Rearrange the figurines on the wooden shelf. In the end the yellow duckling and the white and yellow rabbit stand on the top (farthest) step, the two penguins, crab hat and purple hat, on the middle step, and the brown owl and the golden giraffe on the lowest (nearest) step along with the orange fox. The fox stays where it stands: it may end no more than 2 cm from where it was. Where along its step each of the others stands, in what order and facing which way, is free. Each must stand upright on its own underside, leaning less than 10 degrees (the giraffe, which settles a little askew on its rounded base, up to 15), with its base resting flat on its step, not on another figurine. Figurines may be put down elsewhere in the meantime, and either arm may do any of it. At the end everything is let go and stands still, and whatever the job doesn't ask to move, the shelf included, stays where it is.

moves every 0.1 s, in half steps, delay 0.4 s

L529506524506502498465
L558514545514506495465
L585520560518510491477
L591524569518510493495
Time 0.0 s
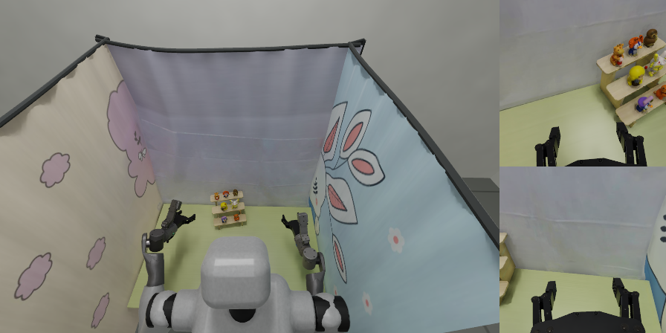C548 R555761393484527595599501517072e570753250 L420761394522554581596501473072e414754268

L577520556514508493500
L558516541510506495500
L529508522506502498500
L512504507
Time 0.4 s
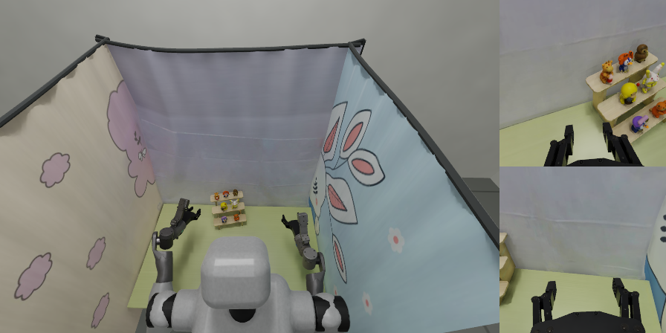C548 R555761393484527595599501517072e570753250 L432764404527544586595501470038e420756271

hold
hold
hold
hold
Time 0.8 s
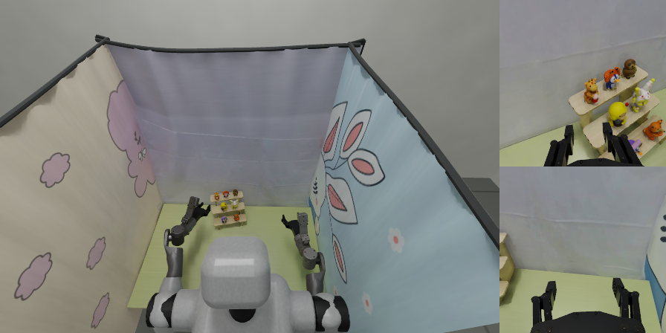C548 R555761393484527595599501517072e570753250 L442766411531537587594501466038e425758276

L515512525
L528524549
L537530564
L538532570
L535530562
L529524552
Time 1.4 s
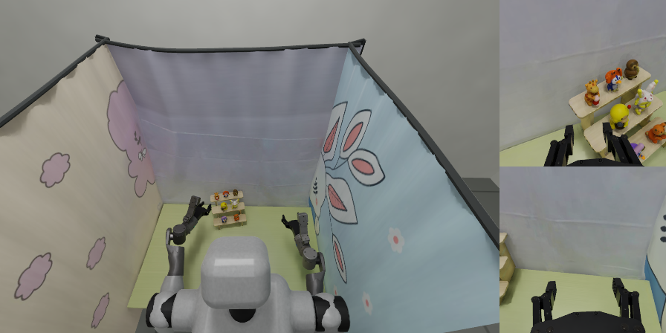C548 R555761393484527595599501517072e570753250 L443768415530537588594501467038e426758278

L520516537
L515512527
L507506512
L502502504
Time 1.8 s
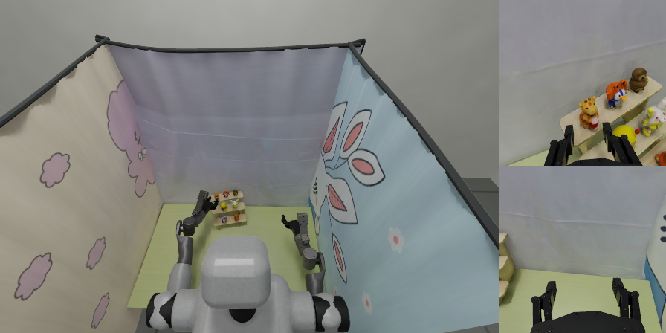C548 R555761393484527595599501517072e570753250 L450775427531537588594501467038e430758289

hold
hold
L500500500500502500494
L500500500500502500494
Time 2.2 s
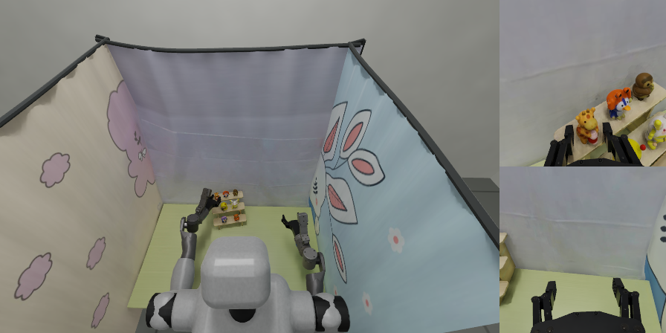C548 R555761393484527595599501517072e570753250 L453777432531537588594501467038e432757294

L498500500500500500488
L500500500500500500488
L500500500500500500488
L500500498500500500488
L500500498500500500488
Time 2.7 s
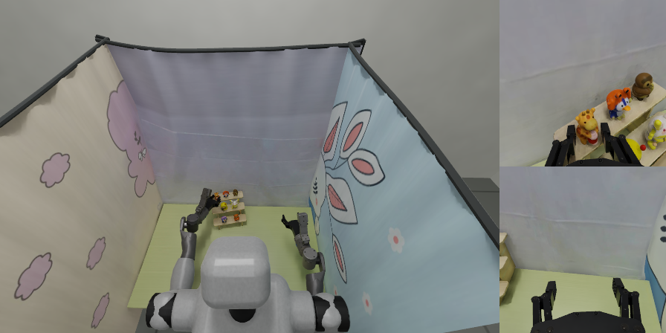C548 R555761393484527595599501517072e570753250 L453777432531537587594501466031e432757294

L500500500500500500488
L500500500500500500494
L500500500500500500494
L501490482500500500494
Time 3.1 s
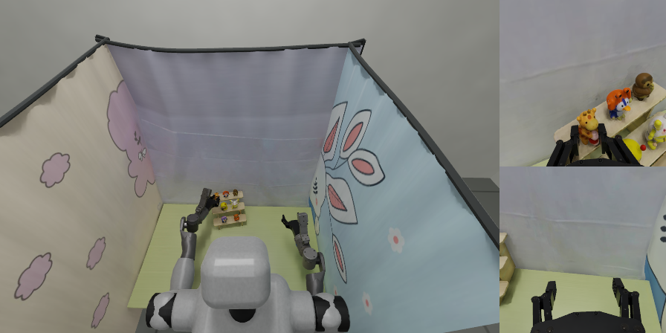C548 R555761393484527595599501517072e570753250 L453777432531537587594501466024e432757294

L500480464500500498504
L499494442
L498512428
L498554414
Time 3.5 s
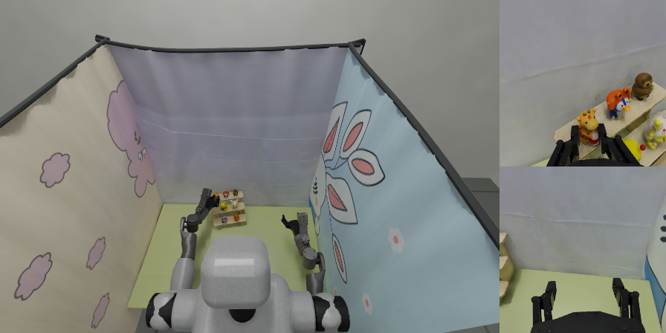C548 R555761393484527595599501517072e570753250 L453776431531537587594501466024e432757293

L495580410
L494596426
L493594446
L492578468
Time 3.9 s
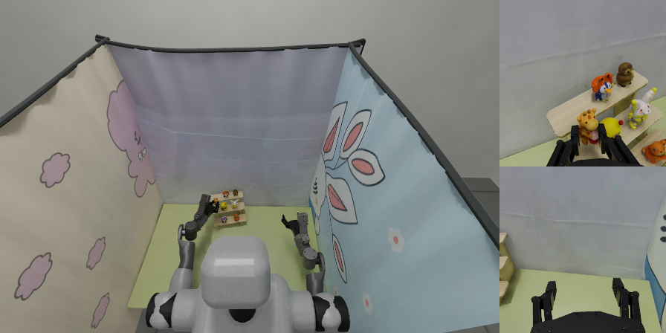C548 R555761393484527595599501517072e570753250 L453776419532536588594500466024e432759282

L491564482
L496532494
L500512496
Le492498500
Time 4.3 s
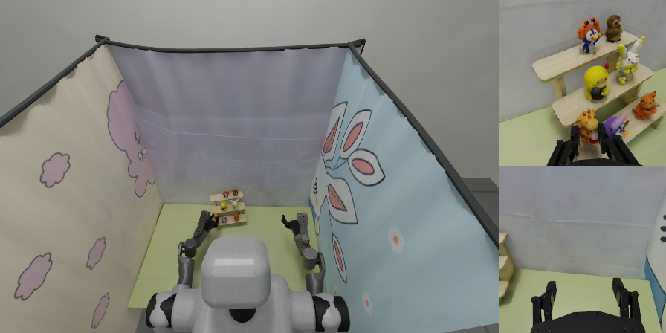C548 R555761393484527595599501517072e570753250 L452793406532536588594500466024e432760269

Le492498500
hold
hold
hold
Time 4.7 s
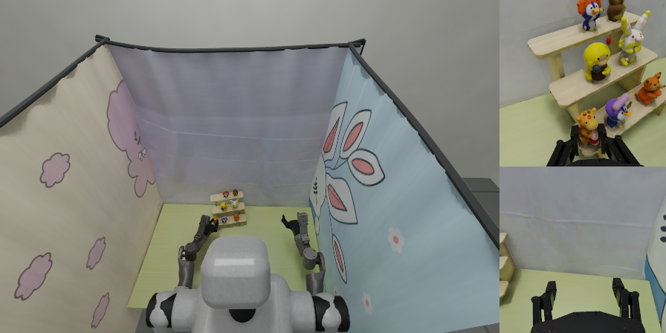C548 R555761393484527595599501517072e570753250 L451799405532537587594500466024e432760268

L500504502
L500510502
L500510502
L502510502
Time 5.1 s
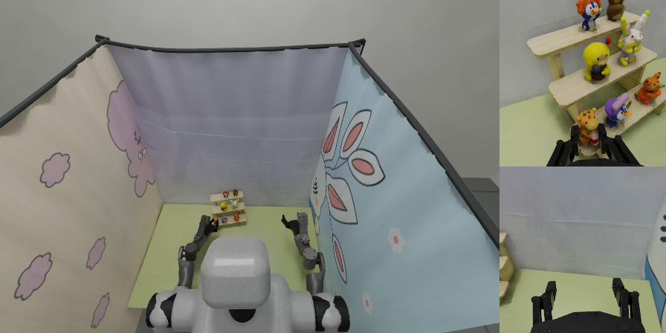C548 R555761393484527595599501517072e570753250 L451799405532537587594500466024e431759268

L502510502
L502510500
L502508500
L502504500
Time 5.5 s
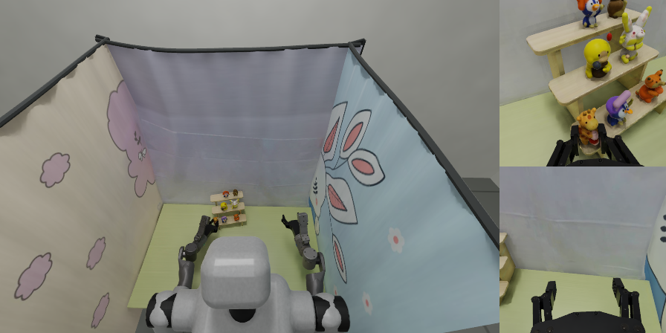C548 R555761393484527595599501517072e570753250 L451801405531537587594500466024e431759268

hold
hold
hold
L500500502498500502539
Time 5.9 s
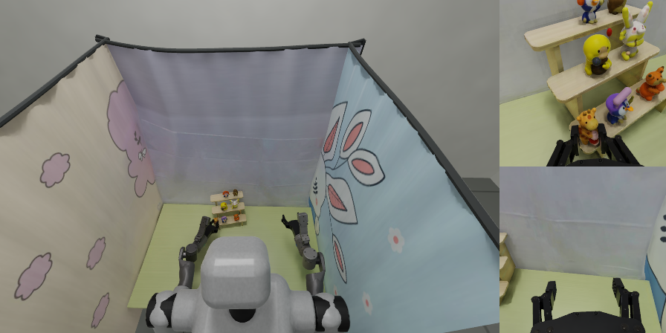C548 R555761393484527595599501517072e570753250 L451802405532537587594500466024e431759268

L500500500498500502539
L506480492500490500528
L511464485500482500509
L527454483500478498500
L535452486500474500500
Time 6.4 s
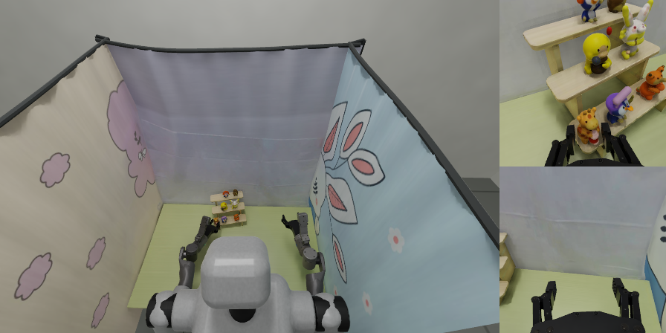C548 R555761393484527595599501517072e570753250 L451802405531537587594500466044e432760268

L558450499500472498500e545502490
L574452510500472498500e547502512
L585456520500476500500
L587460526500476498500
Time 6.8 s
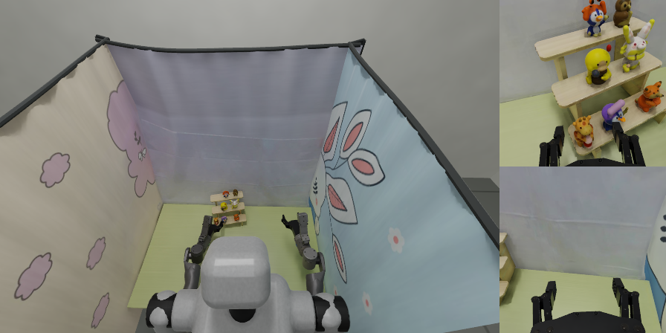C548 R555761393484527595599501517072e570753250 L453795403518537591598501480062e439760264

L581468528500478498500e560496549
L577472528500480498500e529498560
L561478525500486500500
L553478523500490500500
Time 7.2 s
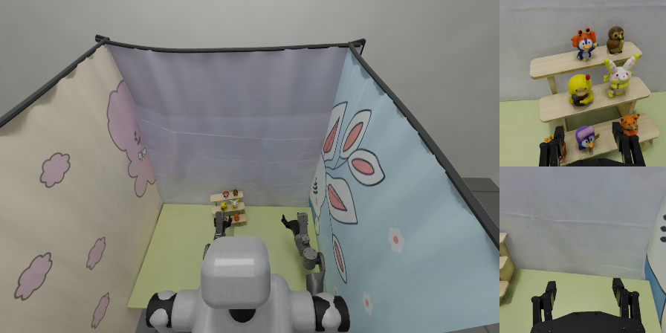C548 R555761393484527595599501517072e570753250 L466786406498537593600501502062e451760266

L527490511500494500500e496498534
L512492505
hold
hold
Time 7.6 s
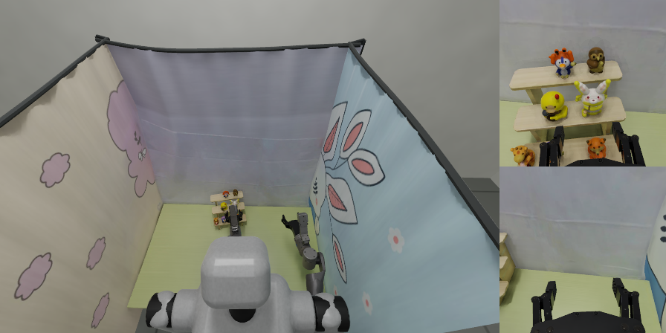C548 R555761393484527595599501517072e570753250 L479782410485538591599500516062e459759275

hold
L493512528
L487524553
L481524561
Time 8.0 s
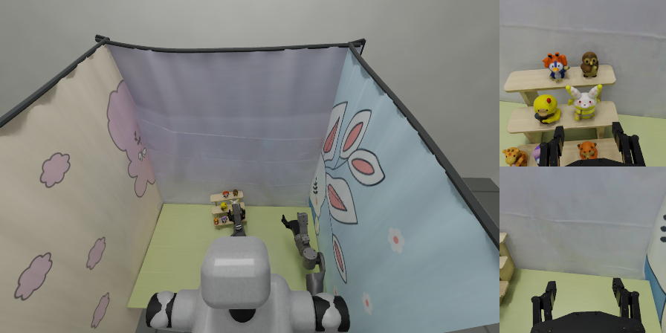C548 R555761393484527595599501517072e570753250 L482780411484537591598500518062e458759280

L483522557e469492566
L486516545e461492558
L488506535
L497504516
L500502504
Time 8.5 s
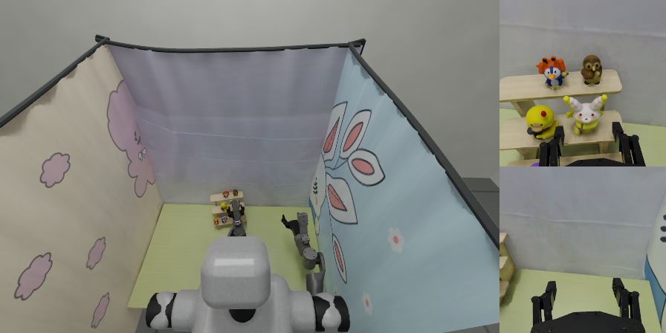C548 R555761393484527595599501517072e570753250 L480785421484538591598499518062e458758287

hold
hold
L500500500500500500494
L500500502500500500494
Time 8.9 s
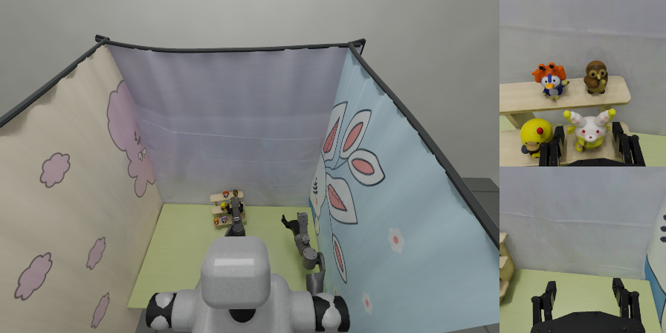C548 R555761393484527595599501517072e570753250 L478787426484537591598500518062e454757294

L500500502500500500488
L500500500500500500488
L500500500500500500488
L500500500500500500488
L500500500500500500494
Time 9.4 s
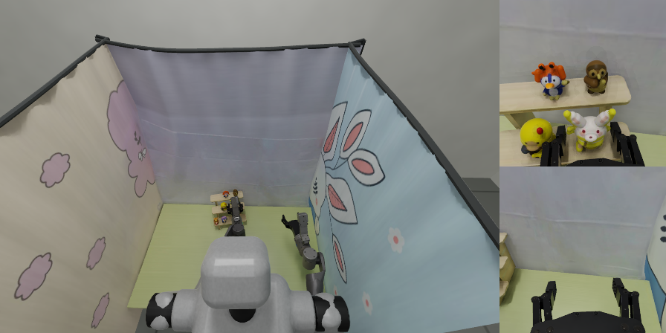C548 R555761393484527595599501517072e570753250 L478787426484537591598500518056e454757294

L500500500500500500494
L500478498500500500494
L498454496500500500504
L482432497
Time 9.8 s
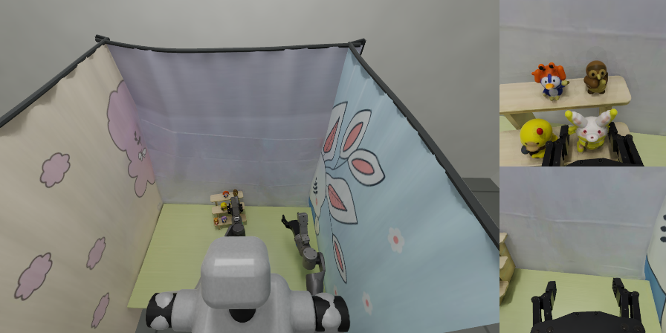C548 R555761393484527595599501517072e570753250 L478787426484537591598500518049e454757294

L468424498e453500514
L450436501e437498519
L442446507502502504500
L429472512
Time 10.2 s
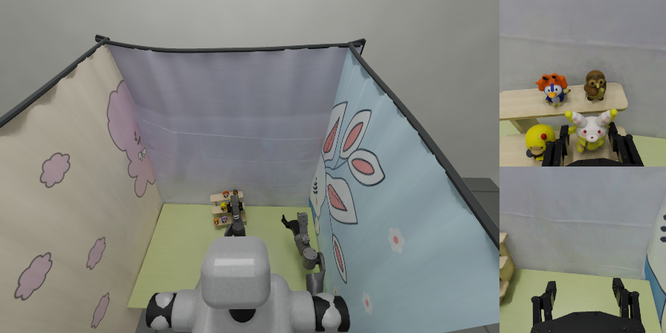C548 R555761393484527595599501517072e570753250 L478781426484538591599500517049e452757294

L417486518
L409502525
L408508533
L426508532502498500500e457488516
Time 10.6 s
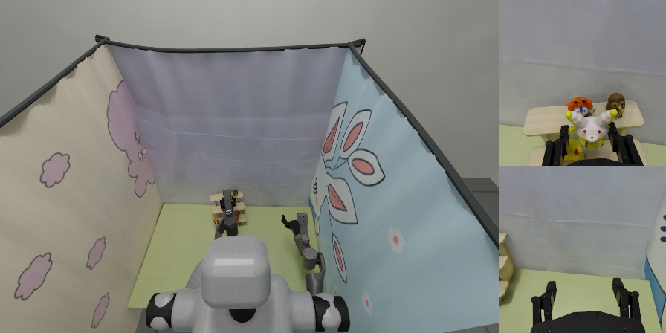C548 R555761393484527595599501517072e570753250 L468770426484538591599500517049e443757296

L445504525
L473502513
L490500505
hold
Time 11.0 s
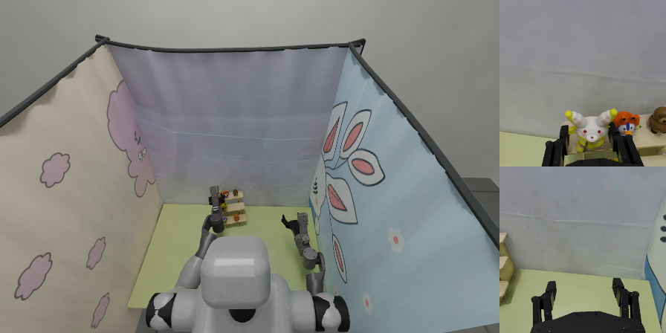C548 R555761393484527595599501517072e570753250 L452771432485538591599500517049e434756297

hold
hold
hold
L498504500
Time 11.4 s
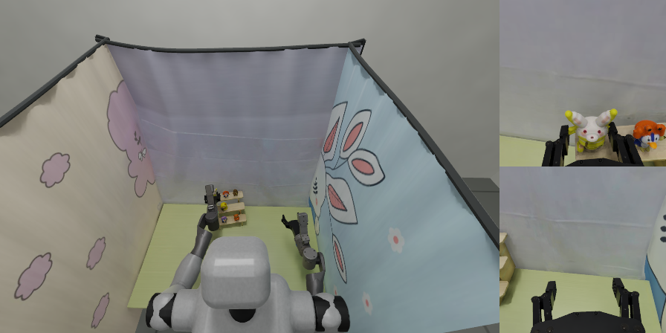C548 R555761393484527595599501517072e570753250 L446771434484538591599500517049e431755299

L498510498
L498510498
L498512498
L498512498
L498512498
L500510498
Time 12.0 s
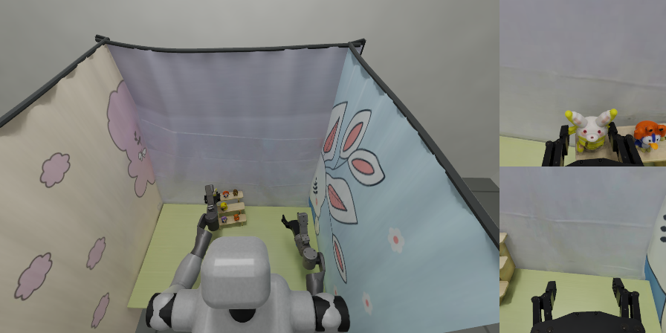C548 R555761393484527595599501517072e570753250 L446772434484537591598500517049e431755299

L500506500
hold
hold
hold
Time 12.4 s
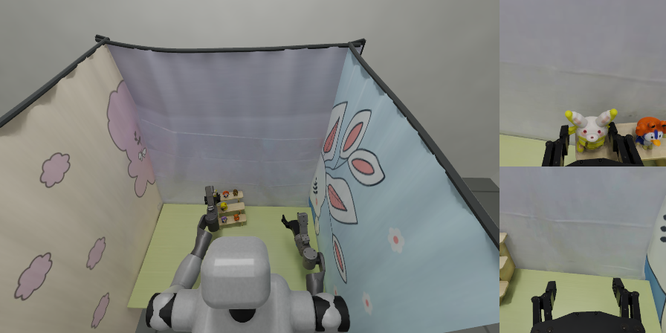C548 R555761393484527595599501517072e570753250 L446774434484537591598500517049e431755298

L500502498500500502514
L500502498500500500513
L509494486500498500509
L515488477
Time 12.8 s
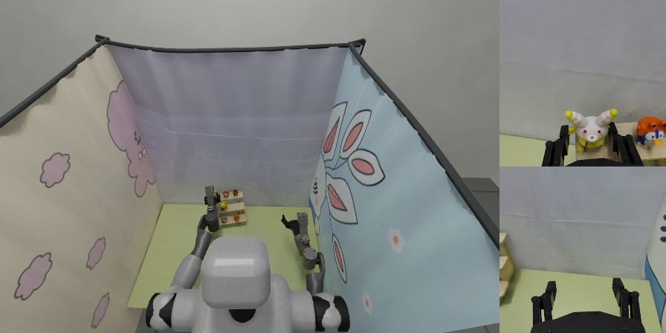C548 R555761393484527595599501517072e570753250 L446774434484537591598500517049e431755298

L542480468
L560476463
L582474466
L588476470
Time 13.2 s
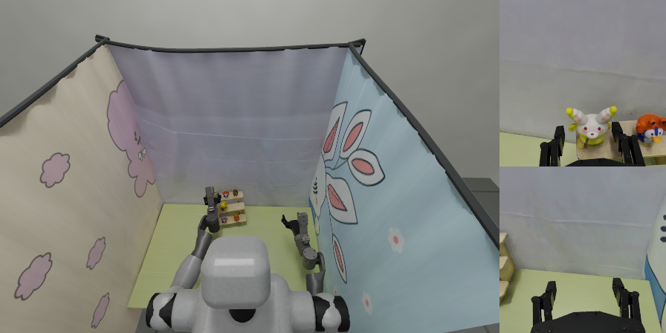C548 R555761393484527595599501517072e570753250 L447773432483537591598500518061e431755297

L575482480
L557486485
L526492491e500498508
L510496497e490498507
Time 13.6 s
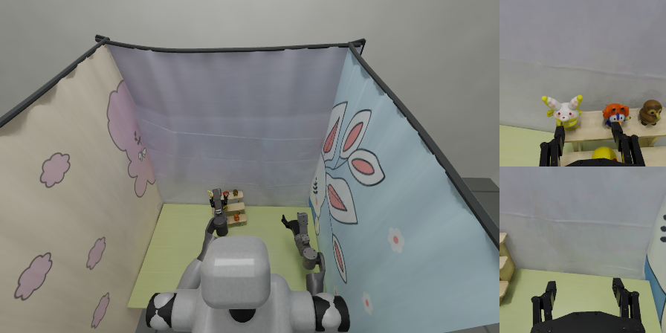C548 R555761393484527595599501517072e570753250 L459769426482537591598501519061e437757295

L498494502
L500496502
hold
hold
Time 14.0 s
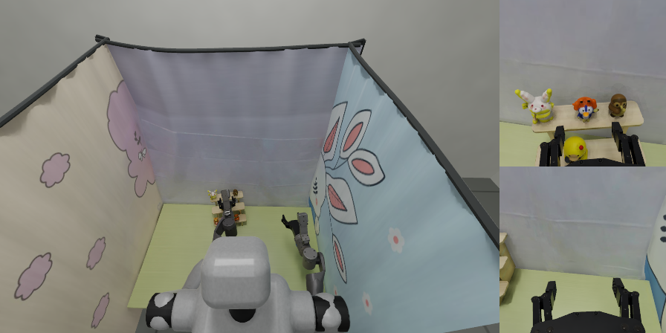C548 R555761393484527595599501517072e570753250 L468767423483538591598500518061e441757295

hold
L497506518500500500494
L494512534500500500494
L492516542500500500490
L492518544500500500493
L492518542e490482540
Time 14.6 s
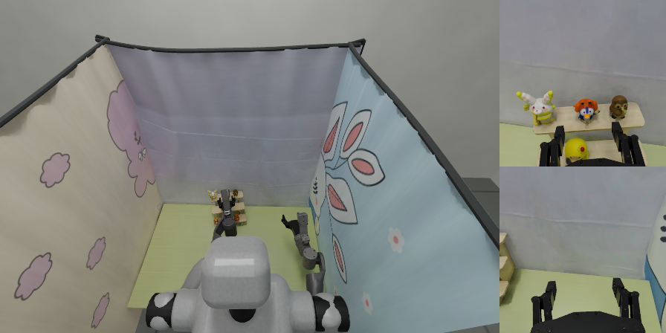C548 R555761393484527595599501517072e570753250 L468767424483537591598500518060e440757296

L494516540e488482539
L492510534
L497508524
L499504512
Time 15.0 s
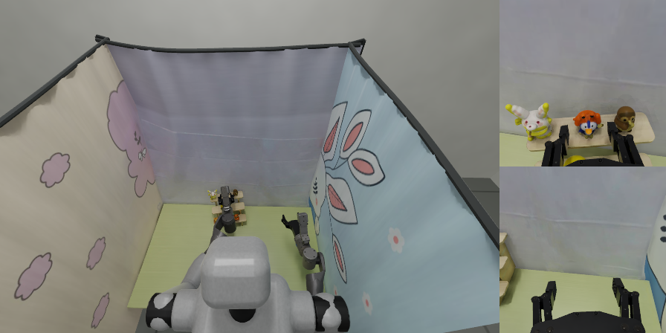C548 R555761393484527595599501517072e570753250 L467770432484537591598500518050e440755302

L502502504
hold
hold
hold
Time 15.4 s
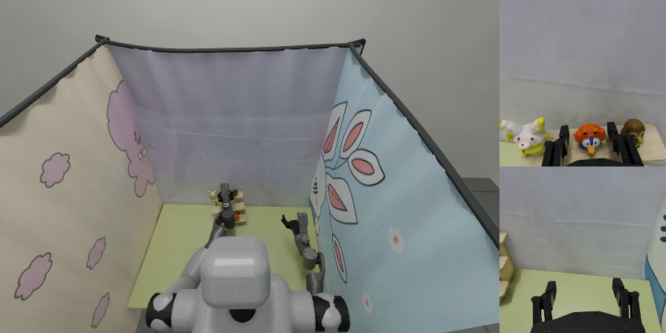C548 R555761393484527595599501517072e570753250 L465772438483537591598501518050e439752307

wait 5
L500500500500500500494
L500500500500500500494
L500500500500500500488
L500500500500500500488
L500500500500500500488
L500500500500500500488
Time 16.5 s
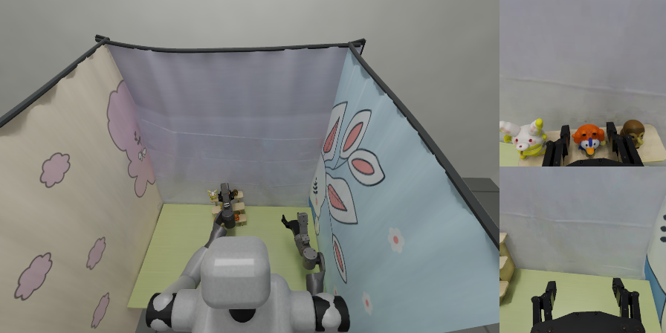C548 R555761393484527595599501517072e570753250 L465773438483537591598500518046e439752307

L500500500500500500494
L500500500500500500494
L509490488500500500494
L517482477498500500504
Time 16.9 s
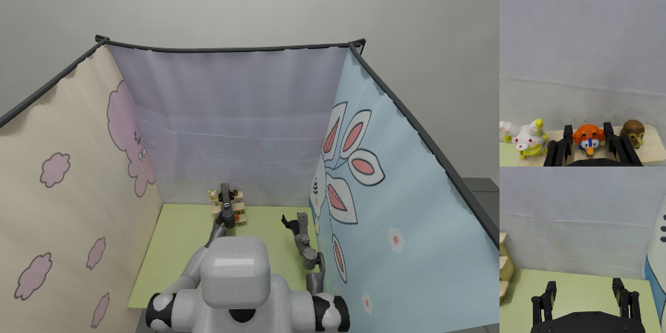C548 R555761393484527595599501517072e570753250 L465773438483537591598500518040e439752307

L526486467
L530492463
L530508465e495506488
L529518471e492504492
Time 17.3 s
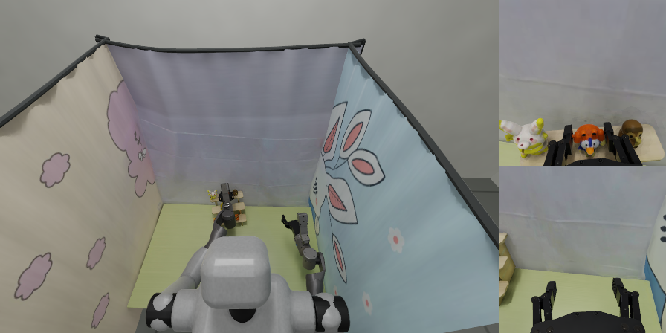C548 R555761393484527595599501517072e570753250 L466771437483537591598500518040e440753306

L529538479
L535556482
L531558486
L524550491
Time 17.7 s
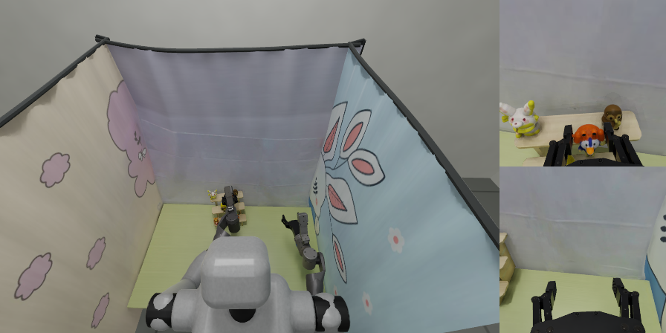C548 R555761393484527595599501517072e570753250 L472771430483538591598500518040e441754304

L512526497e496498506
L504510496e490498505
L496496502
hold
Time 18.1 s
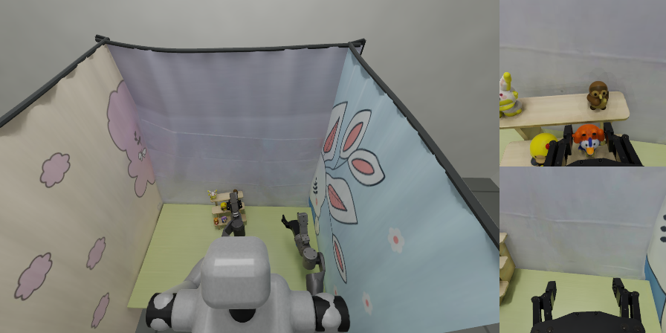C548 R555761393484527595599501517072e570753250 L478780427483538591598500518040e442755302

hold
L496506500
L496510500
L496510500
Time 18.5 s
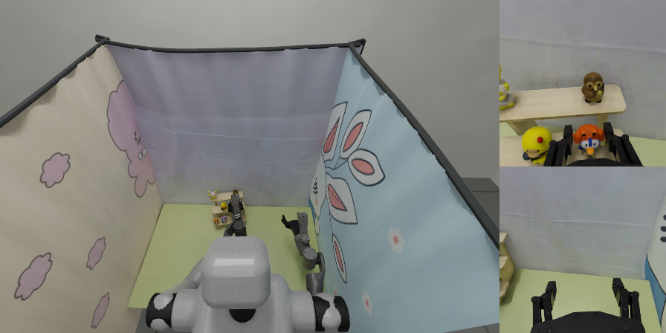C548 R555761393484527595599501517072e570753250 L479782427484538591598500518040e442754303

L496510500
L496512500e484496507
L498514498e482494509
L498506500
hold
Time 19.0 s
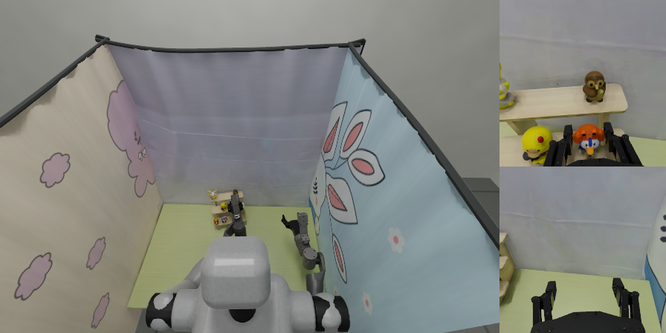C548 R555761393484527595599501517072e570753250 L479783427483538591598500518040e442754303

hold
hold
hold
hold
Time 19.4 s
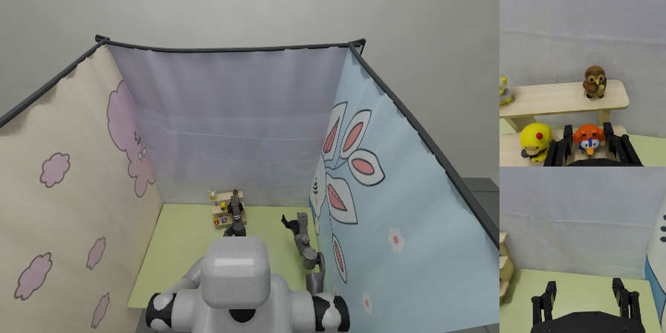C548 R555761393484527595599501517072e570753250 L479785427484538591598500518040e440754304

hold
L498500500502500500514
L498500500502500500509
L501496484500502500505
L504490470
L492486458
L480484453
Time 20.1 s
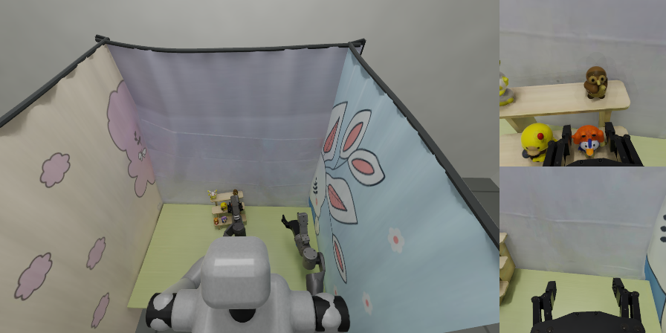C548 R555761393484527595599501517072e570753250 L478785427483537591598500518047e439754304

L457484446e442506459
L439482443e432502450
L442486455
L458490466
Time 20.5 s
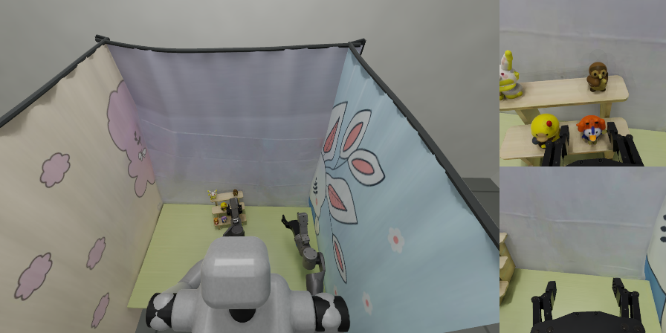C548 R555761393484527595599501517072e570753250 L477783421484537591599500517050e436755299

L479494483
L492498494
hold
hold
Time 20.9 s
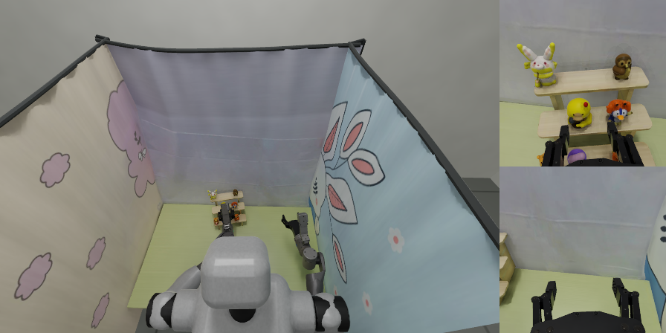C548 R555761393484527595599501517072e570753250 L467780411484537591599500517050e425756291

hold
hold
L495512526
L491522552
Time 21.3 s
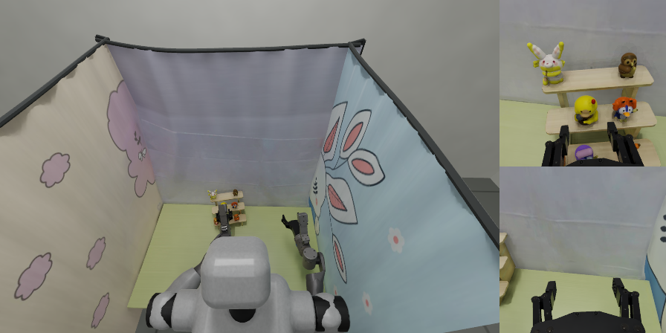C548 R555761393484527595599501517072e570753250 L465779410484537591599500517050e423755290

L489522562
L491520560
L492514544
L494508532
L499504516
L502500506
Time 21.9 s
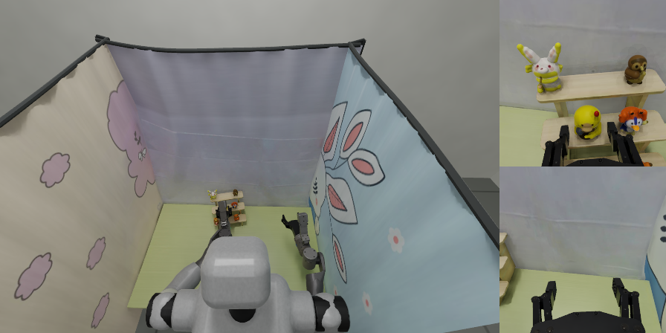C548 R555761393484527595599501517072e570753250 L463784419484538591599500517050e425755295

hold
L504498502
L504498502
L504498502
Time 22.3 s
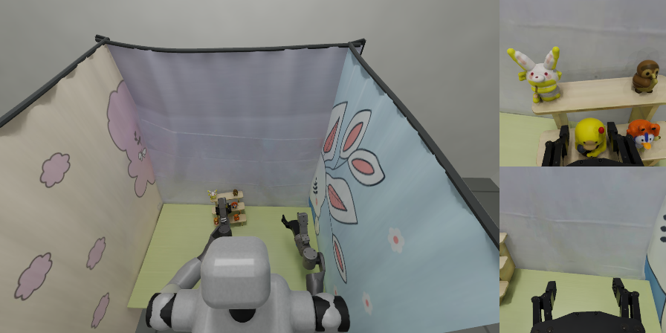C548 R555761393484527595599501517072e570753250 L462786424484538591599501517050e426754299

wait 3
L500500500500498500494
L500500500500498500494
L500498500500500500488
L498500500500500500488
L498500500500500500488
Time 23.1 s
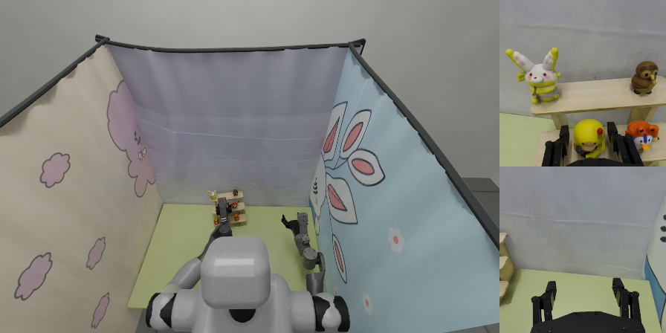C548 R555761393484527595599501517072e570753250 L462786424484537591598500517049e427754299

L498500500500500500488
L498500500500500500494
L498500500500500500494
L502480498500500500494
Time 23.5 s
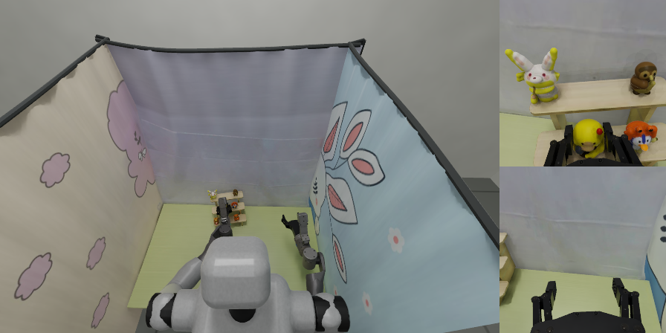C548 R555761393484527595599501517072e570753250 L463785424484537591598500517038e427754299

L504460498498500500504
L508440502
L508430508
L507442518
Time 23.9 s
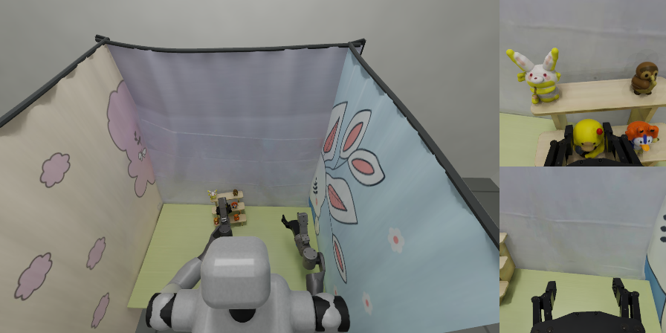C548 R555761393484527595599501517072e570753250 L462785424484538591598500518038e427754299

L505458524
L502476542
L499486558
L499492554
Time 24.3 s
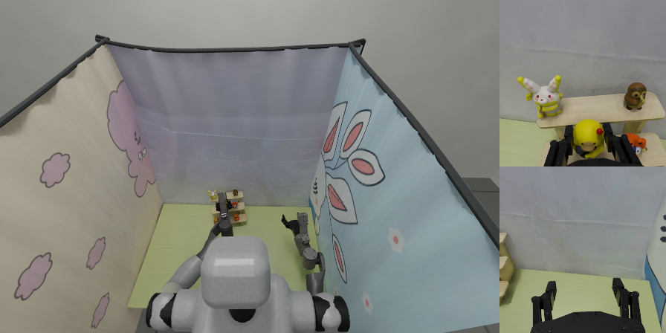C548 R555761393484527595599501517072e570753250 L463774425484539591598501518038e427753301

L500496546e525490527
L501500524e517498511
L502502506
hold
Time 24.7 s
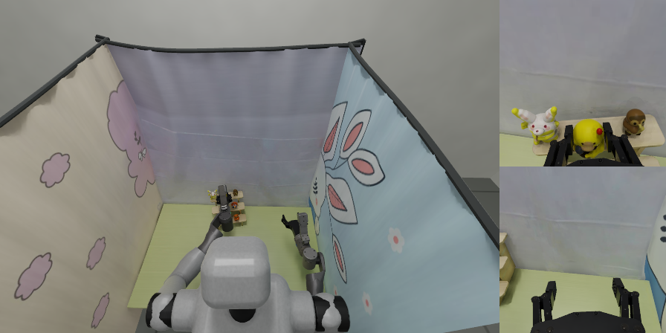C548 R555761393484527595599501517072e570753250 L463770433484538591598500517038e429751307

hold
hold
hold
hold
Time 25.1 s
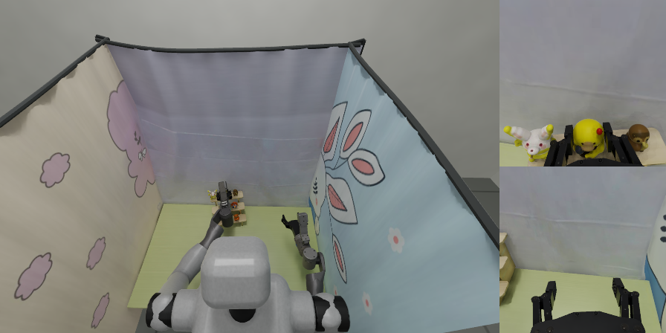C548 R555761393484527595599501517072e570753250 L463770438484538591598500518038e432749310

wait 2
L500504500
L500510500
L500510500
L500510498
L500510498
L500510498
L500508500
L500504500
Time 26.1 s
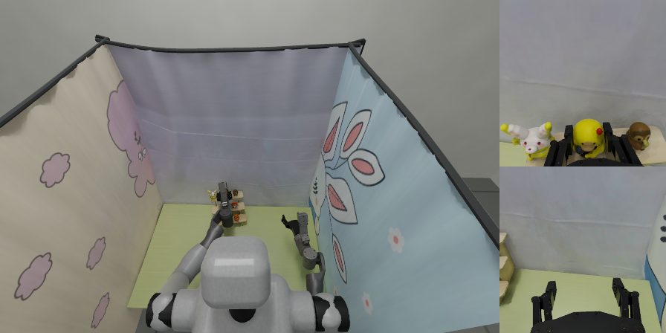C548 R555761393484527595599501517072e570753250 L463771438484538591598500518038e432750310

hold
hold
hold
hold
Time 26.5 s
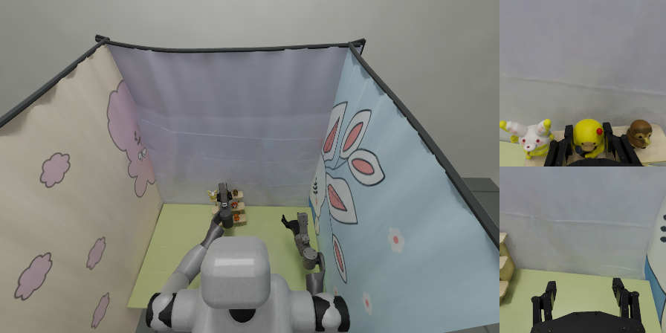C548 R555761393484527595599501517072e570753250 L463773438484538591598500518038e432750310

hold
L500502498502500500514
L500502498502500500510
L503510478498496500506
L506514460496494500500
L516526431494492498500
L517534411494488498500
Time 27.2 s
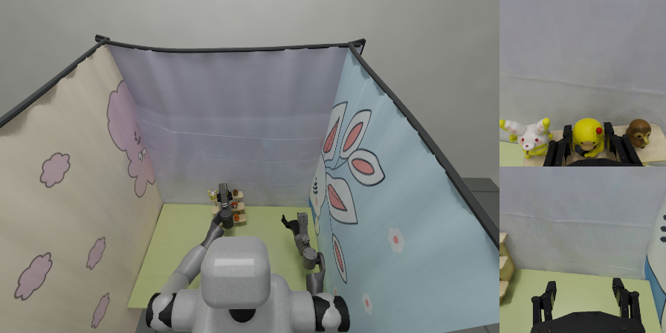C548 R555761393484527595599501517072e570753250 L464773438484538591598500518045e432750309

L521546395490488497500
L522550389490486495500
L522548391492486496500
L521548393490488495500
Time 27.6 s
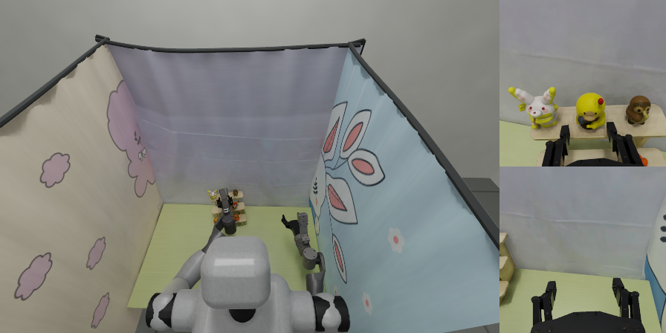C548 R555761393484527595599501517072e570753250 L464777427478541589597501524048e433753303

L516538417492490496500e527516433
L513528441496492496500e529512445
L508516468498496496500
L501504490
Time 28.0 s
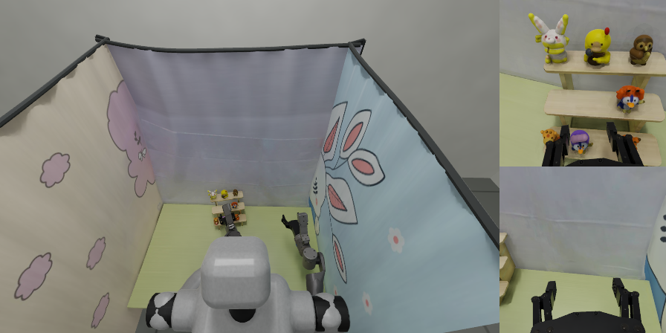C548 R555761393484527595599501517072e570753250 L467787405470547583594501534048e437758290

L500496500
L498496502
L498496502
L498496502
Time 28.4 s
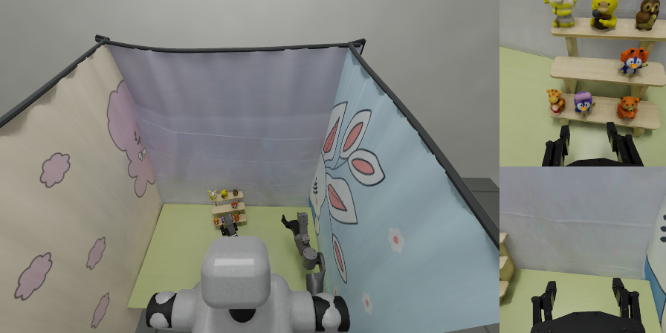C548 R555761393484527595599501517072e570753250 L469792395467550580593501537048e440760281

hold
hold
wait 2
L491514524
L482530547
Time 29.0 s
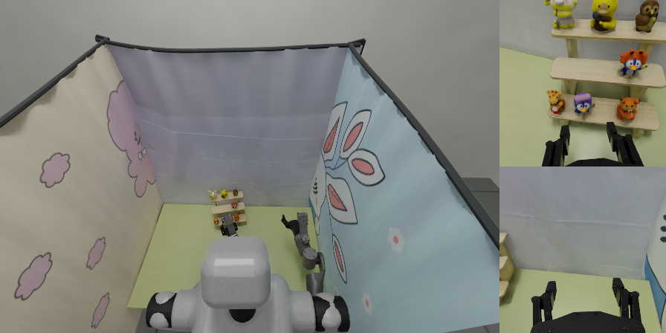C548 R555761393484527595599501517072e570753250 L469792395468550580593500537048e440760282

L473534555
L475532551
L480524539
L487516527
L495508514
L500502504
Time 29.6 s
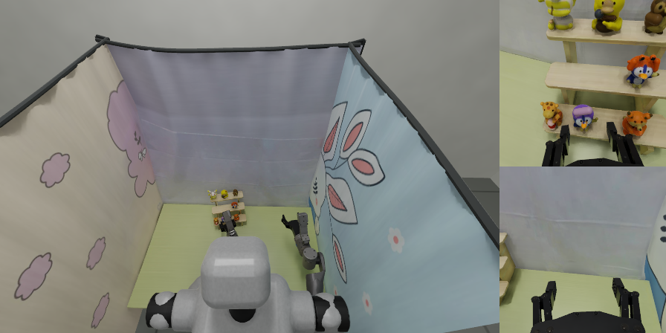C548 R555761393484527595599501517072e570753250 L466797404468550581593500537048e440760286

hold
hold
hold
hold
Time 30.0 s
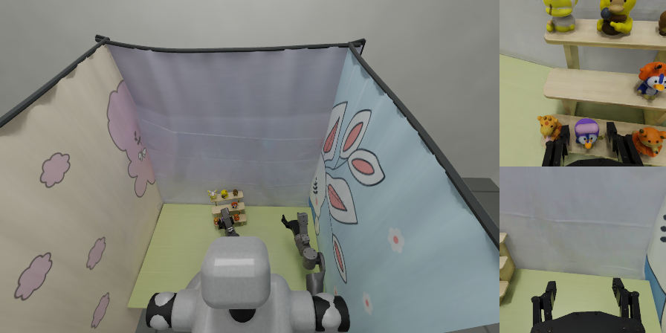C548 R555761393484527595599501517072e570753250 L463800409467549580593501537048e440759290

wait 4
L500502500500500500494
L500502500500500500494
L500500500500500500488
L500500500500500500488
L500500500500500500488
L500500500500500500488
L500500500500500500494
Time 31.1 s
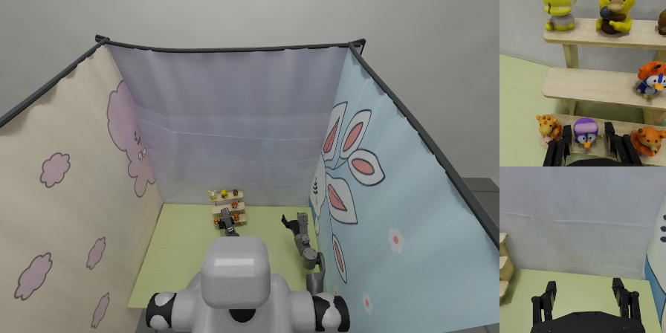C548 R555761393484527595599501517072e570753250 L463800409467550580593500537042e440759290

L500500500500500500494
L502476504500502500494
L503454510500504500504
L501432524500506500500
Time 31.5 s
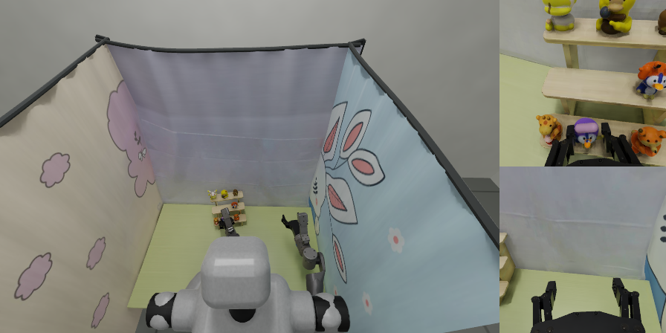C548 R555761393484527595599501517072e570753250 L463800409467550580593500537034e440759290

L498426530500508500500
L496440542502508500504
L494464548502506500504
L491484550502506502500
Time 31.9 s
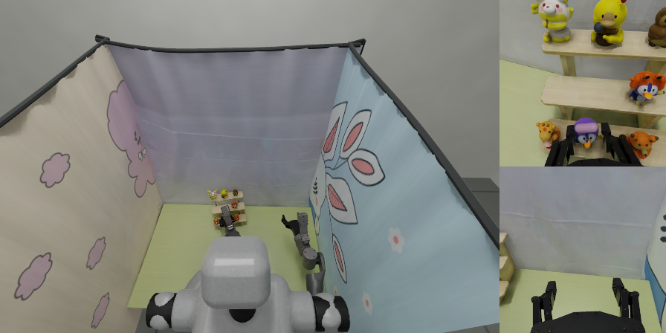C548 R555761393484527595599501517072e570753250 L465794410470551581594500535032e440758291

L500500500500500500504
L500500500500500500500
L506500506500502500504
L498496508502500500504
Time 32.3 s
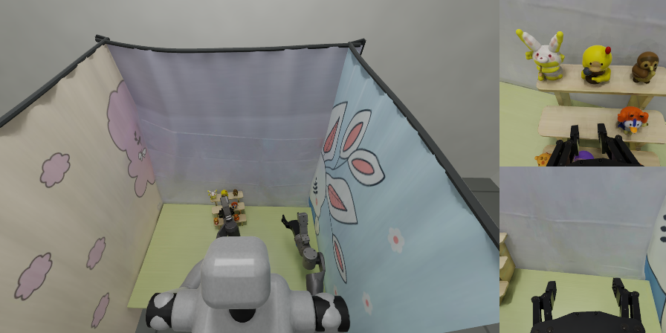C548 R555761393484527595599501517072e570753250 L465784418475550583595500530024e439757297

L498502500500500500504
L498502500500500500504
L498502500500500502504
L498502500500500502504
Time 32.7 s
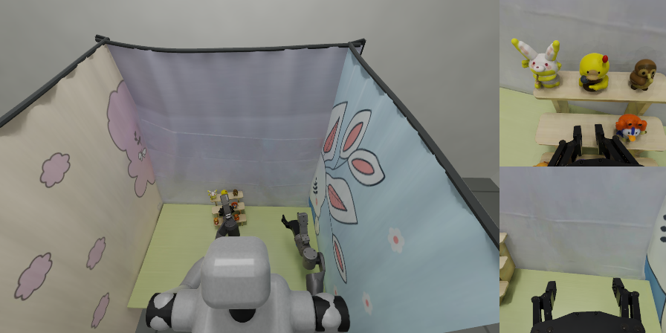C548 R555761393484527595599501517072e570753250 L465784420475550583596499529017e439756298

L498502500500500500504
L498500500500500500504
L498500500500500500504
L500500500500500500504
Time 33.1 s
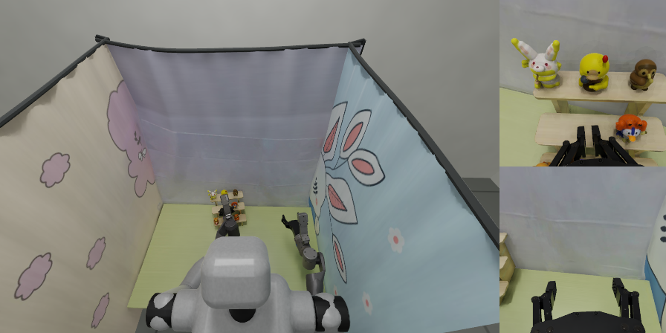C548 R555761393484527595599501517072e570753250 L465784420475550583596499529008e439756298

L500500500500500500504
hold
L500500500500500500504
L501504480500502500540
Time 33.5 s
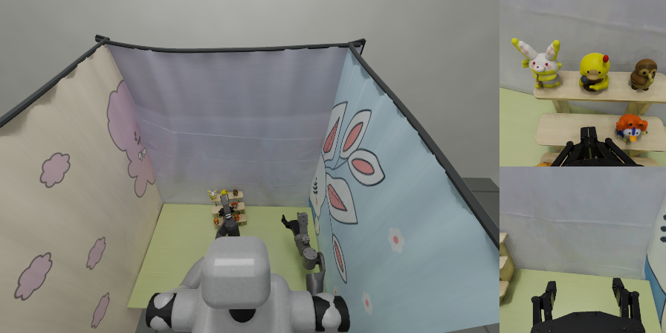C548 R555761393484527595599501517072e570753250 L465784420475550583596500529001e438756298

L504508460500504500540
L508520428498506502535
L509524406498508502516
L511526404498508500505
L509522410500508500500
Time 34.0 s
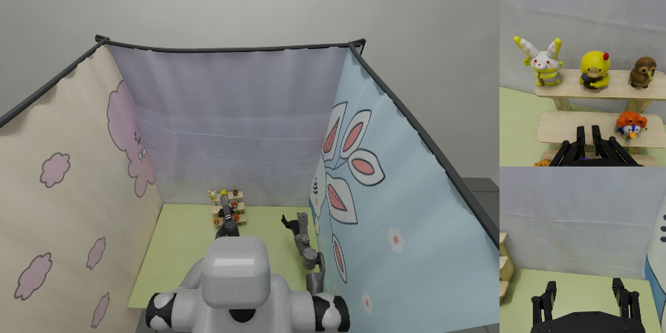C548 R555761393484527595599501517072e570753250 L465784417476550583596499528020e437757295

L508516430
L507514448500504500500
L505506474
L503502490e507502486
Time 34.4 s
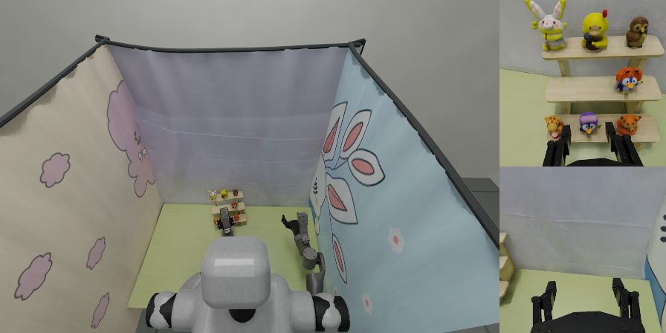C548 R555761393484527595599501517072e570753250 L466788400480550584597500524045e431759283

L500498500e510502493
hold
hold
hold
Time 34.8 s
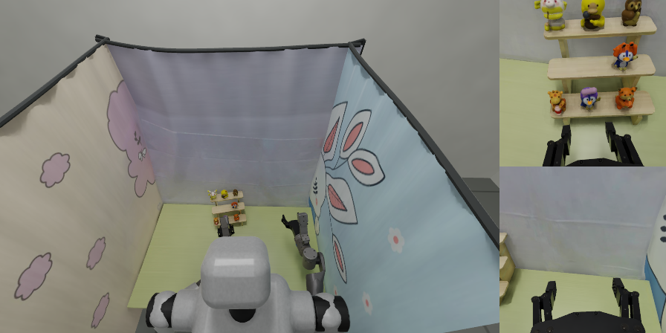C548 R555761393484527595599501517072e570753250 L467790392481550585598500521045e428759275

hold
L500498506492508500500
L497496512484516497500
L489486519484520497500
L487486521482524499500
L487486523482524501500
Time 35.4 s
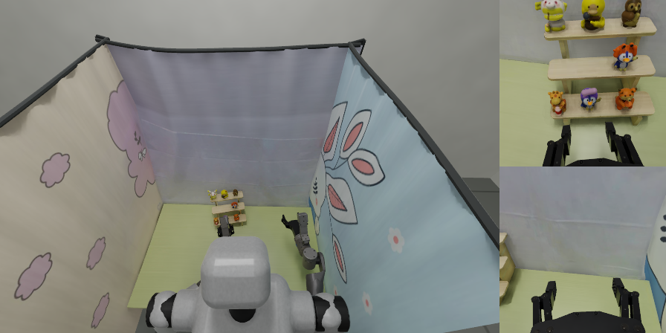C548 R555761393484527595599501517072e570753250 L468791391483551584598500520045e428759275

L485484525482522501500
L487484523480522501500
L485486523482522503500
L485486525482522503500
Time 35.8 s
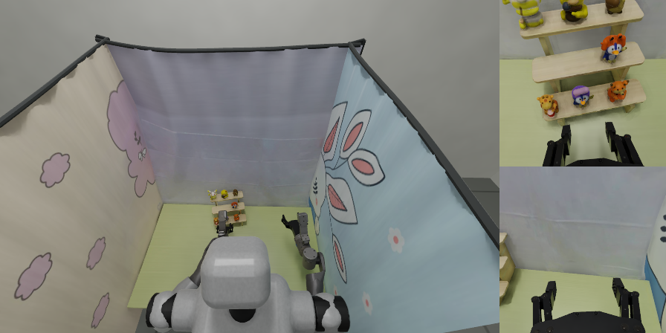C548 R555761393484527595599501517072e570753250 L468791394498564577600500503045e423757280

L485488523482522505500
L487488519490512503500e461468548
L489492515492510504500e458464544
L487496513490514505500
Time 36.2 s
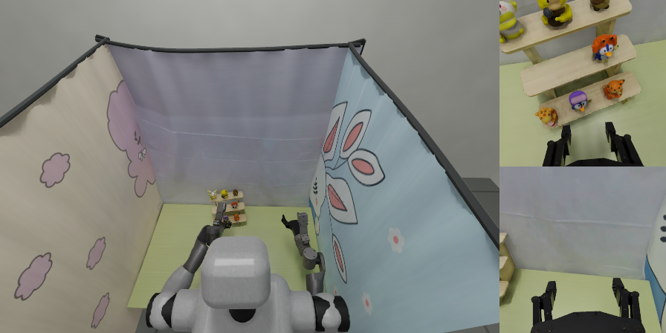C548 R555761393484527595599501517072e570753250 L467789397510575566599500485045e419754289

L489492515488516505500
L491492516488516505500
L491492516488516505500e463444554
L489494511494508506500e464452538
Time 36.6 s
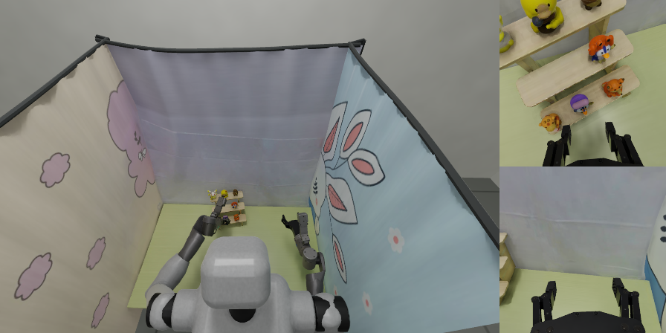C548 R555761393484527595599501517072e570753250 L465788400516581556596500474045e413748299

L487496511
L496500502
hold
hold
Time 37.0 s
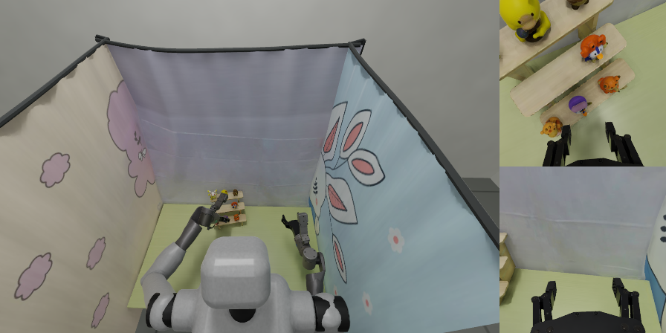C548 R555761393484527595599501517072e570753250 L465787402520586546593499463045e409741307

hold
hold
L505522512
L509540522
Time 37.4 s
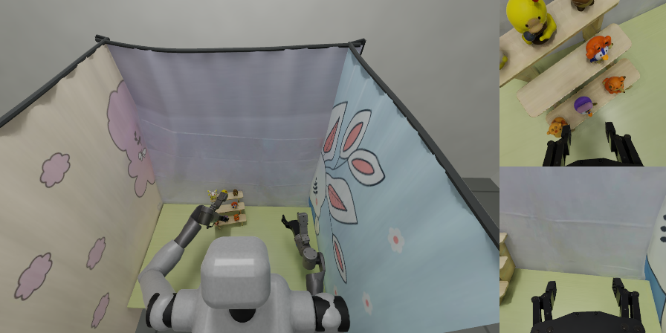C548 R555761393484527595599501517072e570753250 L464787402518587546593501463045e407739309

L509540516
L507532514e493476524
L507528514e489472523
L495526514
L499520510
L504516506
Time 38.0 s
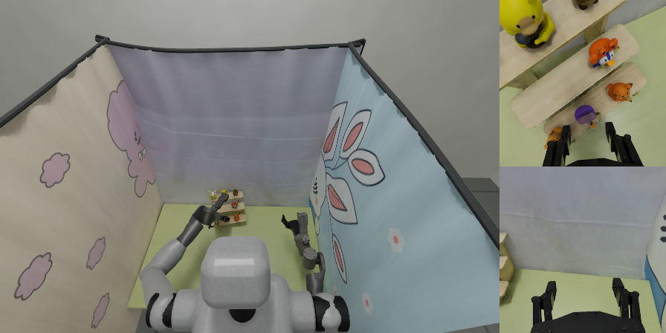C548 R555761393484527595599501517072e570753250 L466793406519586547593500463045e408738311

L506510504
L504510504e493482514
L504512504e493480516
L496512508
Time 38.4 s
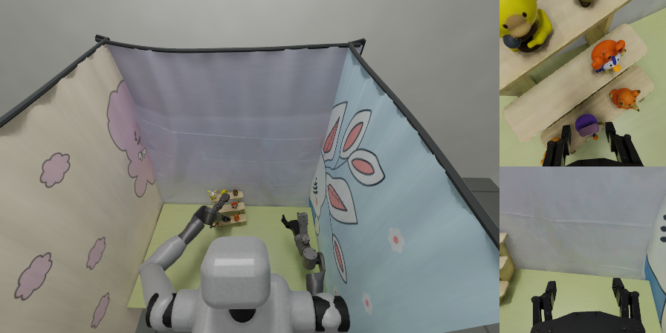C548 R555761393484527595599501517072e570753250 L466797408518586547593501463045e407734315

L500514506
L502508504
L502504500
hold
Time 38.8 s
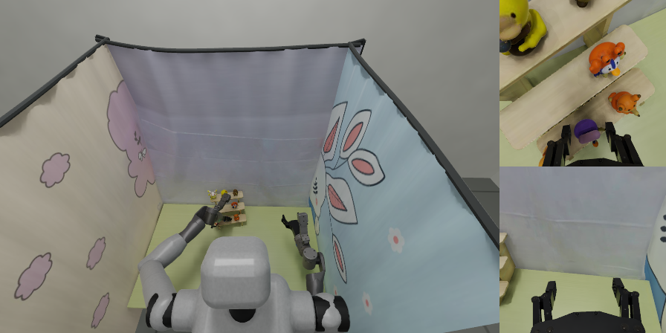C548 R555761393484527595599501517072e570753250 L467799409518586547593500463045e407732317

hold
hold
hold
hold
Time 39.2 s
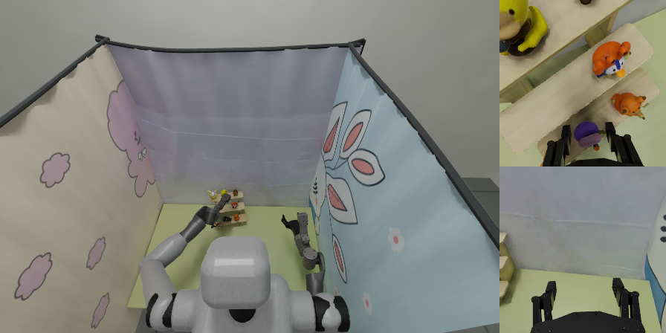C548 R555761393484527595599501517072e570753250 L466800410518587547593501463045e407732317

L500500500500500500494
L500500500500500500494
L500500500500500500488
L500500500500500500488
L500500500500500500488
L500500500500500500494
L500500500500500500494
L498478498500498500494
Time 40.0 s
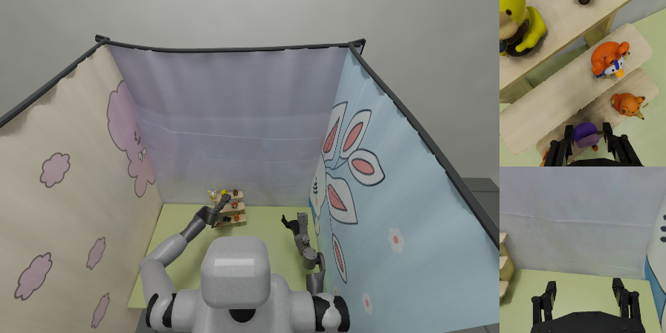C548 R555761393484527595599501517072e570753250 L467801410518587547593501463038e407732317

L498456496500494500504
L492430506500490500500
L487416515500488500500
L490434534502490498500e499470526
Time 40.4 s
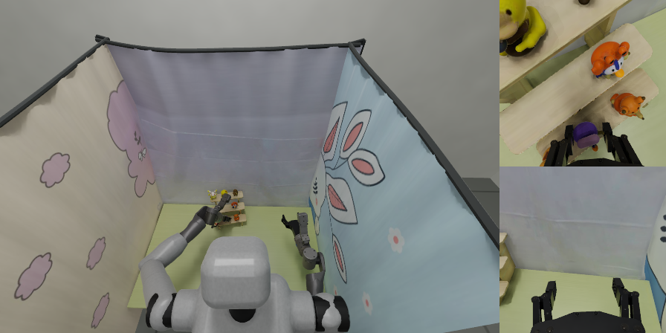C548 R555761393484527595599501517072e570753250 L467800410518587547593501463038e407732317

L492464540502494498500e498464530
L480484535502494502500
L487488527
L497492516
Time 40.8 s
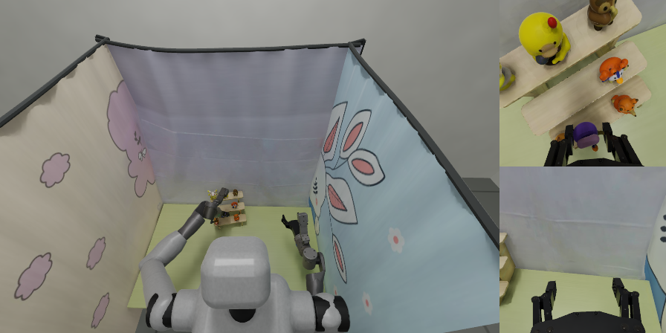C548 R555761393484527595599501517072e570753250 L465787411515587547595500470038e408731318

L495498512500498500500e497476514
L495504512e495474516
L487504515500496504500
L491504514
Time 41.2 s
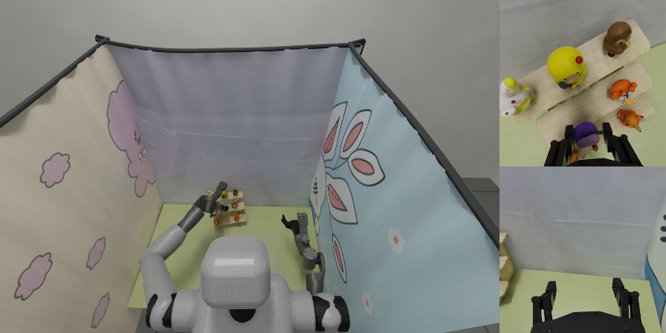C548 R555761393484527595599501517072e570753250 L463783417514586548596500473038e408726323

L499504512
L495504512500498498500
L495502510e496482508
L498500504e496484508
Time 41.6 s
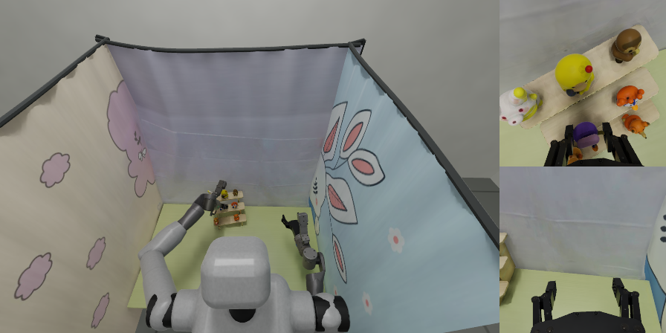C548 R555761393484527595599501517072e570753250 L462784420512587548597500475038e408723325

L492498504
L494500502
L496500500
hold
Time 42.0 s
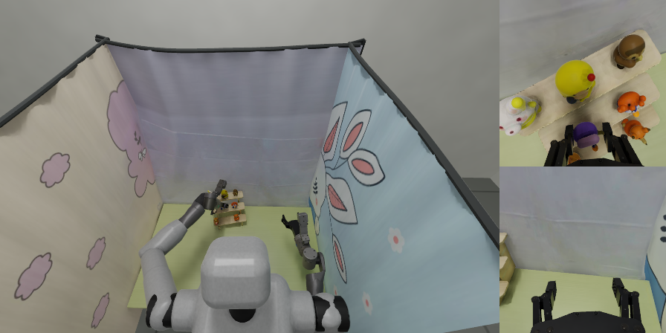C548 R555761393484527595599501517072e570753250 L463785422513587548597499476038e409722326

hold
hold
hold
L498504502
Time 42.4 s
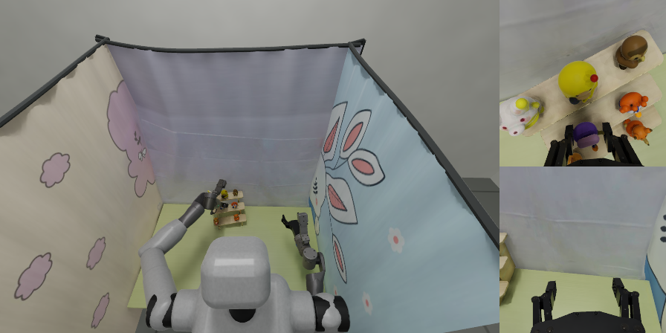C548 R555761393484527595599501517072e570753250 L462785422513587548597500476038e408721327

L498510502
L498510502
L498510500
L500510500
L500510500
L502510500e498490506
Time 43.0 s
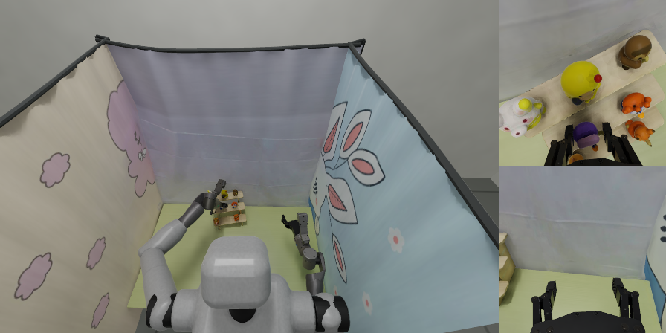C548 R555761393484527595599501517072e570753250 L461786422512587549597500476038e408721326

L504506500e498488506
hold
hold
hold
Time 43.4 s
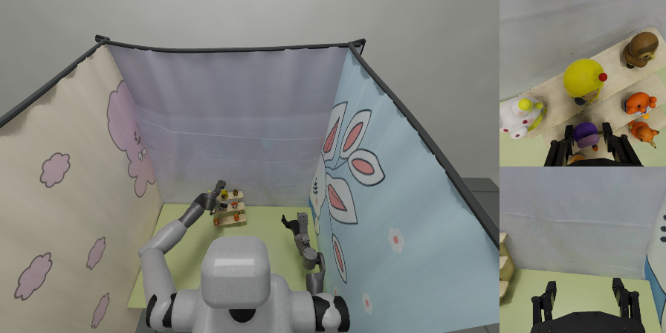C548 R555761393484527595599501517072e570753250 L461787422513587549597499476038e408721326

hold
L498500500500500502514
L498500500500500502510
L500500498500500500506
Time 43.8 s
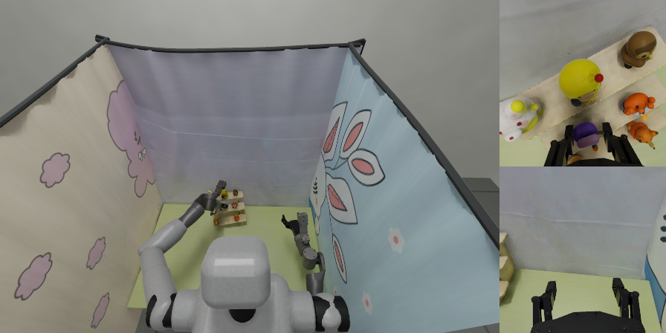C548 R555761393484527595599501517072e570753250 L462788422513587548597500476038e408720327

hold
hold
hold
L504488502508496498500
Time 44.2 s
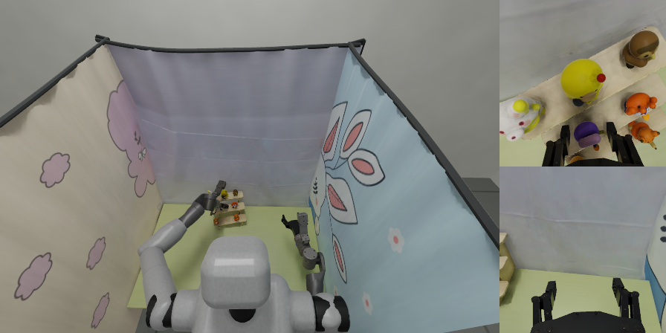C548 R555761393484527595599501517072e570753250 L461788423512587549597500476048e408720327

L508474504514492499500
L514468505518490497500
L520464507522488497500
L528466507524486497500
L538466506526486495500
L550468505526486495500
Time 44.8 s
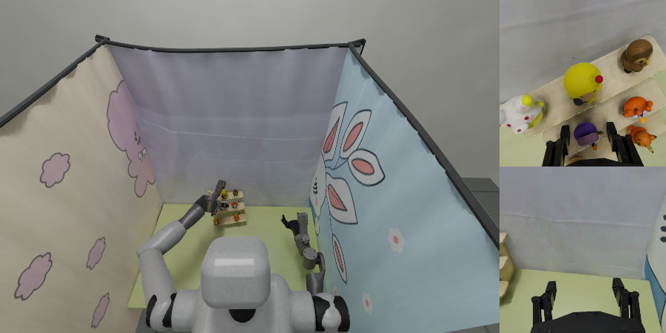C548 R555761393484527595599501517072e570753250 L462784423510583555598501480048e407721326

L554472503526486495500
L550478501522488497500
L540488498516492499500
L534490500514494499500e528526497
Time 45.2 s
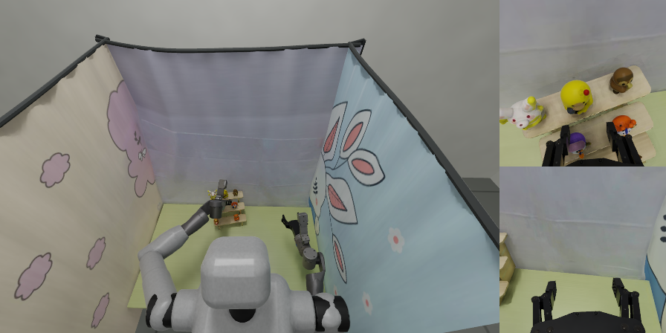C548 R555761393484527595599501517072e570753250 L467776426504571571600502492048e408725324

L526492499512494499500e526524495
L518498497504496498500
L512498501504498498500
L512494503506496498500
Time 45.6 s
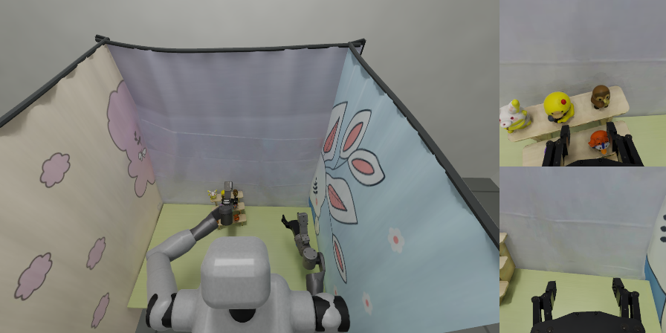C548 R555761393484527595599501517072e570753250 L475772427498559581600502501048e413729324

L514496501506496500500
L516496499506496500500
L516498501506496500500
L514498501
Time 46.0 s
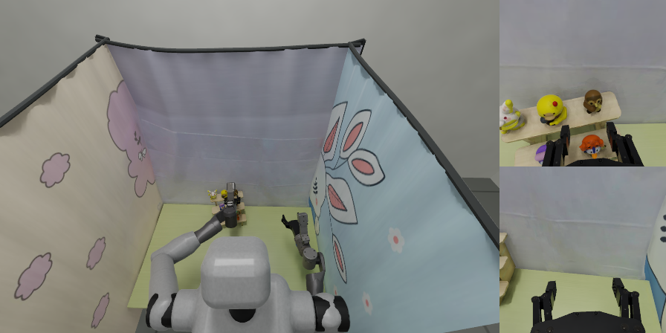C548 R555761393484527595599501517072e570753250 L478770427496554584600501504048e417732324

L508500498
hold
hold
hold
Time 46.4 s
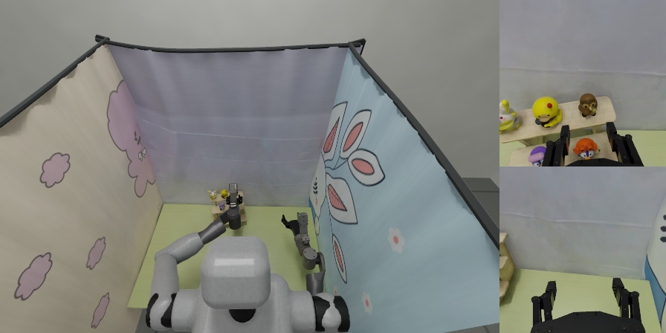C548 R555761393484527595599501517072e570753250 L480769427494551586600500507048e420733324

L501514524502500500494
L500528548502500500494
L493532556500498500494
L493530554
L494522542
L496516530
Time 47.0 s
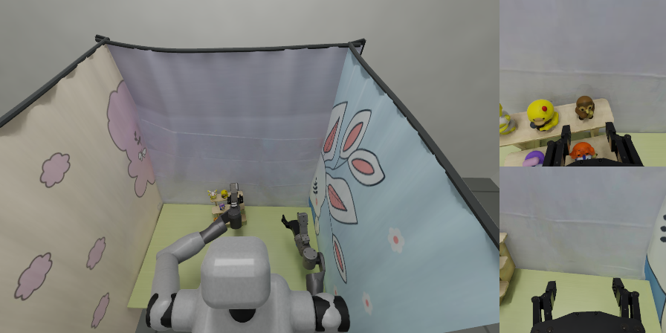C548 R555761393484527595599501517072e570753250 L481771430494550586600500507044e422733325

L499506516
L500502506
hold
hold
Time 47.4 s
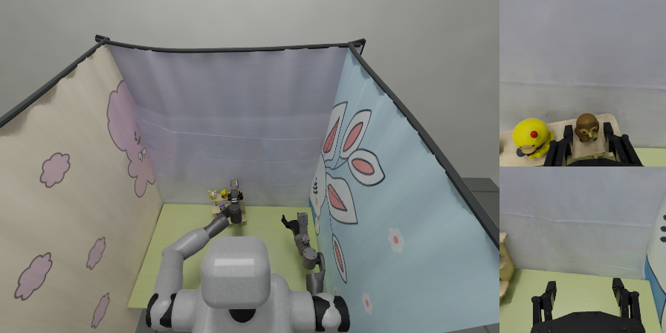C548 R555761393484527595599501517072e570753250 L480777440493550586600500507040e427732328

hold
hold
L502498500500500500494
L500498500500500500494
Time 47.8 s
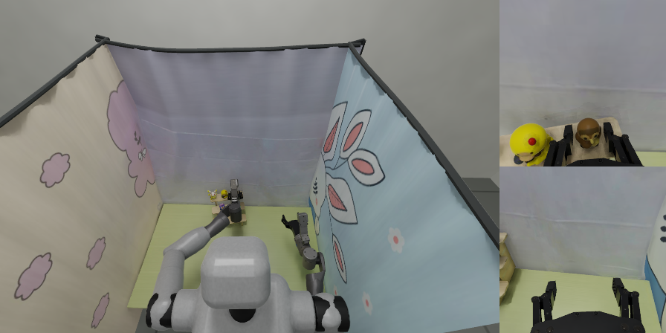C548 R555761393484527595599501517072e570753250 L480778441493550586600500508040e428732329

L500500500500500500488
L500500500500500500488
L500500500500500500488
L500500500500500500494
L500500500500500500494
L491488482500498500494
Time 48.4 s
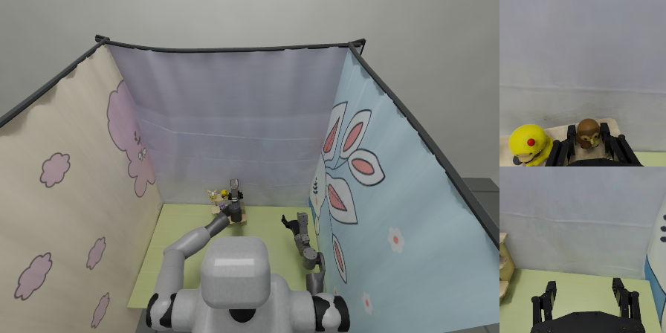C548 R555761393484527595599501517072e570753250 L480778441493550586600500508032e428732329

L484478463500498500504
L473486437500496500500
L464494416500494500500
L468520412500494498500
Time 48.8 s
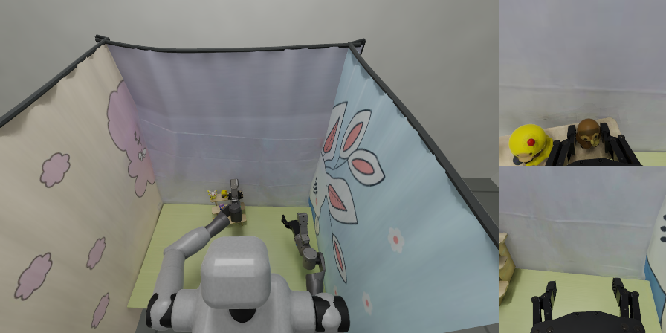C548 R555761393484527595599501517072e570753250 L480777441493550586600500508032e427732328

L474536421500494498500e469538442
L478560431498496500500e483542443
L477576439496494500500
L474588453498494500500
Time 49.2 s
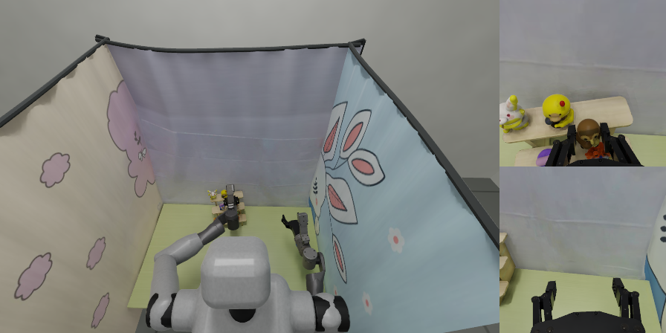C548 R555761393484527595599501517072e570753250 L474774428489549586599500512032e419735322

L478592461
L477580471496498502500
L481562481e508522470
L488530493e509518478
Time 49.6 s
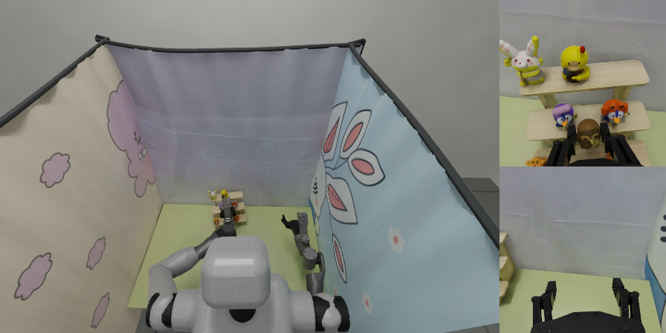C548 R555761393484527595599501517072e570753250 L469786415486549586599500516032e415742312

L496516492
hold
hold
hold
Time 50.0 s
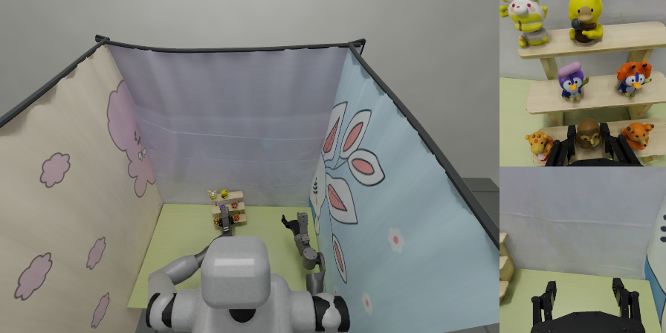C548 R555761393484527595599501517072e570753250 L466799410485550586599501517032e415745307

hold
L500506500
L500510502
L500508500
L500508500
L502510500
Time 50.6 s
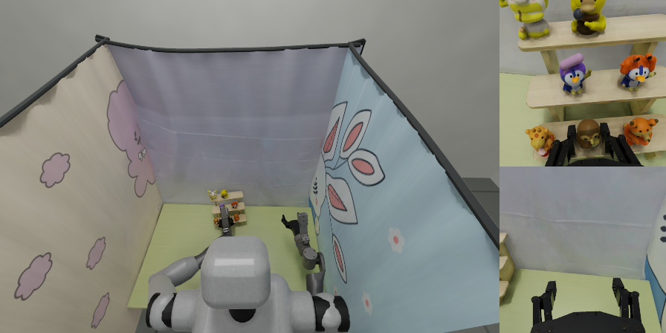C548 R555761393484527595599501517072e570753250 L466800410485550585599500517032e415746305

L500510500
L500508500
L500506500
Le506506494
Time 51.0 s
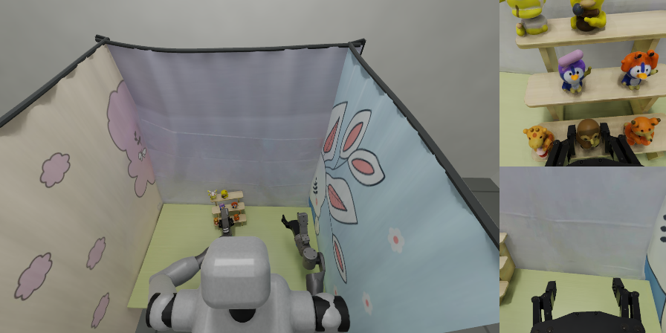C548 R555761393484527595599501517072e570753250 L465802410485550585599501517032e416746305

hold
hold
hold
hold
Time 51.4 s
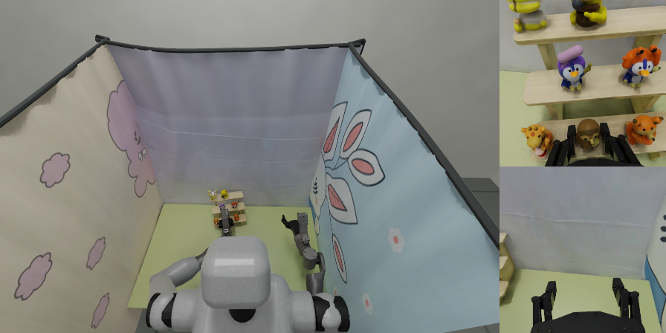C548 R555761393484527595599501517072e570753250 L466803410485550585599501517032e416747305

L500500498500498500514
L500500498500498500509
L501492482500500500505
L500484466
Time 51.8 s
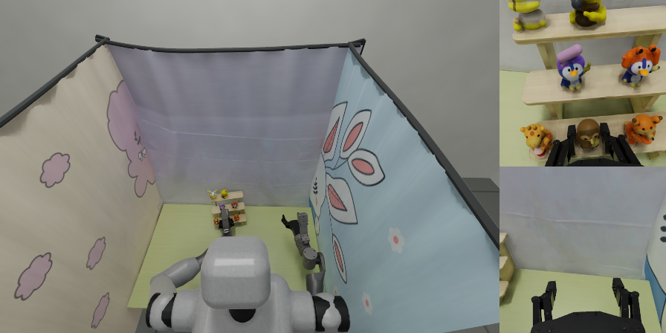C548 R555761393484527595599501517072e570753250 L466803410485550585599500517032e417747305

L488480453
L477478445
L445474439e439488441
L423472438e424476428
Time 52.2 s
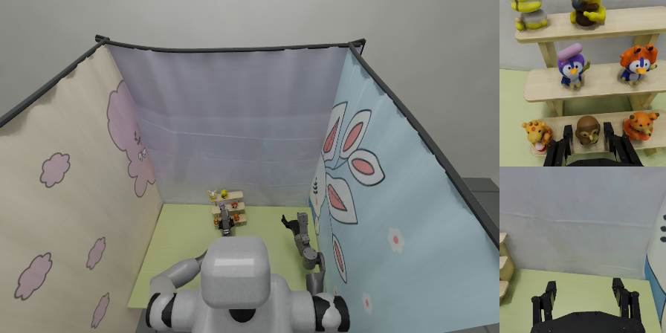C548 R555761393484527595599501517072e570753250 L466802408485550585598500518041e415747303

L413478443
L418480450
L436482463
L453486474
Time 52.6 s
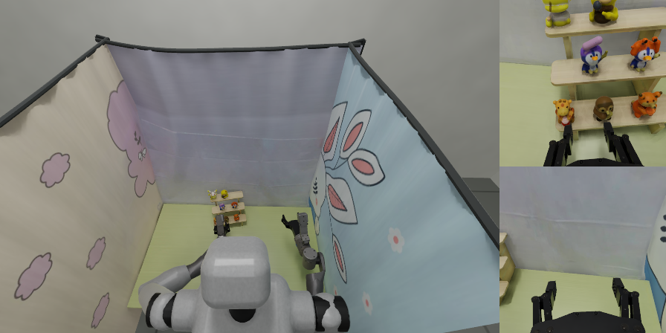C548 R555761393484527595599501517072e570753250 L458797397485550585599500517041e406745295

L477492487e487490477
L490498495e499502484
hold
hold
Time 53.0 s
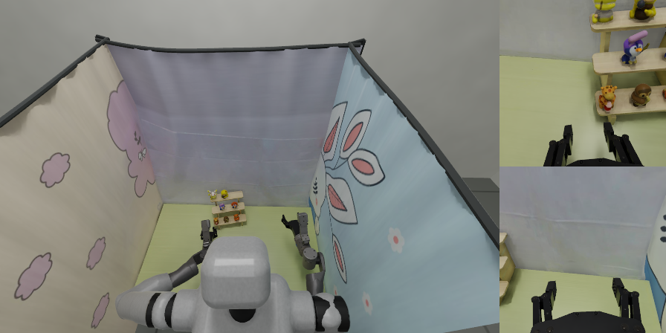C548 R555761393484527595599501517072e570753250 L444793388485550585598501517041e393738286

hold
hold
hold
hold
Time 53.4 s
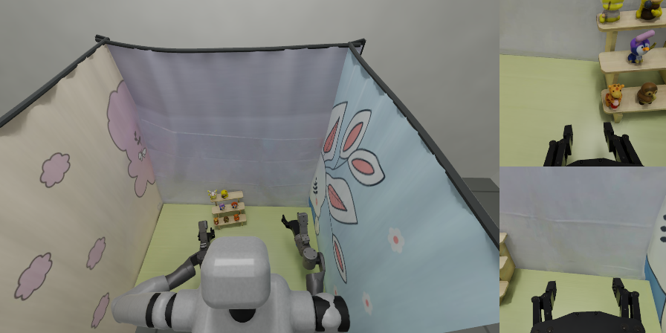C548 R555761393484527595599501517072e570753250 L442793387485550585598501517041e392737283

hold
hold
hold
hold
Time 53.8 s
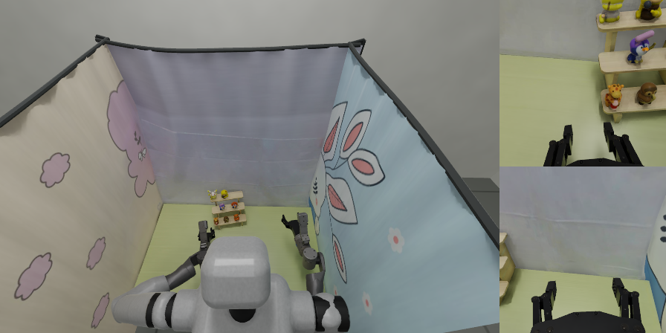C548 R555761393484527595599501517072e570753250 L442793387485550585598501517041e392737283

hold
hold
hold
hold
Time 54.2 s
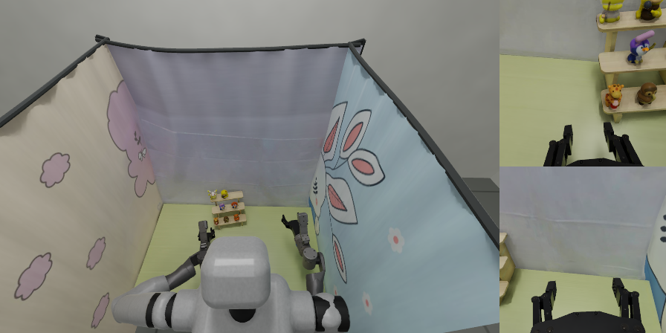C548 R555761393484527595599501517072e570753250 L442793387485550585598501518041e392737283

done
